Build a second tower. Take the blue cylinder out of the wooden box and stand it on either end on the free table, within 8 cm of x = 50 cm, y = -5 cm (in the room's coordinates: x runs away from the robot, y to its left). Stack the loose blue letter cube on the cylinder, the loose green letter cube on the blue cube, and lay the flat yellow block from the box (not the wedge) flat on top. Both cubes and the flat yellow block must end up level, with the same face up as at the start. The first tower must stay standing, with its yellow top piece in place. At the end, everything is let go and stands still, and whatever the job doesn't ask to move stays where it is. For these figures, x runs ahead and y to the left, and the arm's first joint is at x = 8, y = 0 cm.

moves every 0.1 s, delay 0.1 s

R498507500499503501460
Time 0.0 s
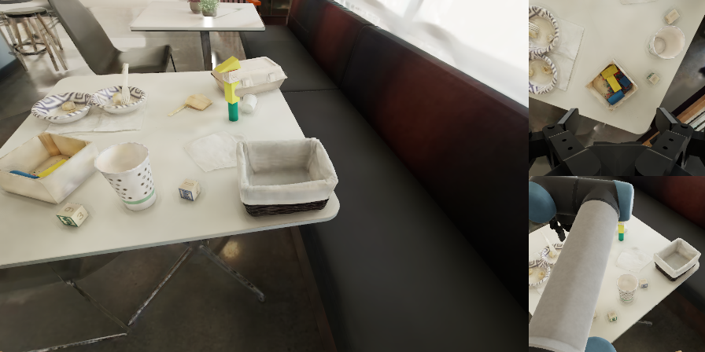C544 R400512353500600500554500416085

R496514499498506501460
R490531498494513502460
R486544497492518503470
R482561496489524505486
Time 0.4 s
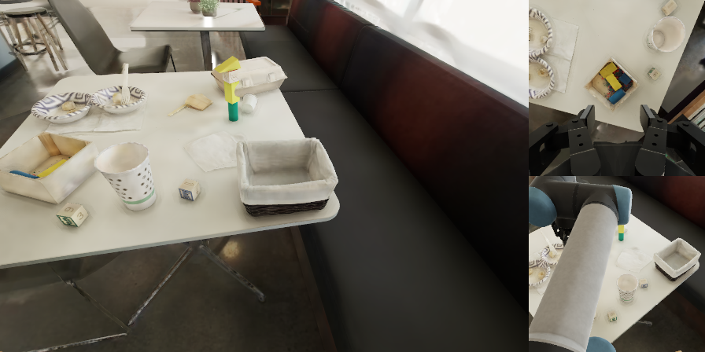C544 R398519353498600496544497410047

R480567495488527506495
R478572494487530507500
R477571495487530506500
R477571495487530506500
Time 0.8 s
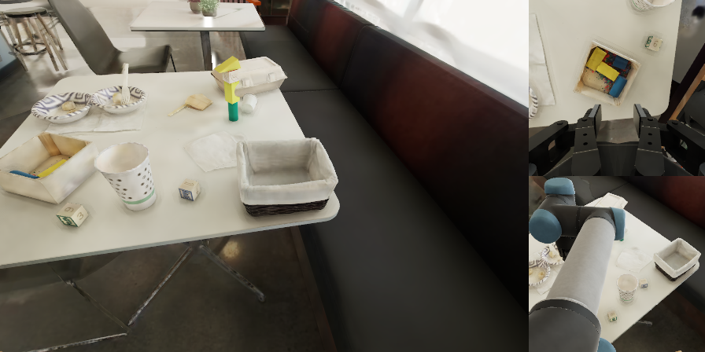C544 R391542352488598484512486402037

R477569495487528506500
R481559494489524505500
R483550495491520504500
R488534496494514503500
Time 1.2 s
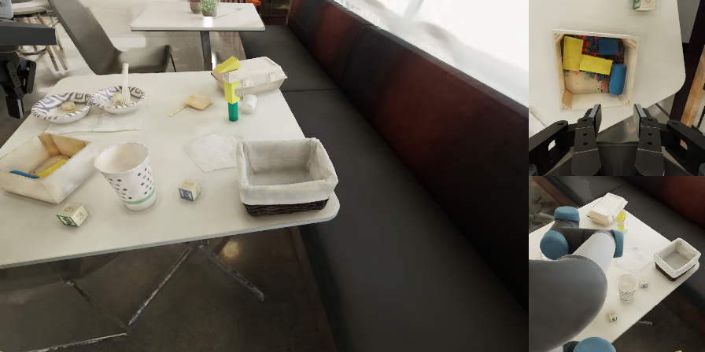C544 R384565351475594477480471406037

R490525496495509503500
R495512497497504502500
R497506497
R498502497
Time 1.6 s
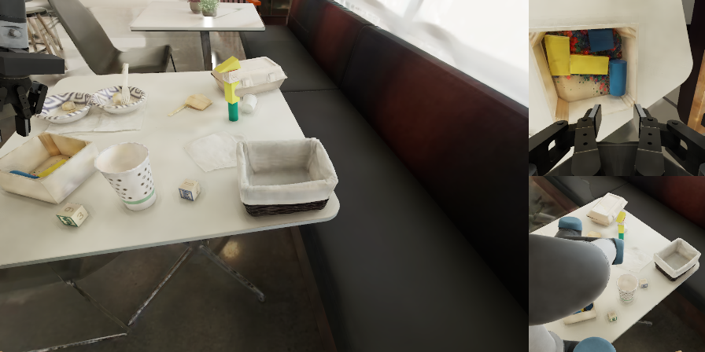C544 R382572350470592475471466410037

R498501497
R498501498
R498501498
R499501498
R499501499
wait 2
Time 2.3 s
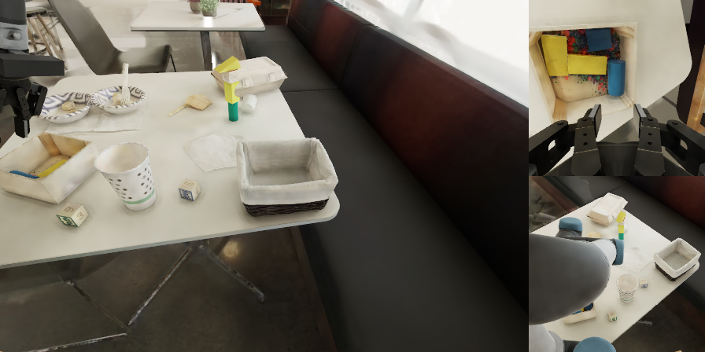C544 R382573350470592475471466411037

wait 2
R505505495498501498463
R511510491496503496463
R520517485492505493465
R525520482491506491481
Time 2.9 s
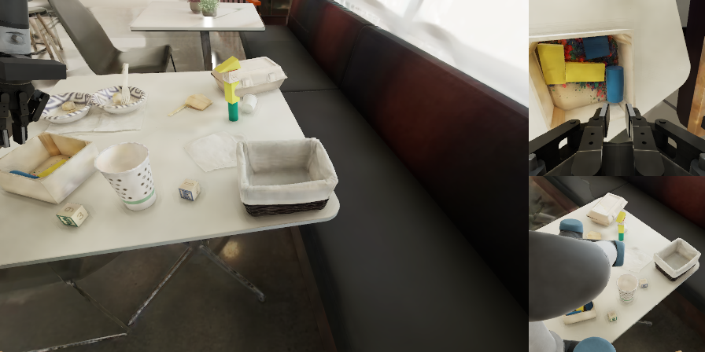C544 R384575348472592472468464412011

R525523481491506491500
R521523482492505492500
R512524488495503496500
R506525491497502498500
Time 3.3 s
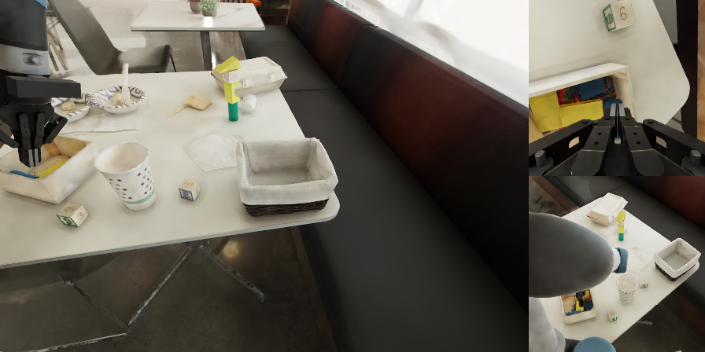C544 R392583341479591464458459419001

R501521495
R500517496
R499511499
R498508500
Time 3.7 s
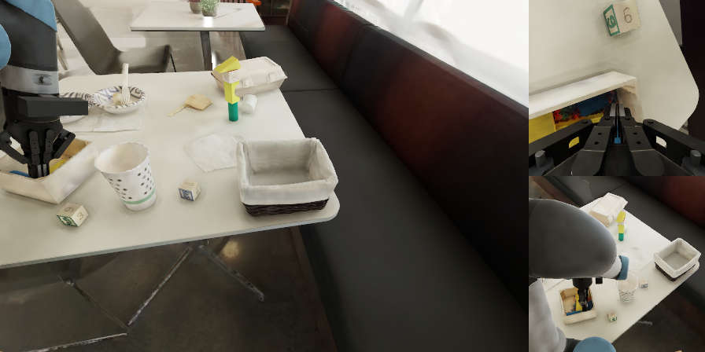C544 R393590340480591463457458420001

R496504501
R494502502
R493501503
R493501503
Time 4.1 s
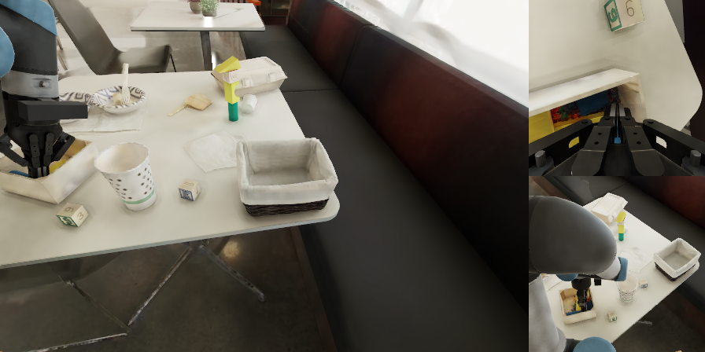C544 R391591340480591463457458420001

R498496502
R501492502
R500485504501501504499
R495482507502502508499
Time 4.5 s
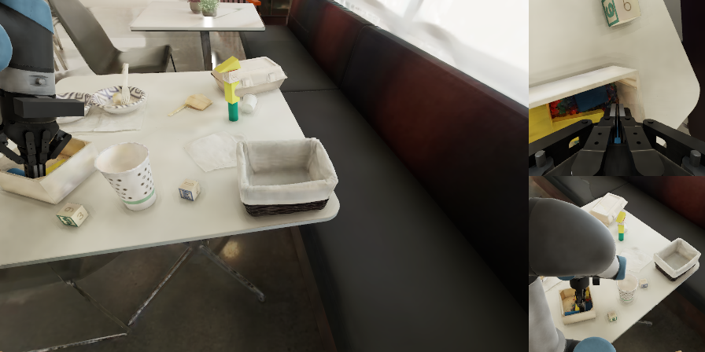C544 R390589340479590463457457420001

R488482511503503514499
R483485513504504517499
R479491515504505520499
R478496514504505520499
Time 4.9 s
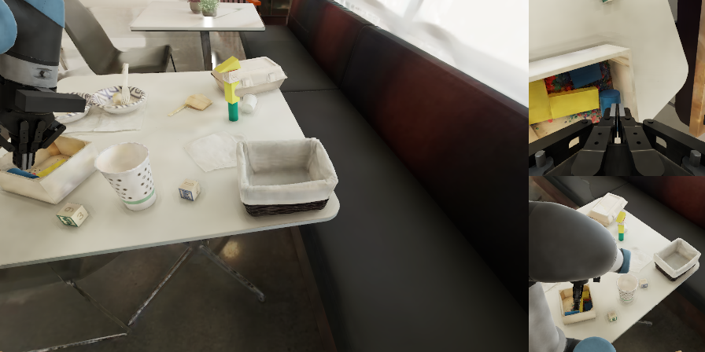C544 R385584344462586467462453421001

R482500512503504516499
R487500508503503512499
R494500505501502506499
R499500503
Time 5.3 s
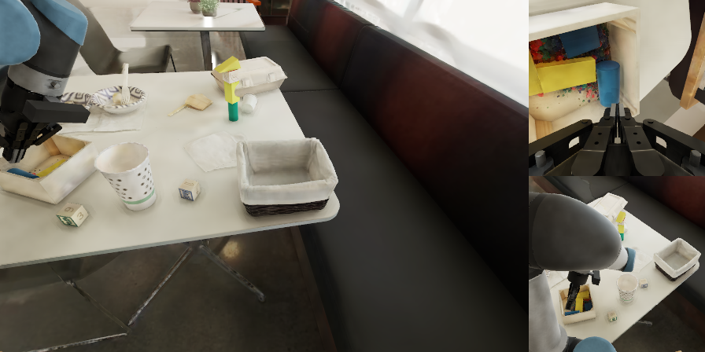C544 R378584347444578472468449421001

R502500502
hold
hold
hold
hold
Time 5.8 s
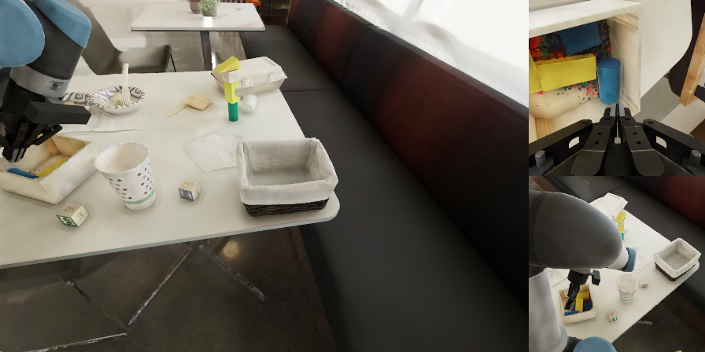C544 R378584348443577472468448421001

hold
hold
R500506499500500500529
R500511497500499500529
R499516496500499500528
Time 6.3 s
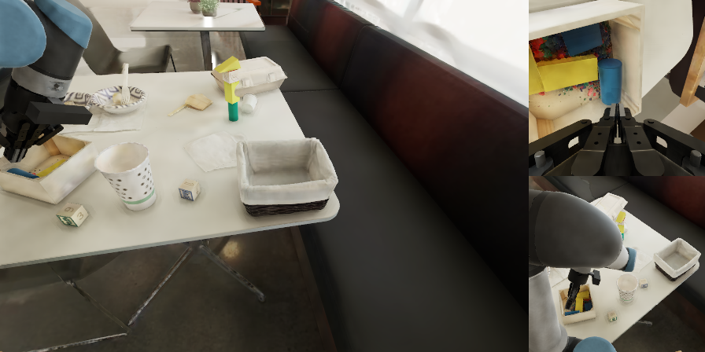C544 R378585348443578472468448421009

R499516496500499500513
R498513496
R498509496
R498507497
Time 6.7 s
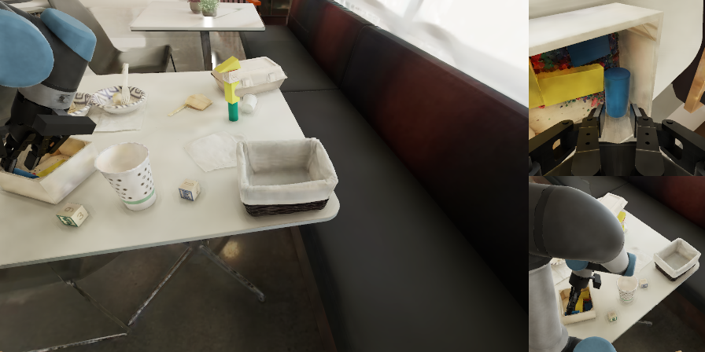C544 R378589347444578472468448420030

R499508497
R499505498
R498503498
R498501499
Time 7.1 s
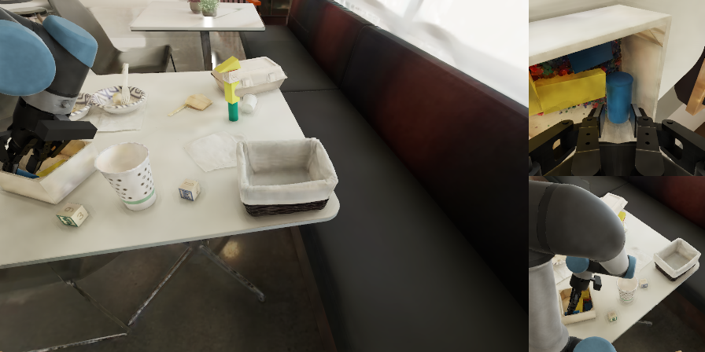C544 R378591346444578472469448420030

hold
hold
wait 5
R500499499500500500487
R500499500500500500487
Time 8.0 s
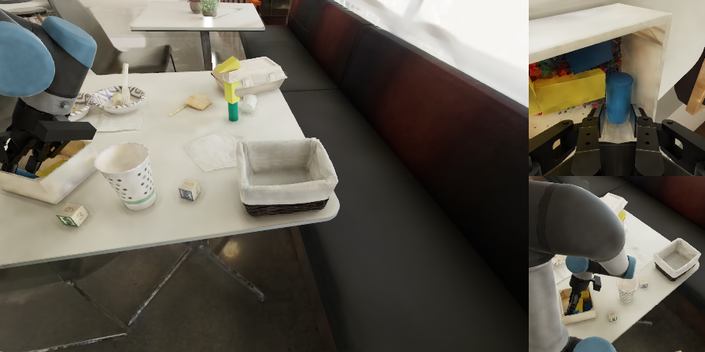C544 R378592346444578472469448420029

R500495500500500500488
R501492501500500500491
R503485502501500500491
R505481504501500500491
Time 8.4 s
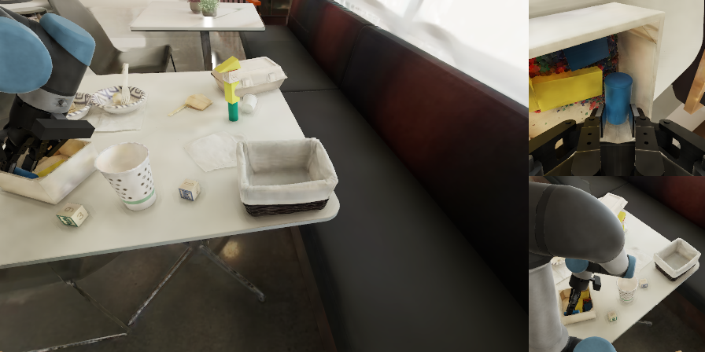C544 R378590346443577472469448421026

R508472505
R511467506
R510470505
R508478504
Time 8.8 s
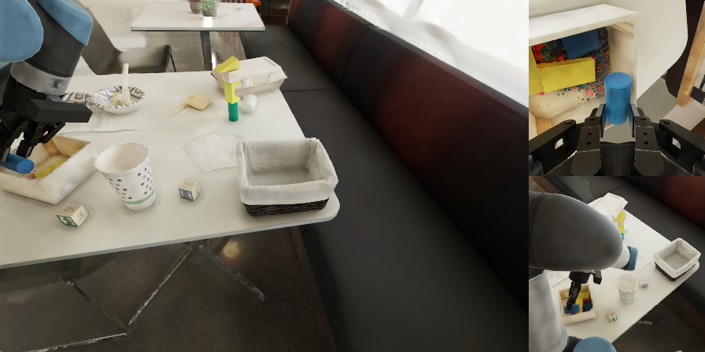C544 R380581347443577472469448420026

R505489502
R504495502
R503498501
R502498501
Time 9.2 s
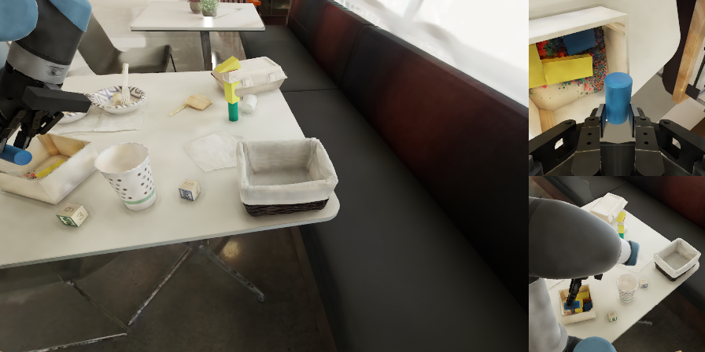C544 R381577347443577472469448420026

R502498501
R502499502
R502499501
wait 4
R505497505499500495490
R510494509498499491490
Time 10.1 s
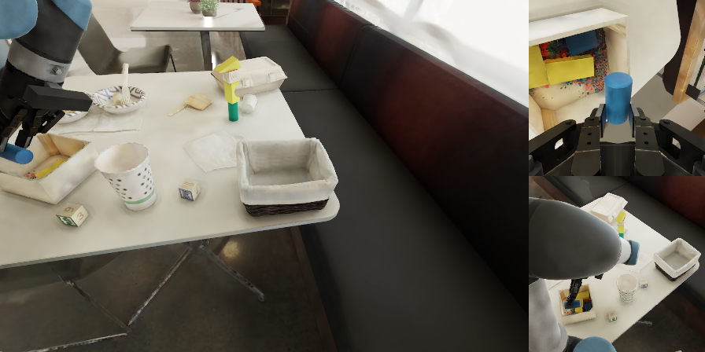C544 R382577348444578472468449420026

R523489520496496479490
R532486528495494472490
R543489538493492461490
R547495541493492457490
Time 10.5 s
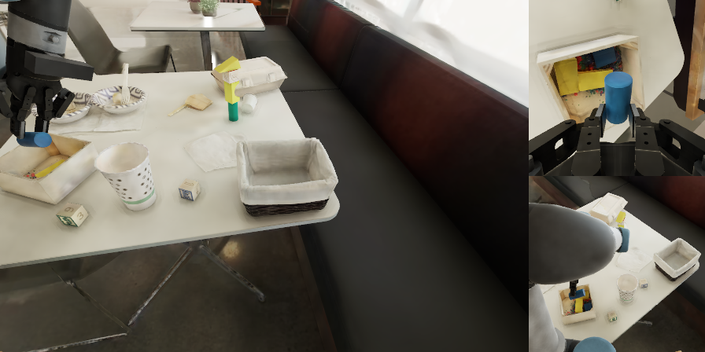C544 R391573355468588466459455421026

R550503542492491454490
R549506541492492454490
R545514537491492455490
R541520534492492456490
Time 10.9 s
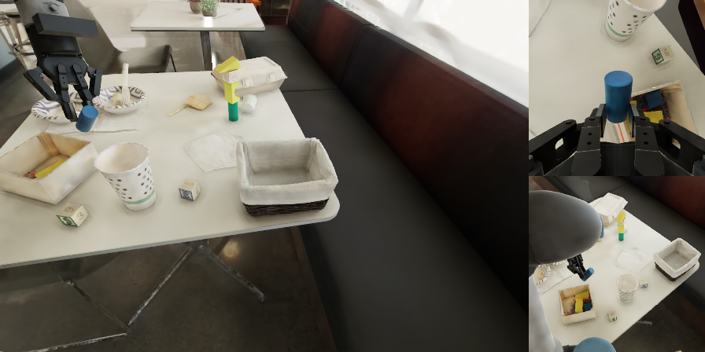C544 R409573370525586456447474419025

R532532526492492460490
R527538521493492462490
R517540513494494470490
R511537509496495477490
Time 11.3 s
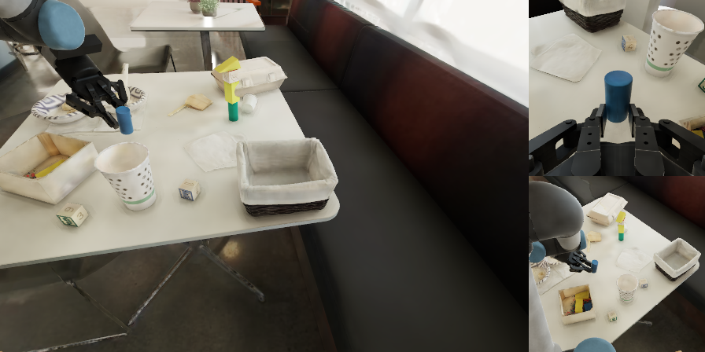C544 R420582379564562454447492416025

R504529504498498488490
R502522502499499494490
R500514500
R499511500
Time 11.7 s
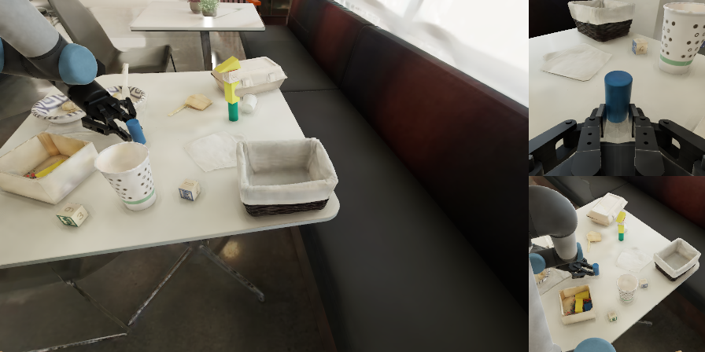C544 R423593381577545455449500414025

R499507499
R499504500
R499503499
R499503499
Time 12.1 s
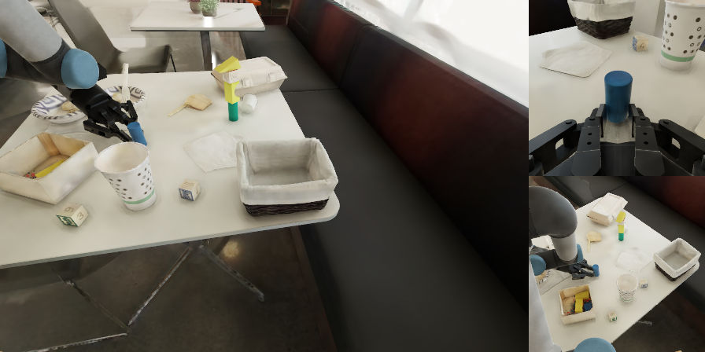C544 R423595382577545455449500414025

R499503499
R499503499
R500502499
hold
hold
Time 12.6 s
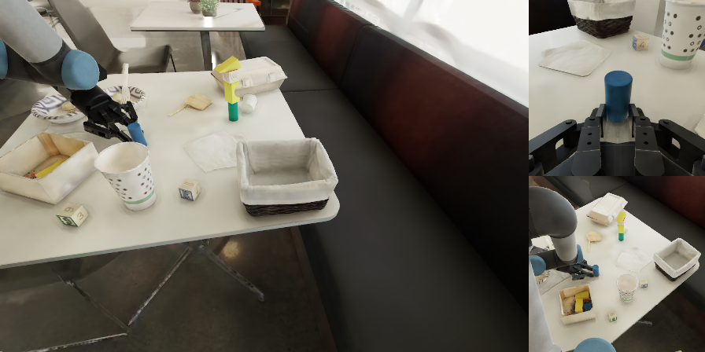C544 R423595381577545455449500414025

hold
R500500499500500500537
R500499499500500500537
R497492501500500500537
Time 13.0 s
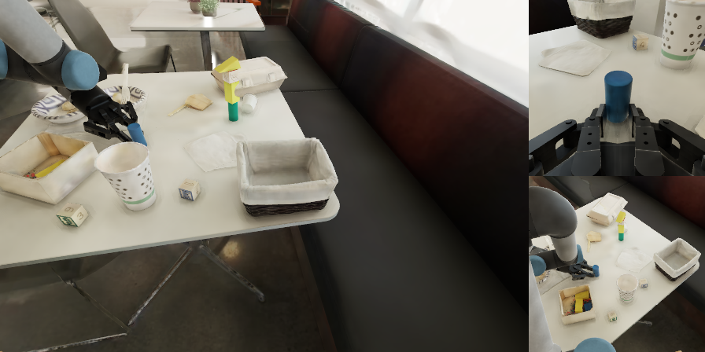C544 R423595381577545455449500414031

R494485504500500500524
R487470508500500500511
R483459511
R485458511502500501500
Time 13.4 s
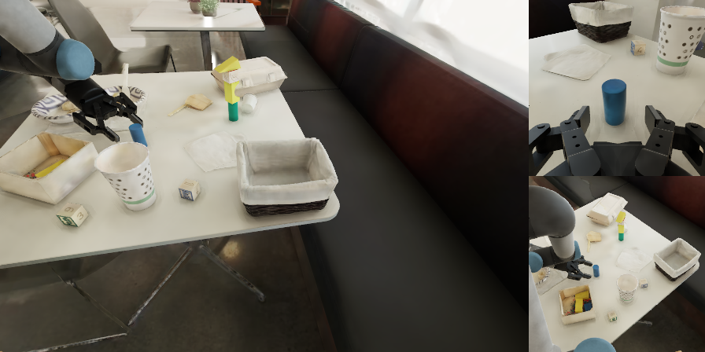C544 R420589382577545454449499414062

R490465509
R501477503503499505500
R510482499504499507500
R527488489508498515500
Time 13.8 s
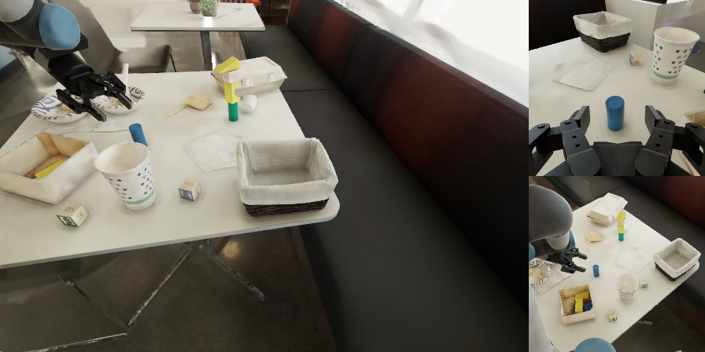C544 R417579384575548455450499414062

R539490483510498519500
R554491474513496527500
R560491471515496530500
R563489464517495533500
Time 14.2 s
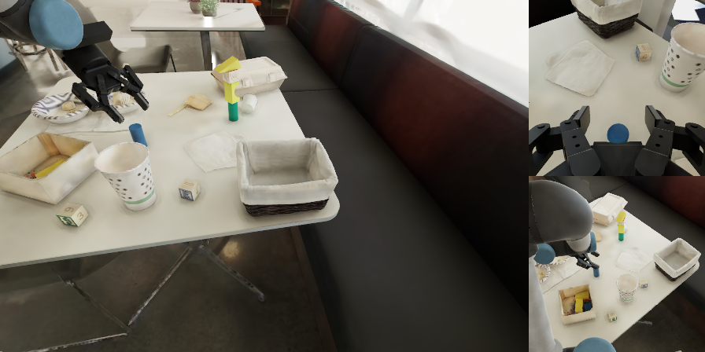C544 R432576377560572465453496412062

R560489461516496533500
R555488454516495533500
R551488450516496533500
R544488447516496531500
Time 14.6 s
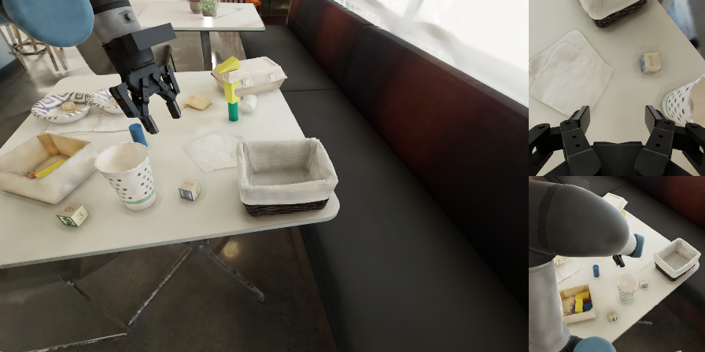C544 R453573362525596485460496409062

R540489447515496530500
R532491455513496525500
R527493463511497520500
R517503475507498514500
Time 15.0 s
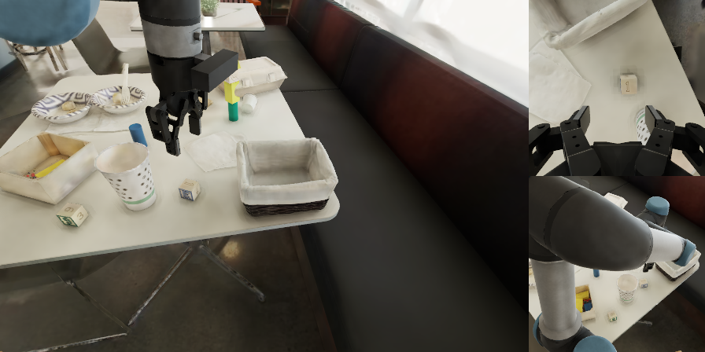C544 R467570344488599503465498406062

R512511481505499511500
R502524492503499506500
R498531497502500503500
R494529501
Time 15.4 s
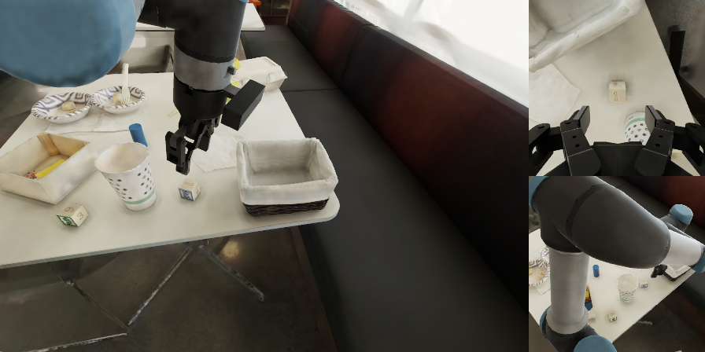C544 R470576338476597508467500406062

R496522501
R497510501
R499504501
hold
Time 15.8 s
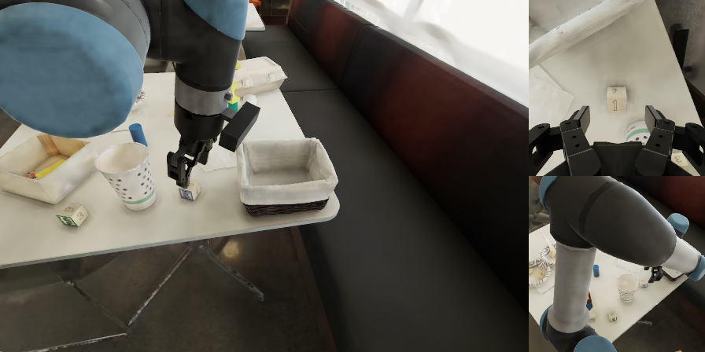C544 R468583338475597509467500406062

hold
hold
R497508502500499500487
R494517503500498500487
R491529504500498500488
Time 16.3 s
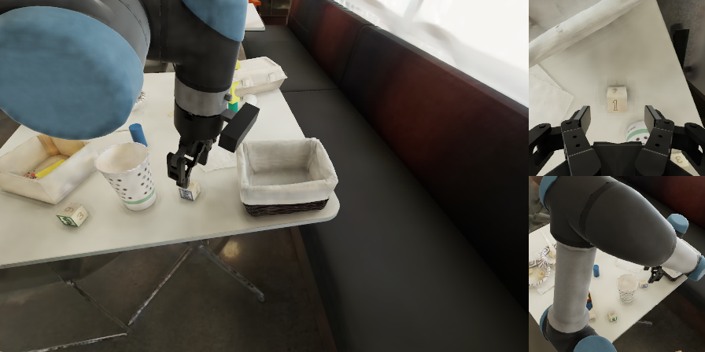C544 R468584339475597509467500405055

R490533504
R492528503
R495519502
R498509500
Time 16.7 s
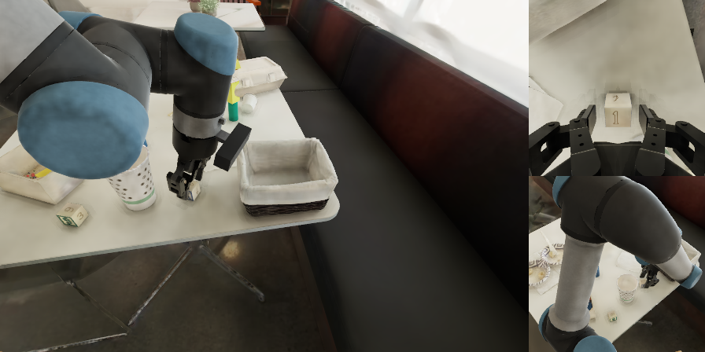C544 R465595340475597508469500405049

R498504500
hold
hold
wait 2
R500500500500499500460
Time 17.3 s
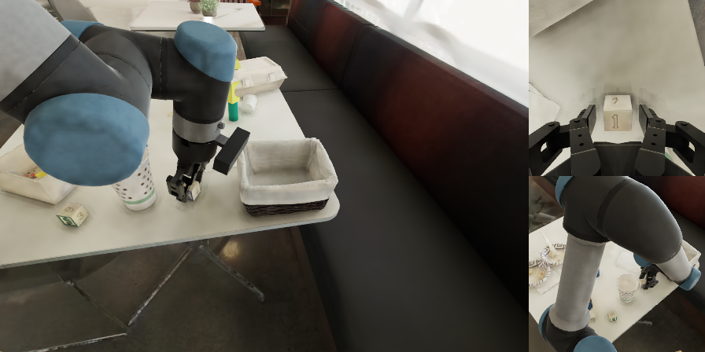C544 R464596340475597508469500405049

R500500500500499500460
R500499500500499500460
R501499500500500500469
R501492500500500500473
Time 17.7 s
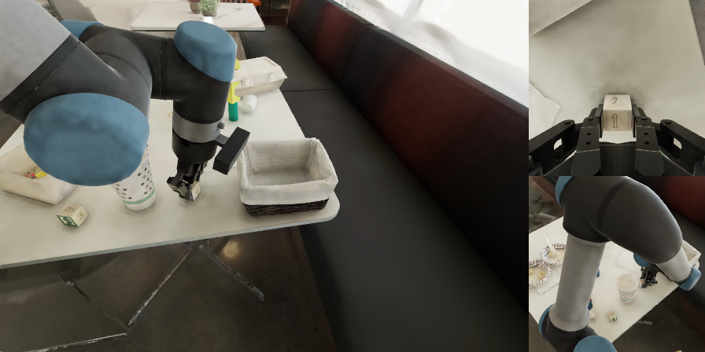C544 R464596340475596508469500405028

R502484499500500500473
R507468498500500499473
R512457498
R510454503
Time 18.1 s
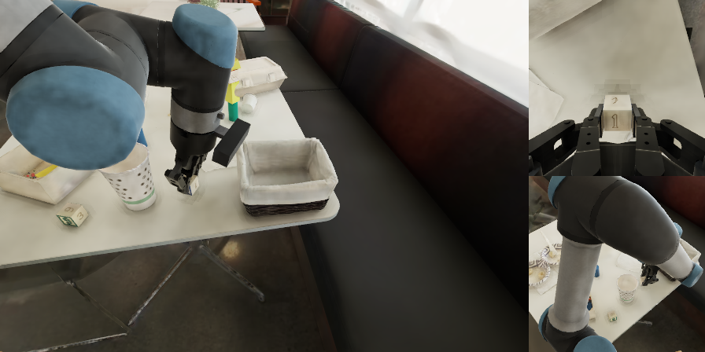C544 R465589340475596508469500405028

R505458508
R494469519
R486476528
R472487540500499500490
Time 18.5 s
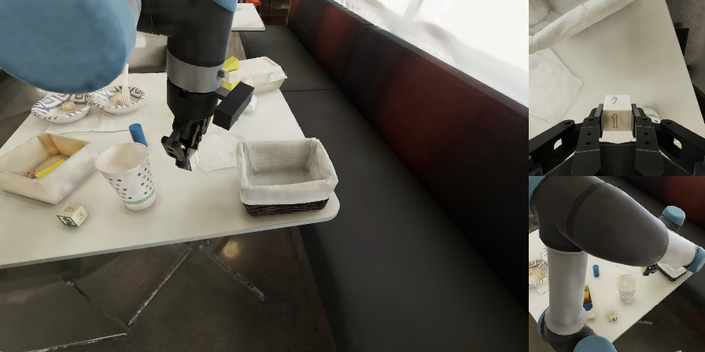C544 R465576344475597508469500405028

R465493547
R456497551500498500490
R451498550
R446498546500498499490
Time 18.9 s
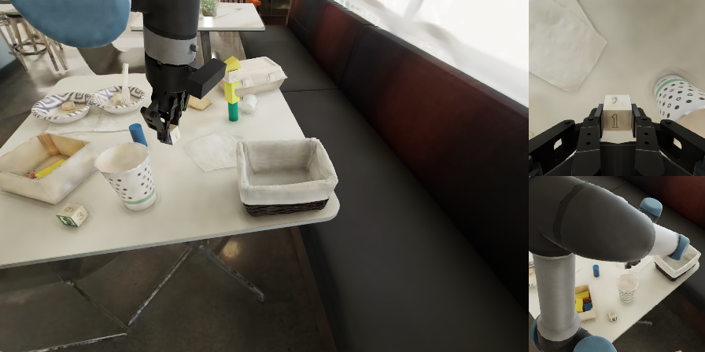C544 R451574360475596507471500404028

R444498543
R451498535501498500490
R458499529
R472499519
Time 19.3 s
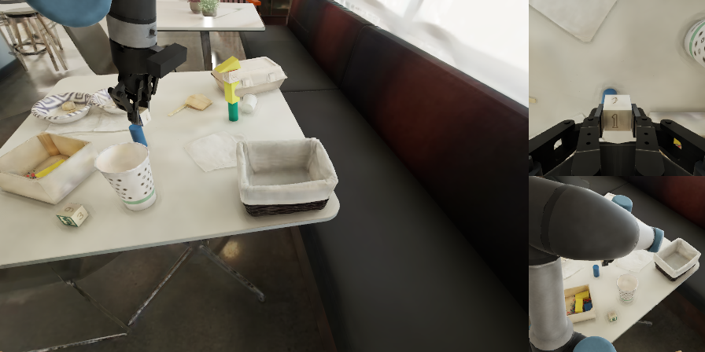C544 R432574375475597507473500404028

R479499514
R491499506
R496499503
hold
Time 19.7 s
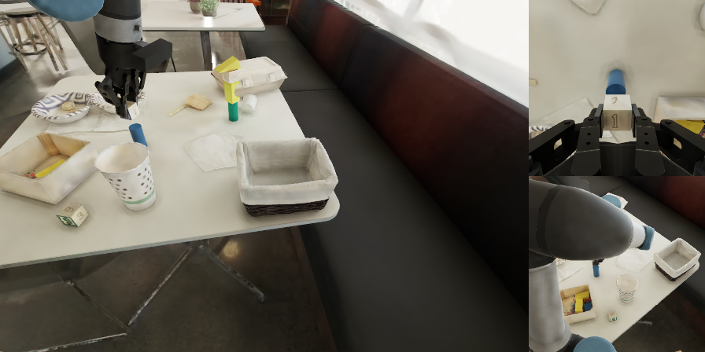C544 R426574379475596507473500404028

hold
R500506501
R501513503
R501517504
R501516503
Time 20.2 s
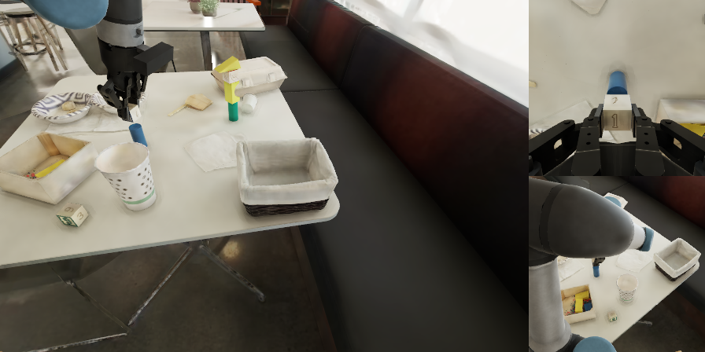C544 R426576380475596508473500404028

R500512501
R499510500
R499506500
R499504500
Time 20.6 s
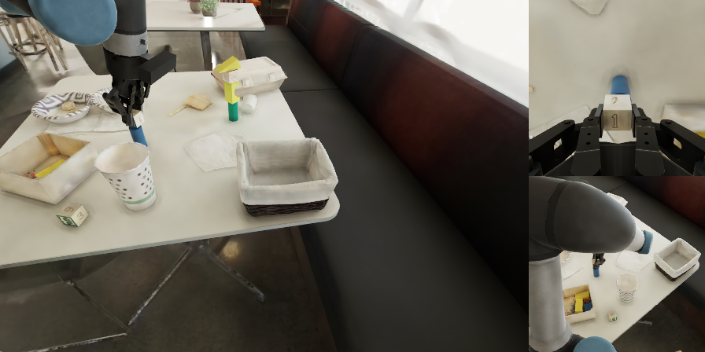C544 R426580381475597508473501404028

R499502499
hold
hold
hold
hold
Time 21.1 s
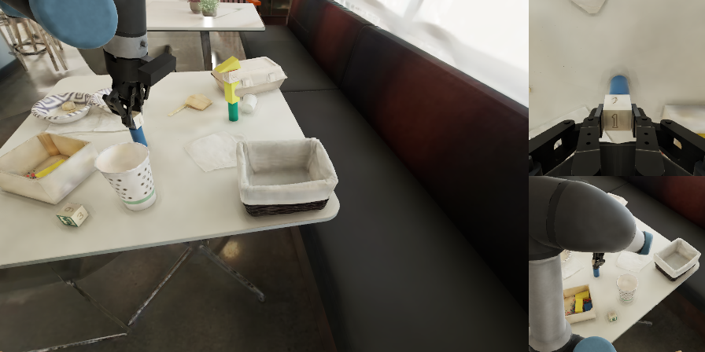C544 R426581381475596507473500404028

hold
R500500500500500500535
R500500500500500500535
R502492500500500500535
R505484499500500500525
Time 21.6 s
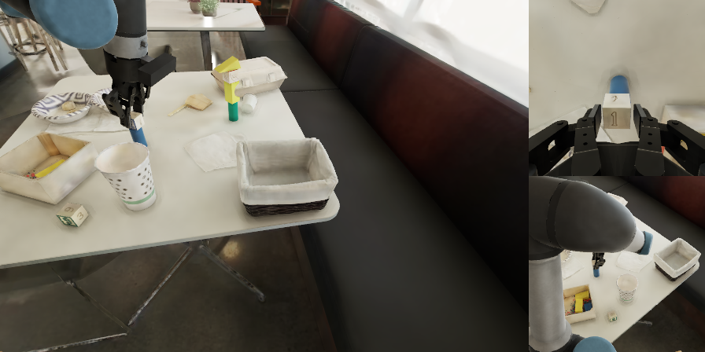C544 R426581381475596507473500404044

R506476496500500499512
R507473492
R502479481499499498500
R499487472499499497500
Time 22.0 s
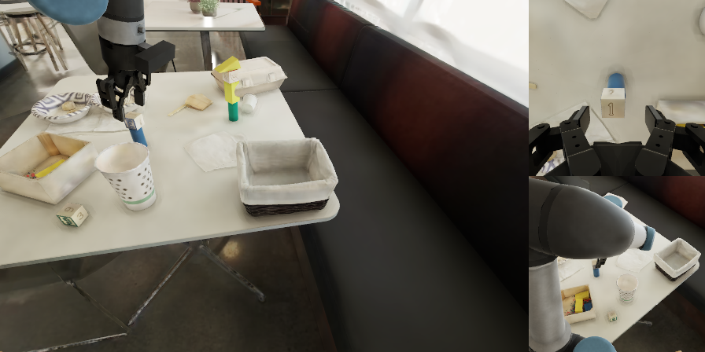C544 R427575379475597507473500404062

R492496453499499495500
R490498440499499494500
R487499428499499494500
R487499427499499493500
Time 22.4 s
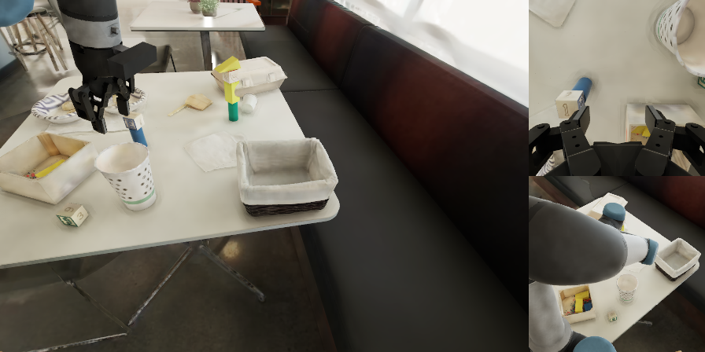C544 R424572361480598505474500403062

R486499427499499493500
R486499429499499493500
R488502440499499495500
R490506451499499496500
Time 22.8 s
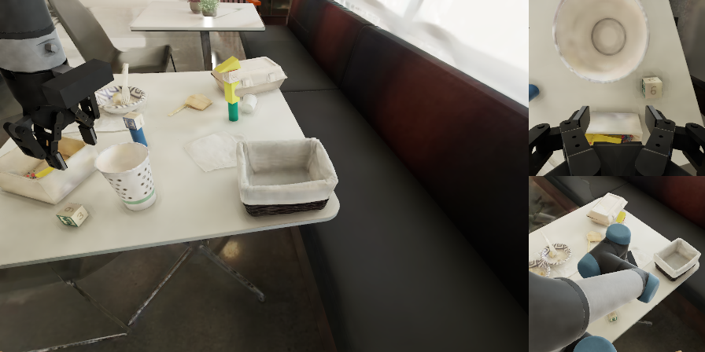C544 R419573335488599503476500403062

R493516468499499497500
R494523477
R496524489
R497520495
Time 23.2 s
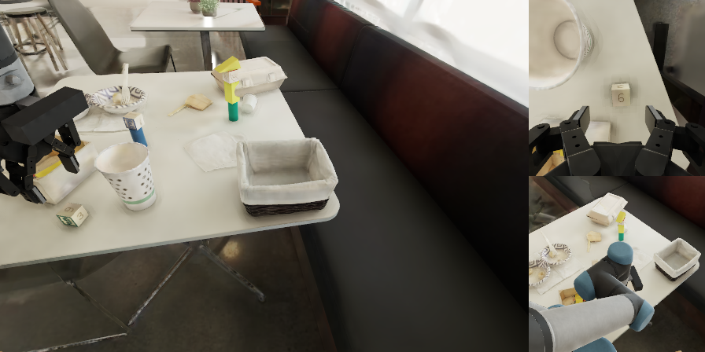C544 R416579323491600503477500403062

R499511499
R499505499
hold
hold
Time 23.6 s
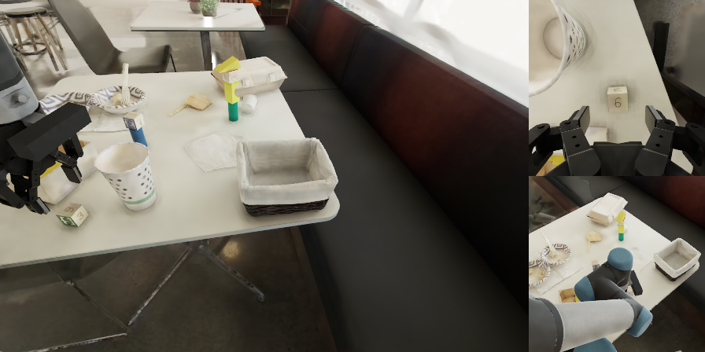C544 R416583322491600503477500403062

hold
R499509500499498499487
R498518500500496499487
R497530500500496500488
R497534500
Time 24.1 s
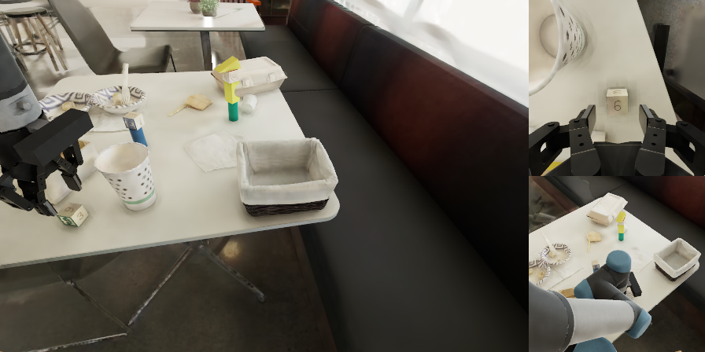C544 R415587322492600502479500402049

R497529500
R498519500
R499508500
R499504500
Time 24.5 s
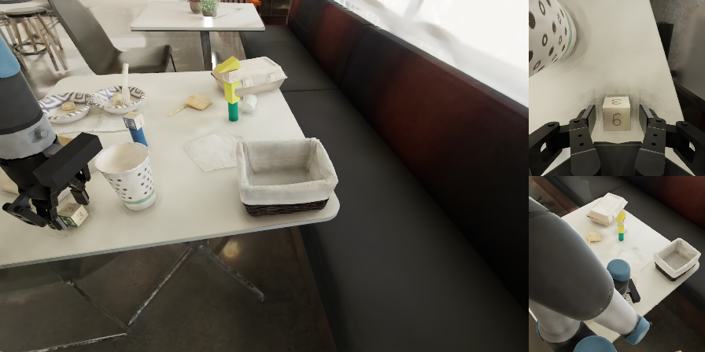C544 R415596322491600502480500402049

hold
hold
hold
hold
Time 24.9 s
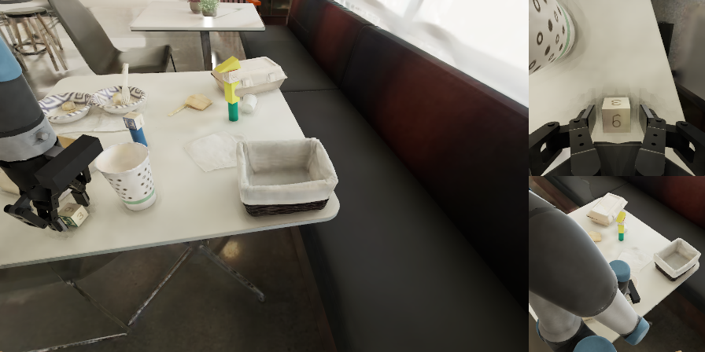C544 R415596322491600502480500402049

R500499501500499500460
R500499501500499500460
R500499500500499500460
R501499500500500500469
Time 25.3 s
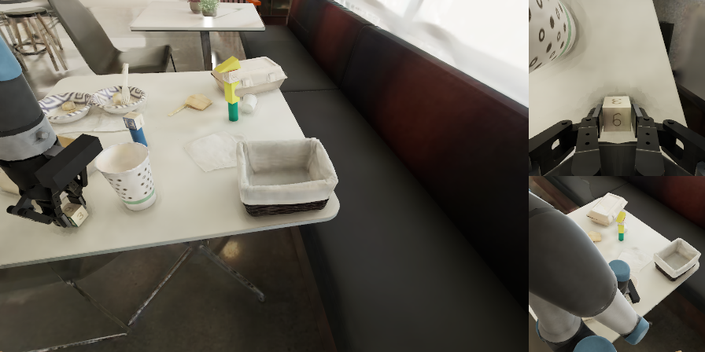C544 R414596322491600502481500402029

R501490500500500500472
R502484500500500500472
R504464500500500499472
R506454500
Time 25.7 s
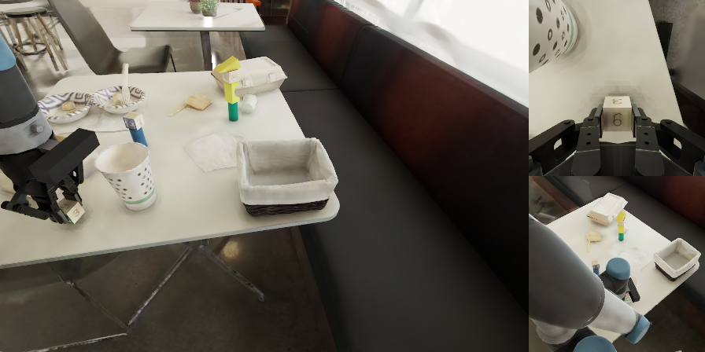C544 R414594322491600502481500402028

R508446502500498499490
R508449505500496499490
R506457513500490499490
R505464520500486499490
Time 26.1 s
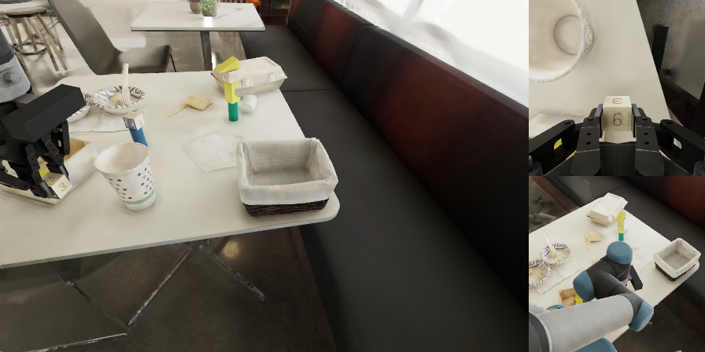C544 R416575323491600501484500401028

R503476532500478500490
R502483539500473500490
R502493551500464500490
R503496558501458500490
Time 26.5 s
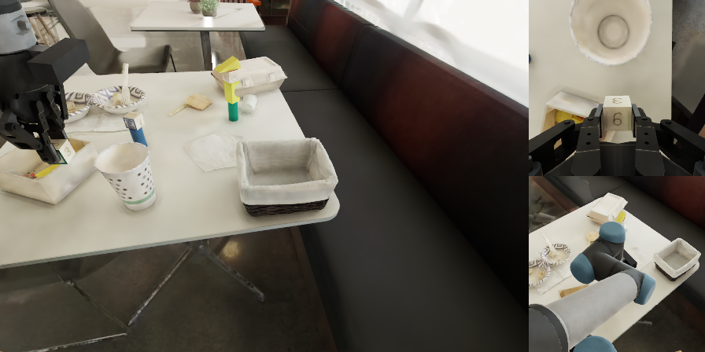C544 R416567335491600499513500401028

R507499565500453500490
R510498566500452500490
R516499566500452499490
R518499564501453500490
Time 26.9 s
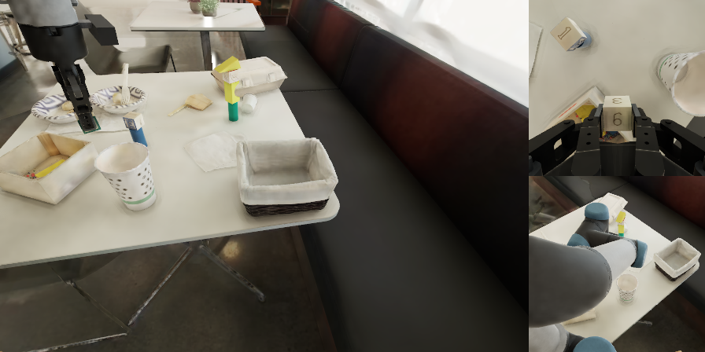C544 R418567355492600494559500419028

R518499555501460500490
R515499546500466500490
R511499531500477499490
R508499522500484500490
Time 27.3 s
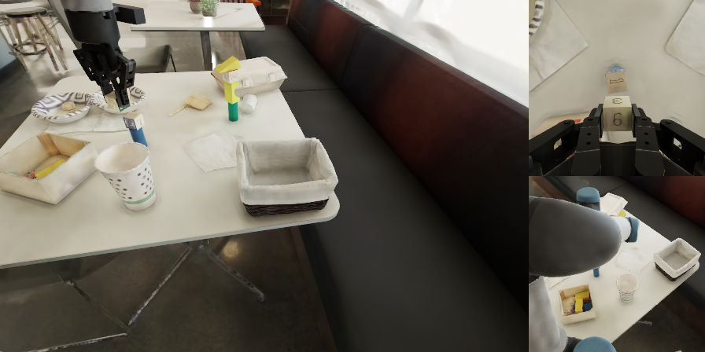C544 R425567377497600492593500464028

R504498510500493500490
R502498505500497500490
hold
hold
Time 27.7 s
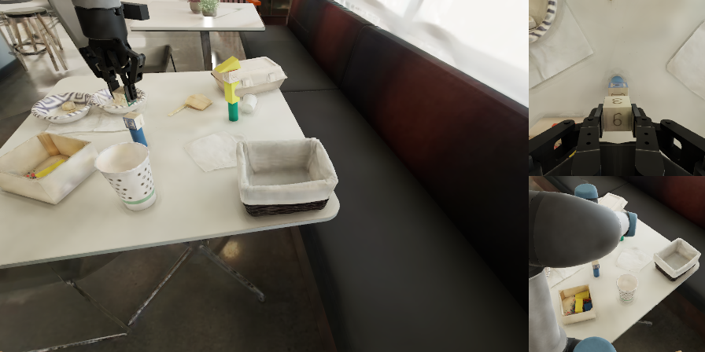C544 R426566380497600491596500473028

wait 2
R500506501
R500513500
R500517500
R500516499
R499513499
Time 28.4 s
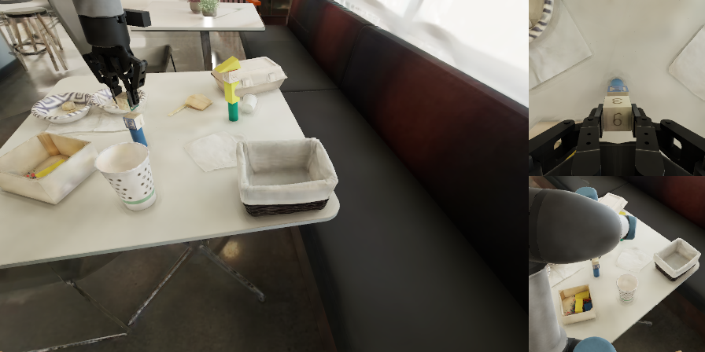C544 R426570381498600492596500473028

R499511498
R499506499
R500504499
R500502499
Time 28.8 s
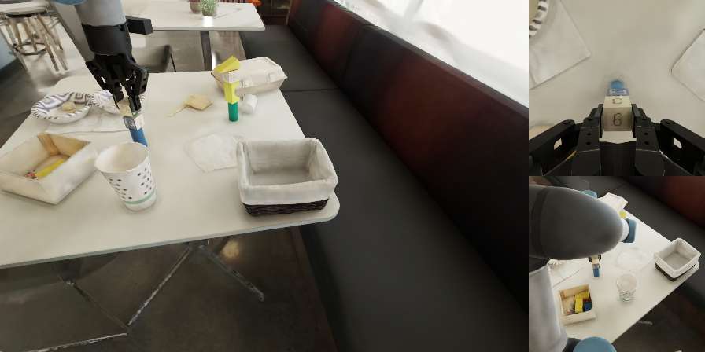C544 R426573381498600492596500473028

R500502499
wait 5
R500501499
R500502499
R500502499
hold
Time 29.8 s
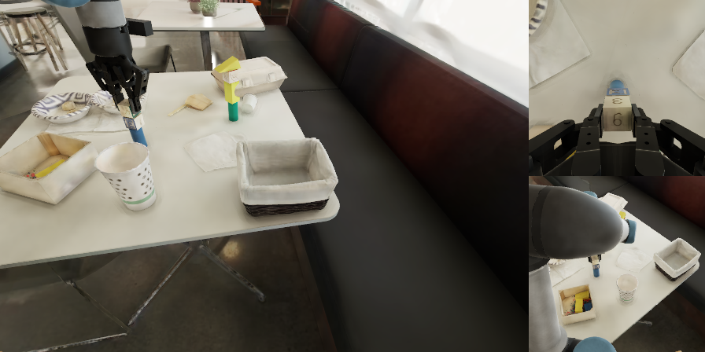C544 R426574380498600492596500473028

hold
hold
R500500500500500500529
R500499500500500500529
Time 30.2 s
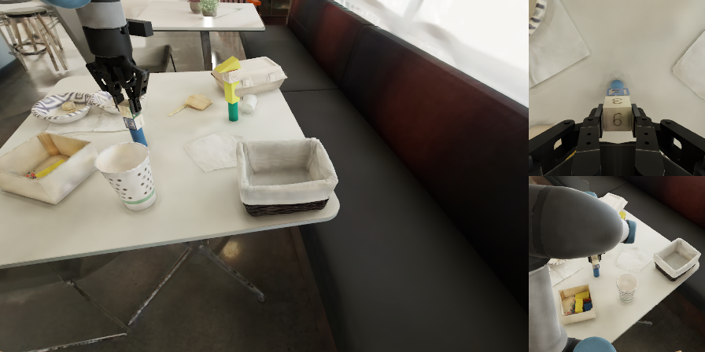C544 R426574380498600492596500473028

R501491501500500500529
R501483502500500500520
R499477501500500500507
R497476500
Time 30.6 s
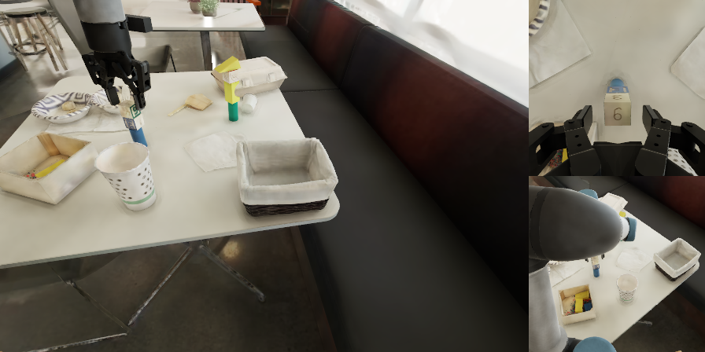C544 R426571380497600491596500473057

R488483492502502499500
R481491486503503498500
R464500473504506497500
R454502465504507496500
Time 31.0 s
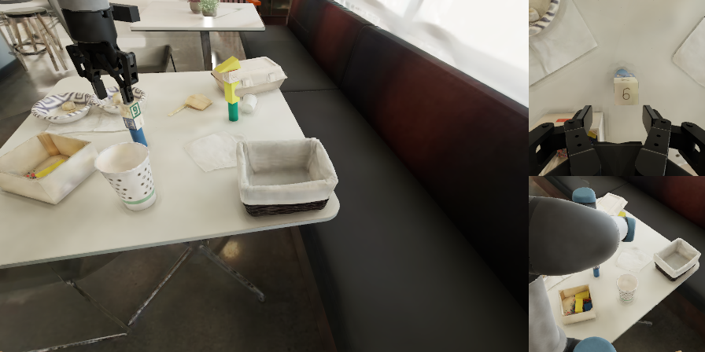C544 R421567376498600493596500470057

R445504457505509496500
R445503457505508496500
R452506463505507497500
R459508469504506497500
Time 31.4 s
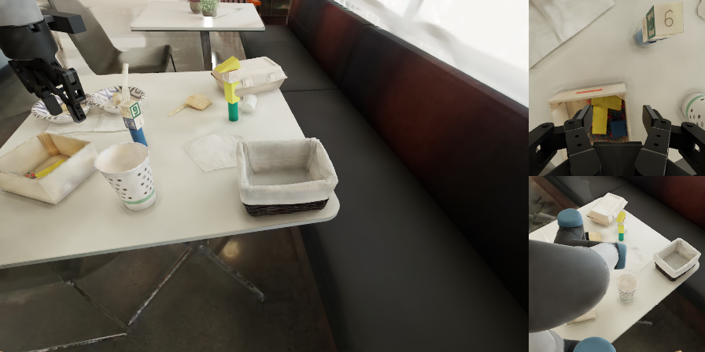C544 R402569361502600498592497461057

R473517480503504498500
R480524486502503498500
R491524494
R495520497
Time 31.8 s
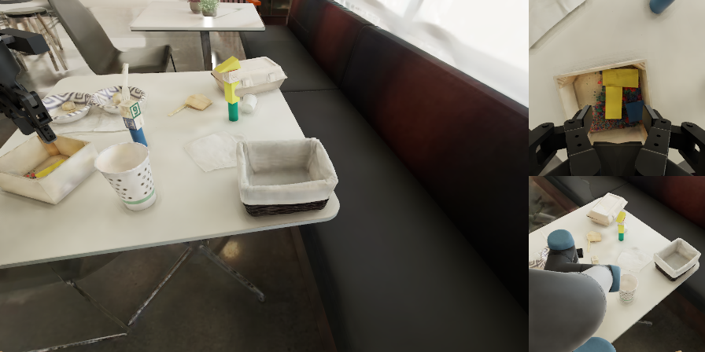C544 R392576353504600501590496456057

R499511500
R500505500
R500499501
hold
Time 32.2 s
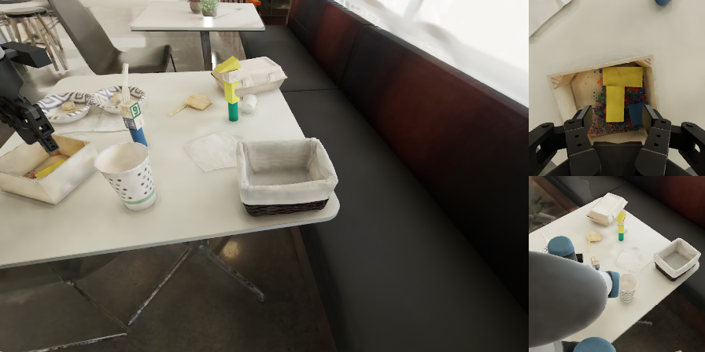C544 R392580353505600501590496456057

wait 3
R500506502500501500481
R501514504500501500481
R501522505500501500482
R501526504500501499500
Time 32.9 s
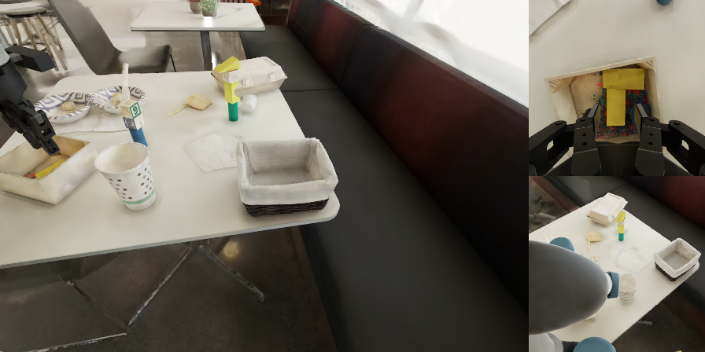C544 R392583354505600501589496455038

R500525502
R500523500
R499515499
R499512499
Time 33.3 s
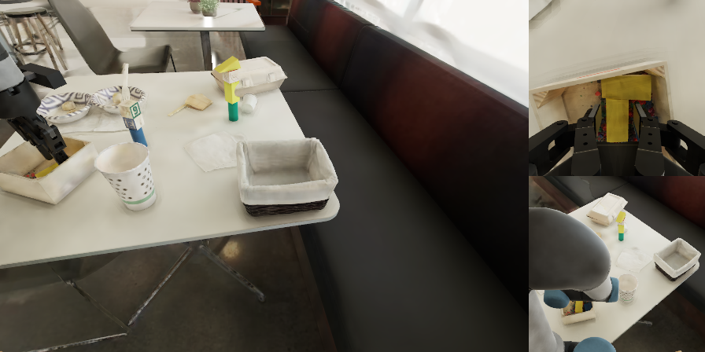C544 R392591355506600501589495454037

R499508499
R499509499
R499506499
R499503499
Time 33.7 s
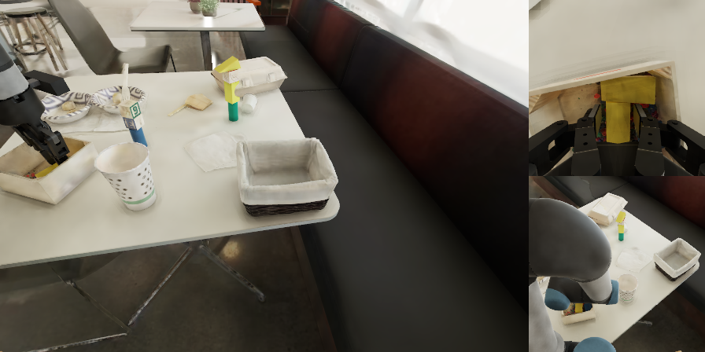C544 R392594355506600501589495454037

hold
hold
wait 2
R500501499500500501481
R500501499500500500481
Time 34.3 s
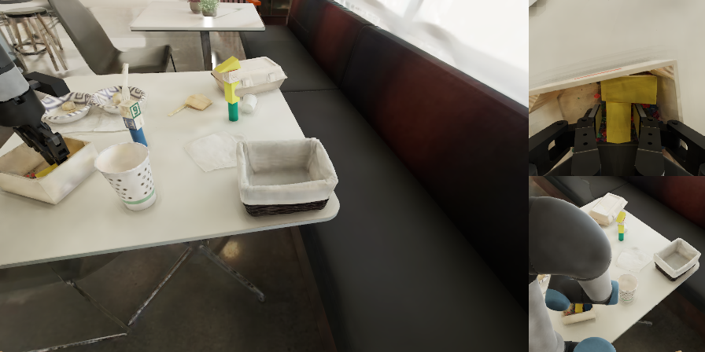C544 R392594355506600501589496454036

R500497499500500500483
R499490498500500500492
R499484498500500500492
R500478500500500500492
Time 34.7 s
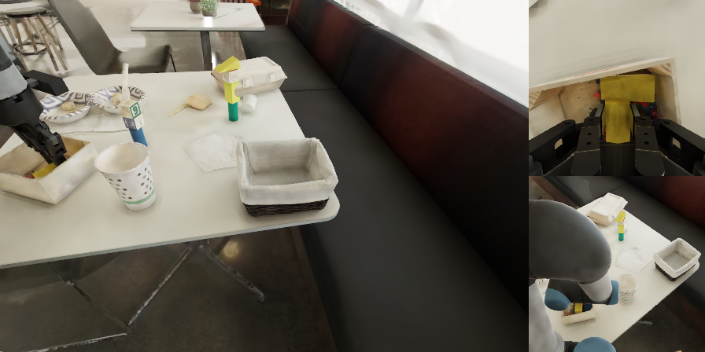C544 R392593354505600501589496454027

R501467502
R502457502
R502460503
R502470502
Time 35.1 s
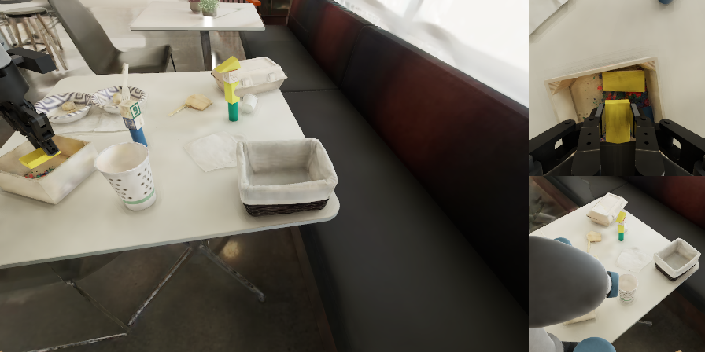C544 R392581354505600501589496454027

R501485502
R501492502
R501498502
R502498502
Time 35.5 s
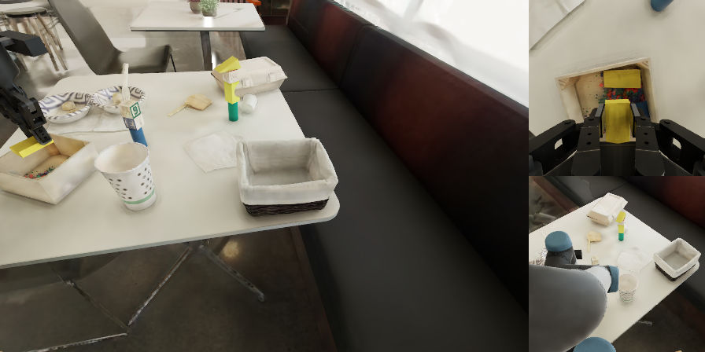C544 R392576354505600501589496454027

R502498502
R502498502
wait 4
R504494503
R507489506500499500490
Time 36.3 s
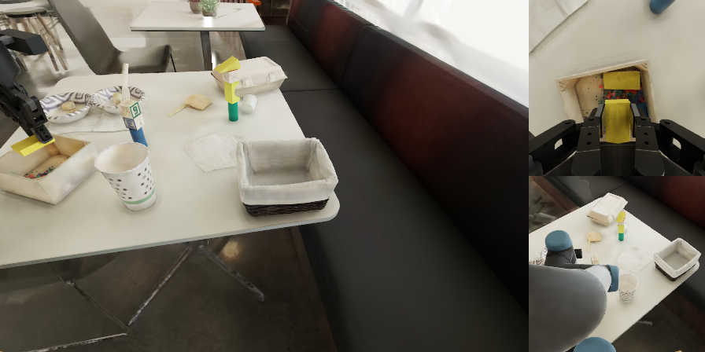C544 R392575354505600501589496454027

R517476514500496500490
R523467520500494500490
R535463530500493500490
R541467535500493500490
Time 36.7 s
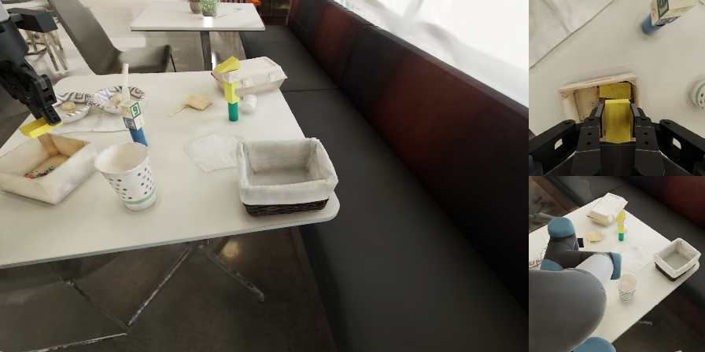C544 R399566360505600501591496459027

R548480541500492500490
R550490543500492500490
R546499540500493500490
R541500535500494500490
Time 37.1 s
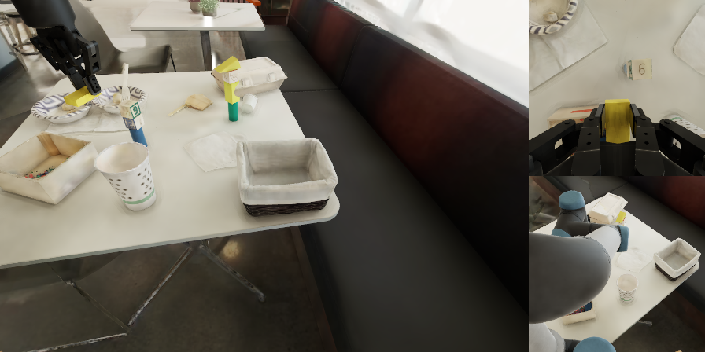C544 R416559375506600502595495468027

R529506524500496501490
R522510518500497501490
R511515509
R506517506
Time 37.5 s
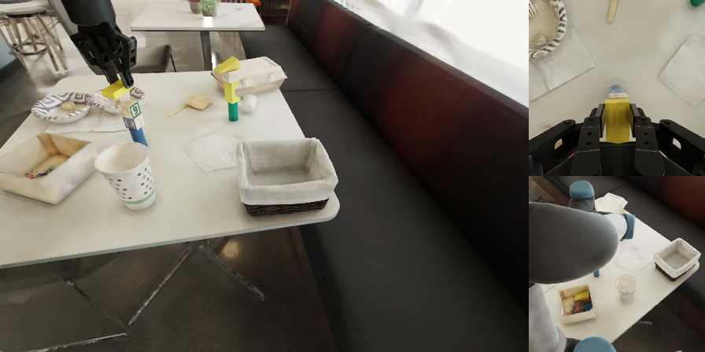C544 R426560384505600502596496473027

R501515502
R500512501
R499510499
R499510499
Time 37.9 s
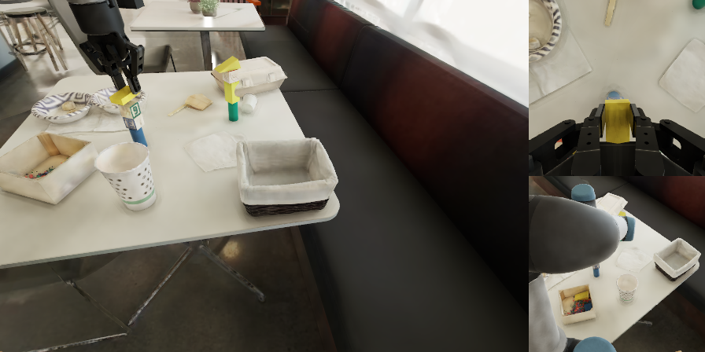C544 R428564385505600503596496473027

R498508499
R498505499
R498504498
R498504498
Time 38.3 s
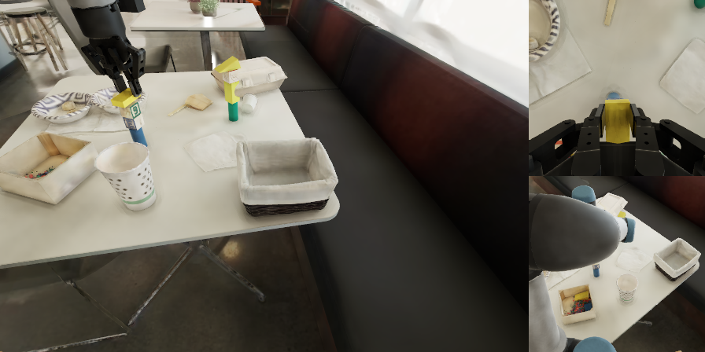C544 R428566385505600503596496473027

R498504499
R499502500
hold
hold
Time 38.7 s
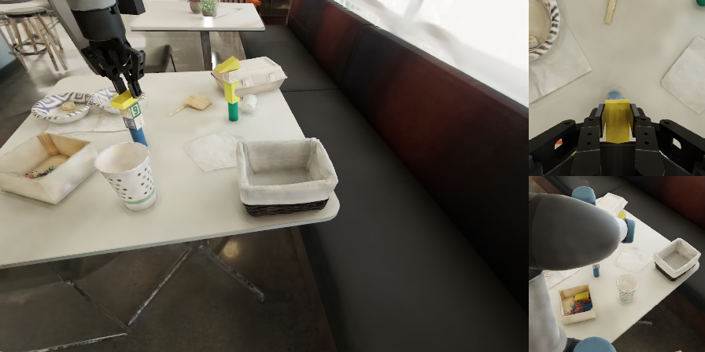C544 R427566385505600502596496473027

hold
R500500500500500500540
R500500500500500500540
R500491500500500500540
R500482500500500500528
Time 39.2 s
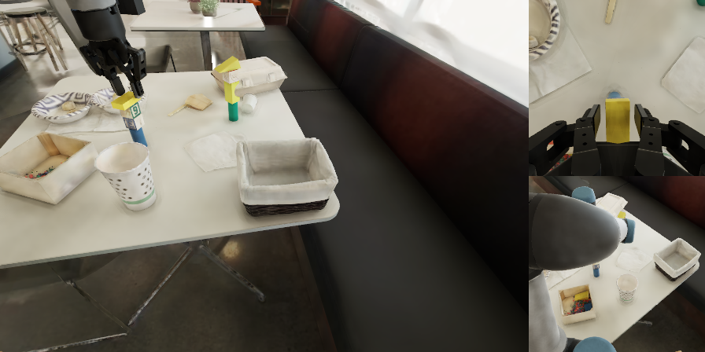C544 R427566385505600502596496473046

R500465500500500500516
R501454500
R501457501
R501468501
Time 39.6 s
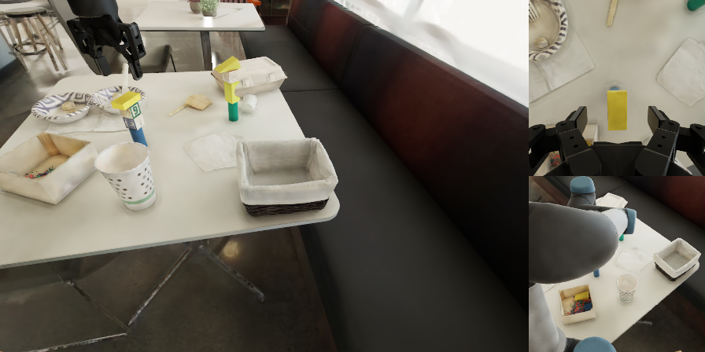C544 R427555384504600502596496473068

R501484501
R501491501
R501496501
R501496501
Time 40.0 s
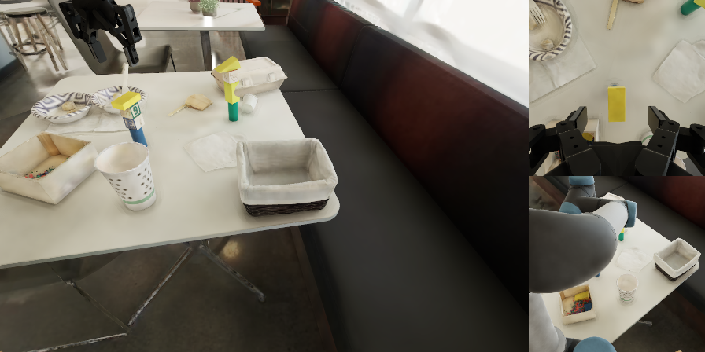C544 R427550384504600502596496473068

R501497501
R501498501
hold
hold
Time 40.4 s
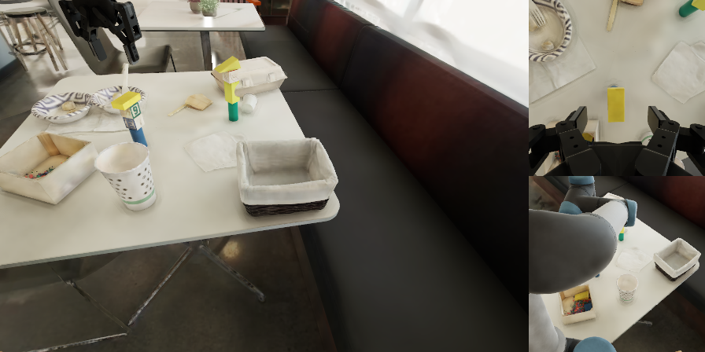C544 R427549385505600502596496473068

hold
hold
hold
hold
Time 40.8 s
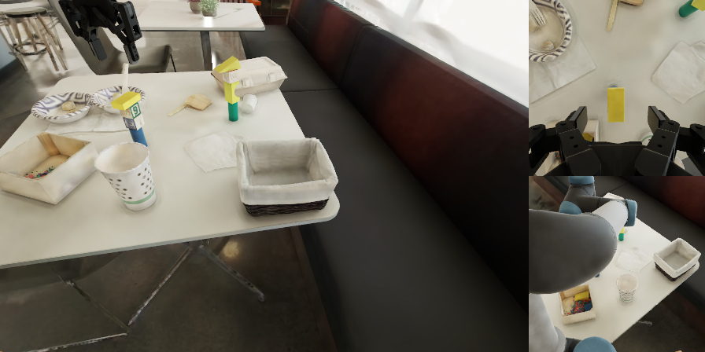C544 R427549385505600502596496473068

hold
hold
hold
hold
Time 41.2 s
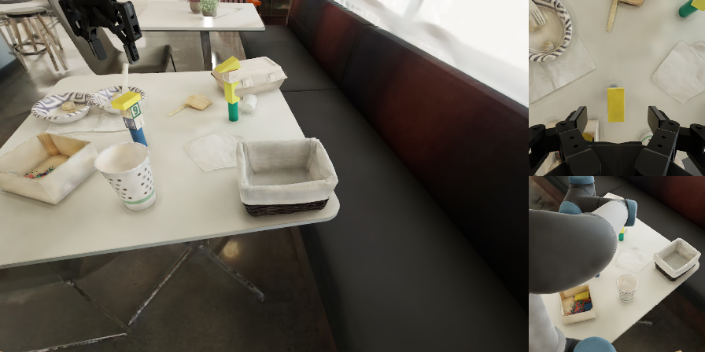C544 R427549385505600502596496473068

hold
hold
hold
hold
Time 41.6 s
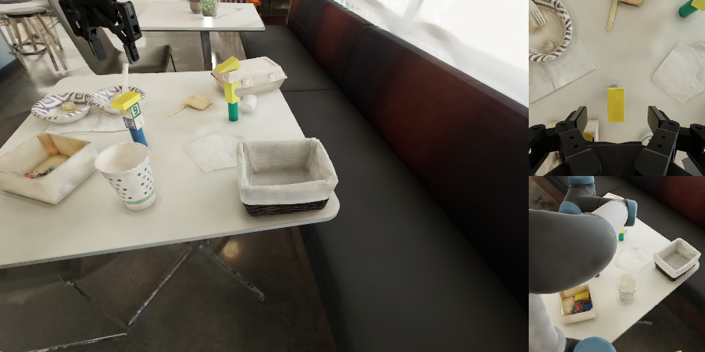C544 R427549385505600502596496473068

done
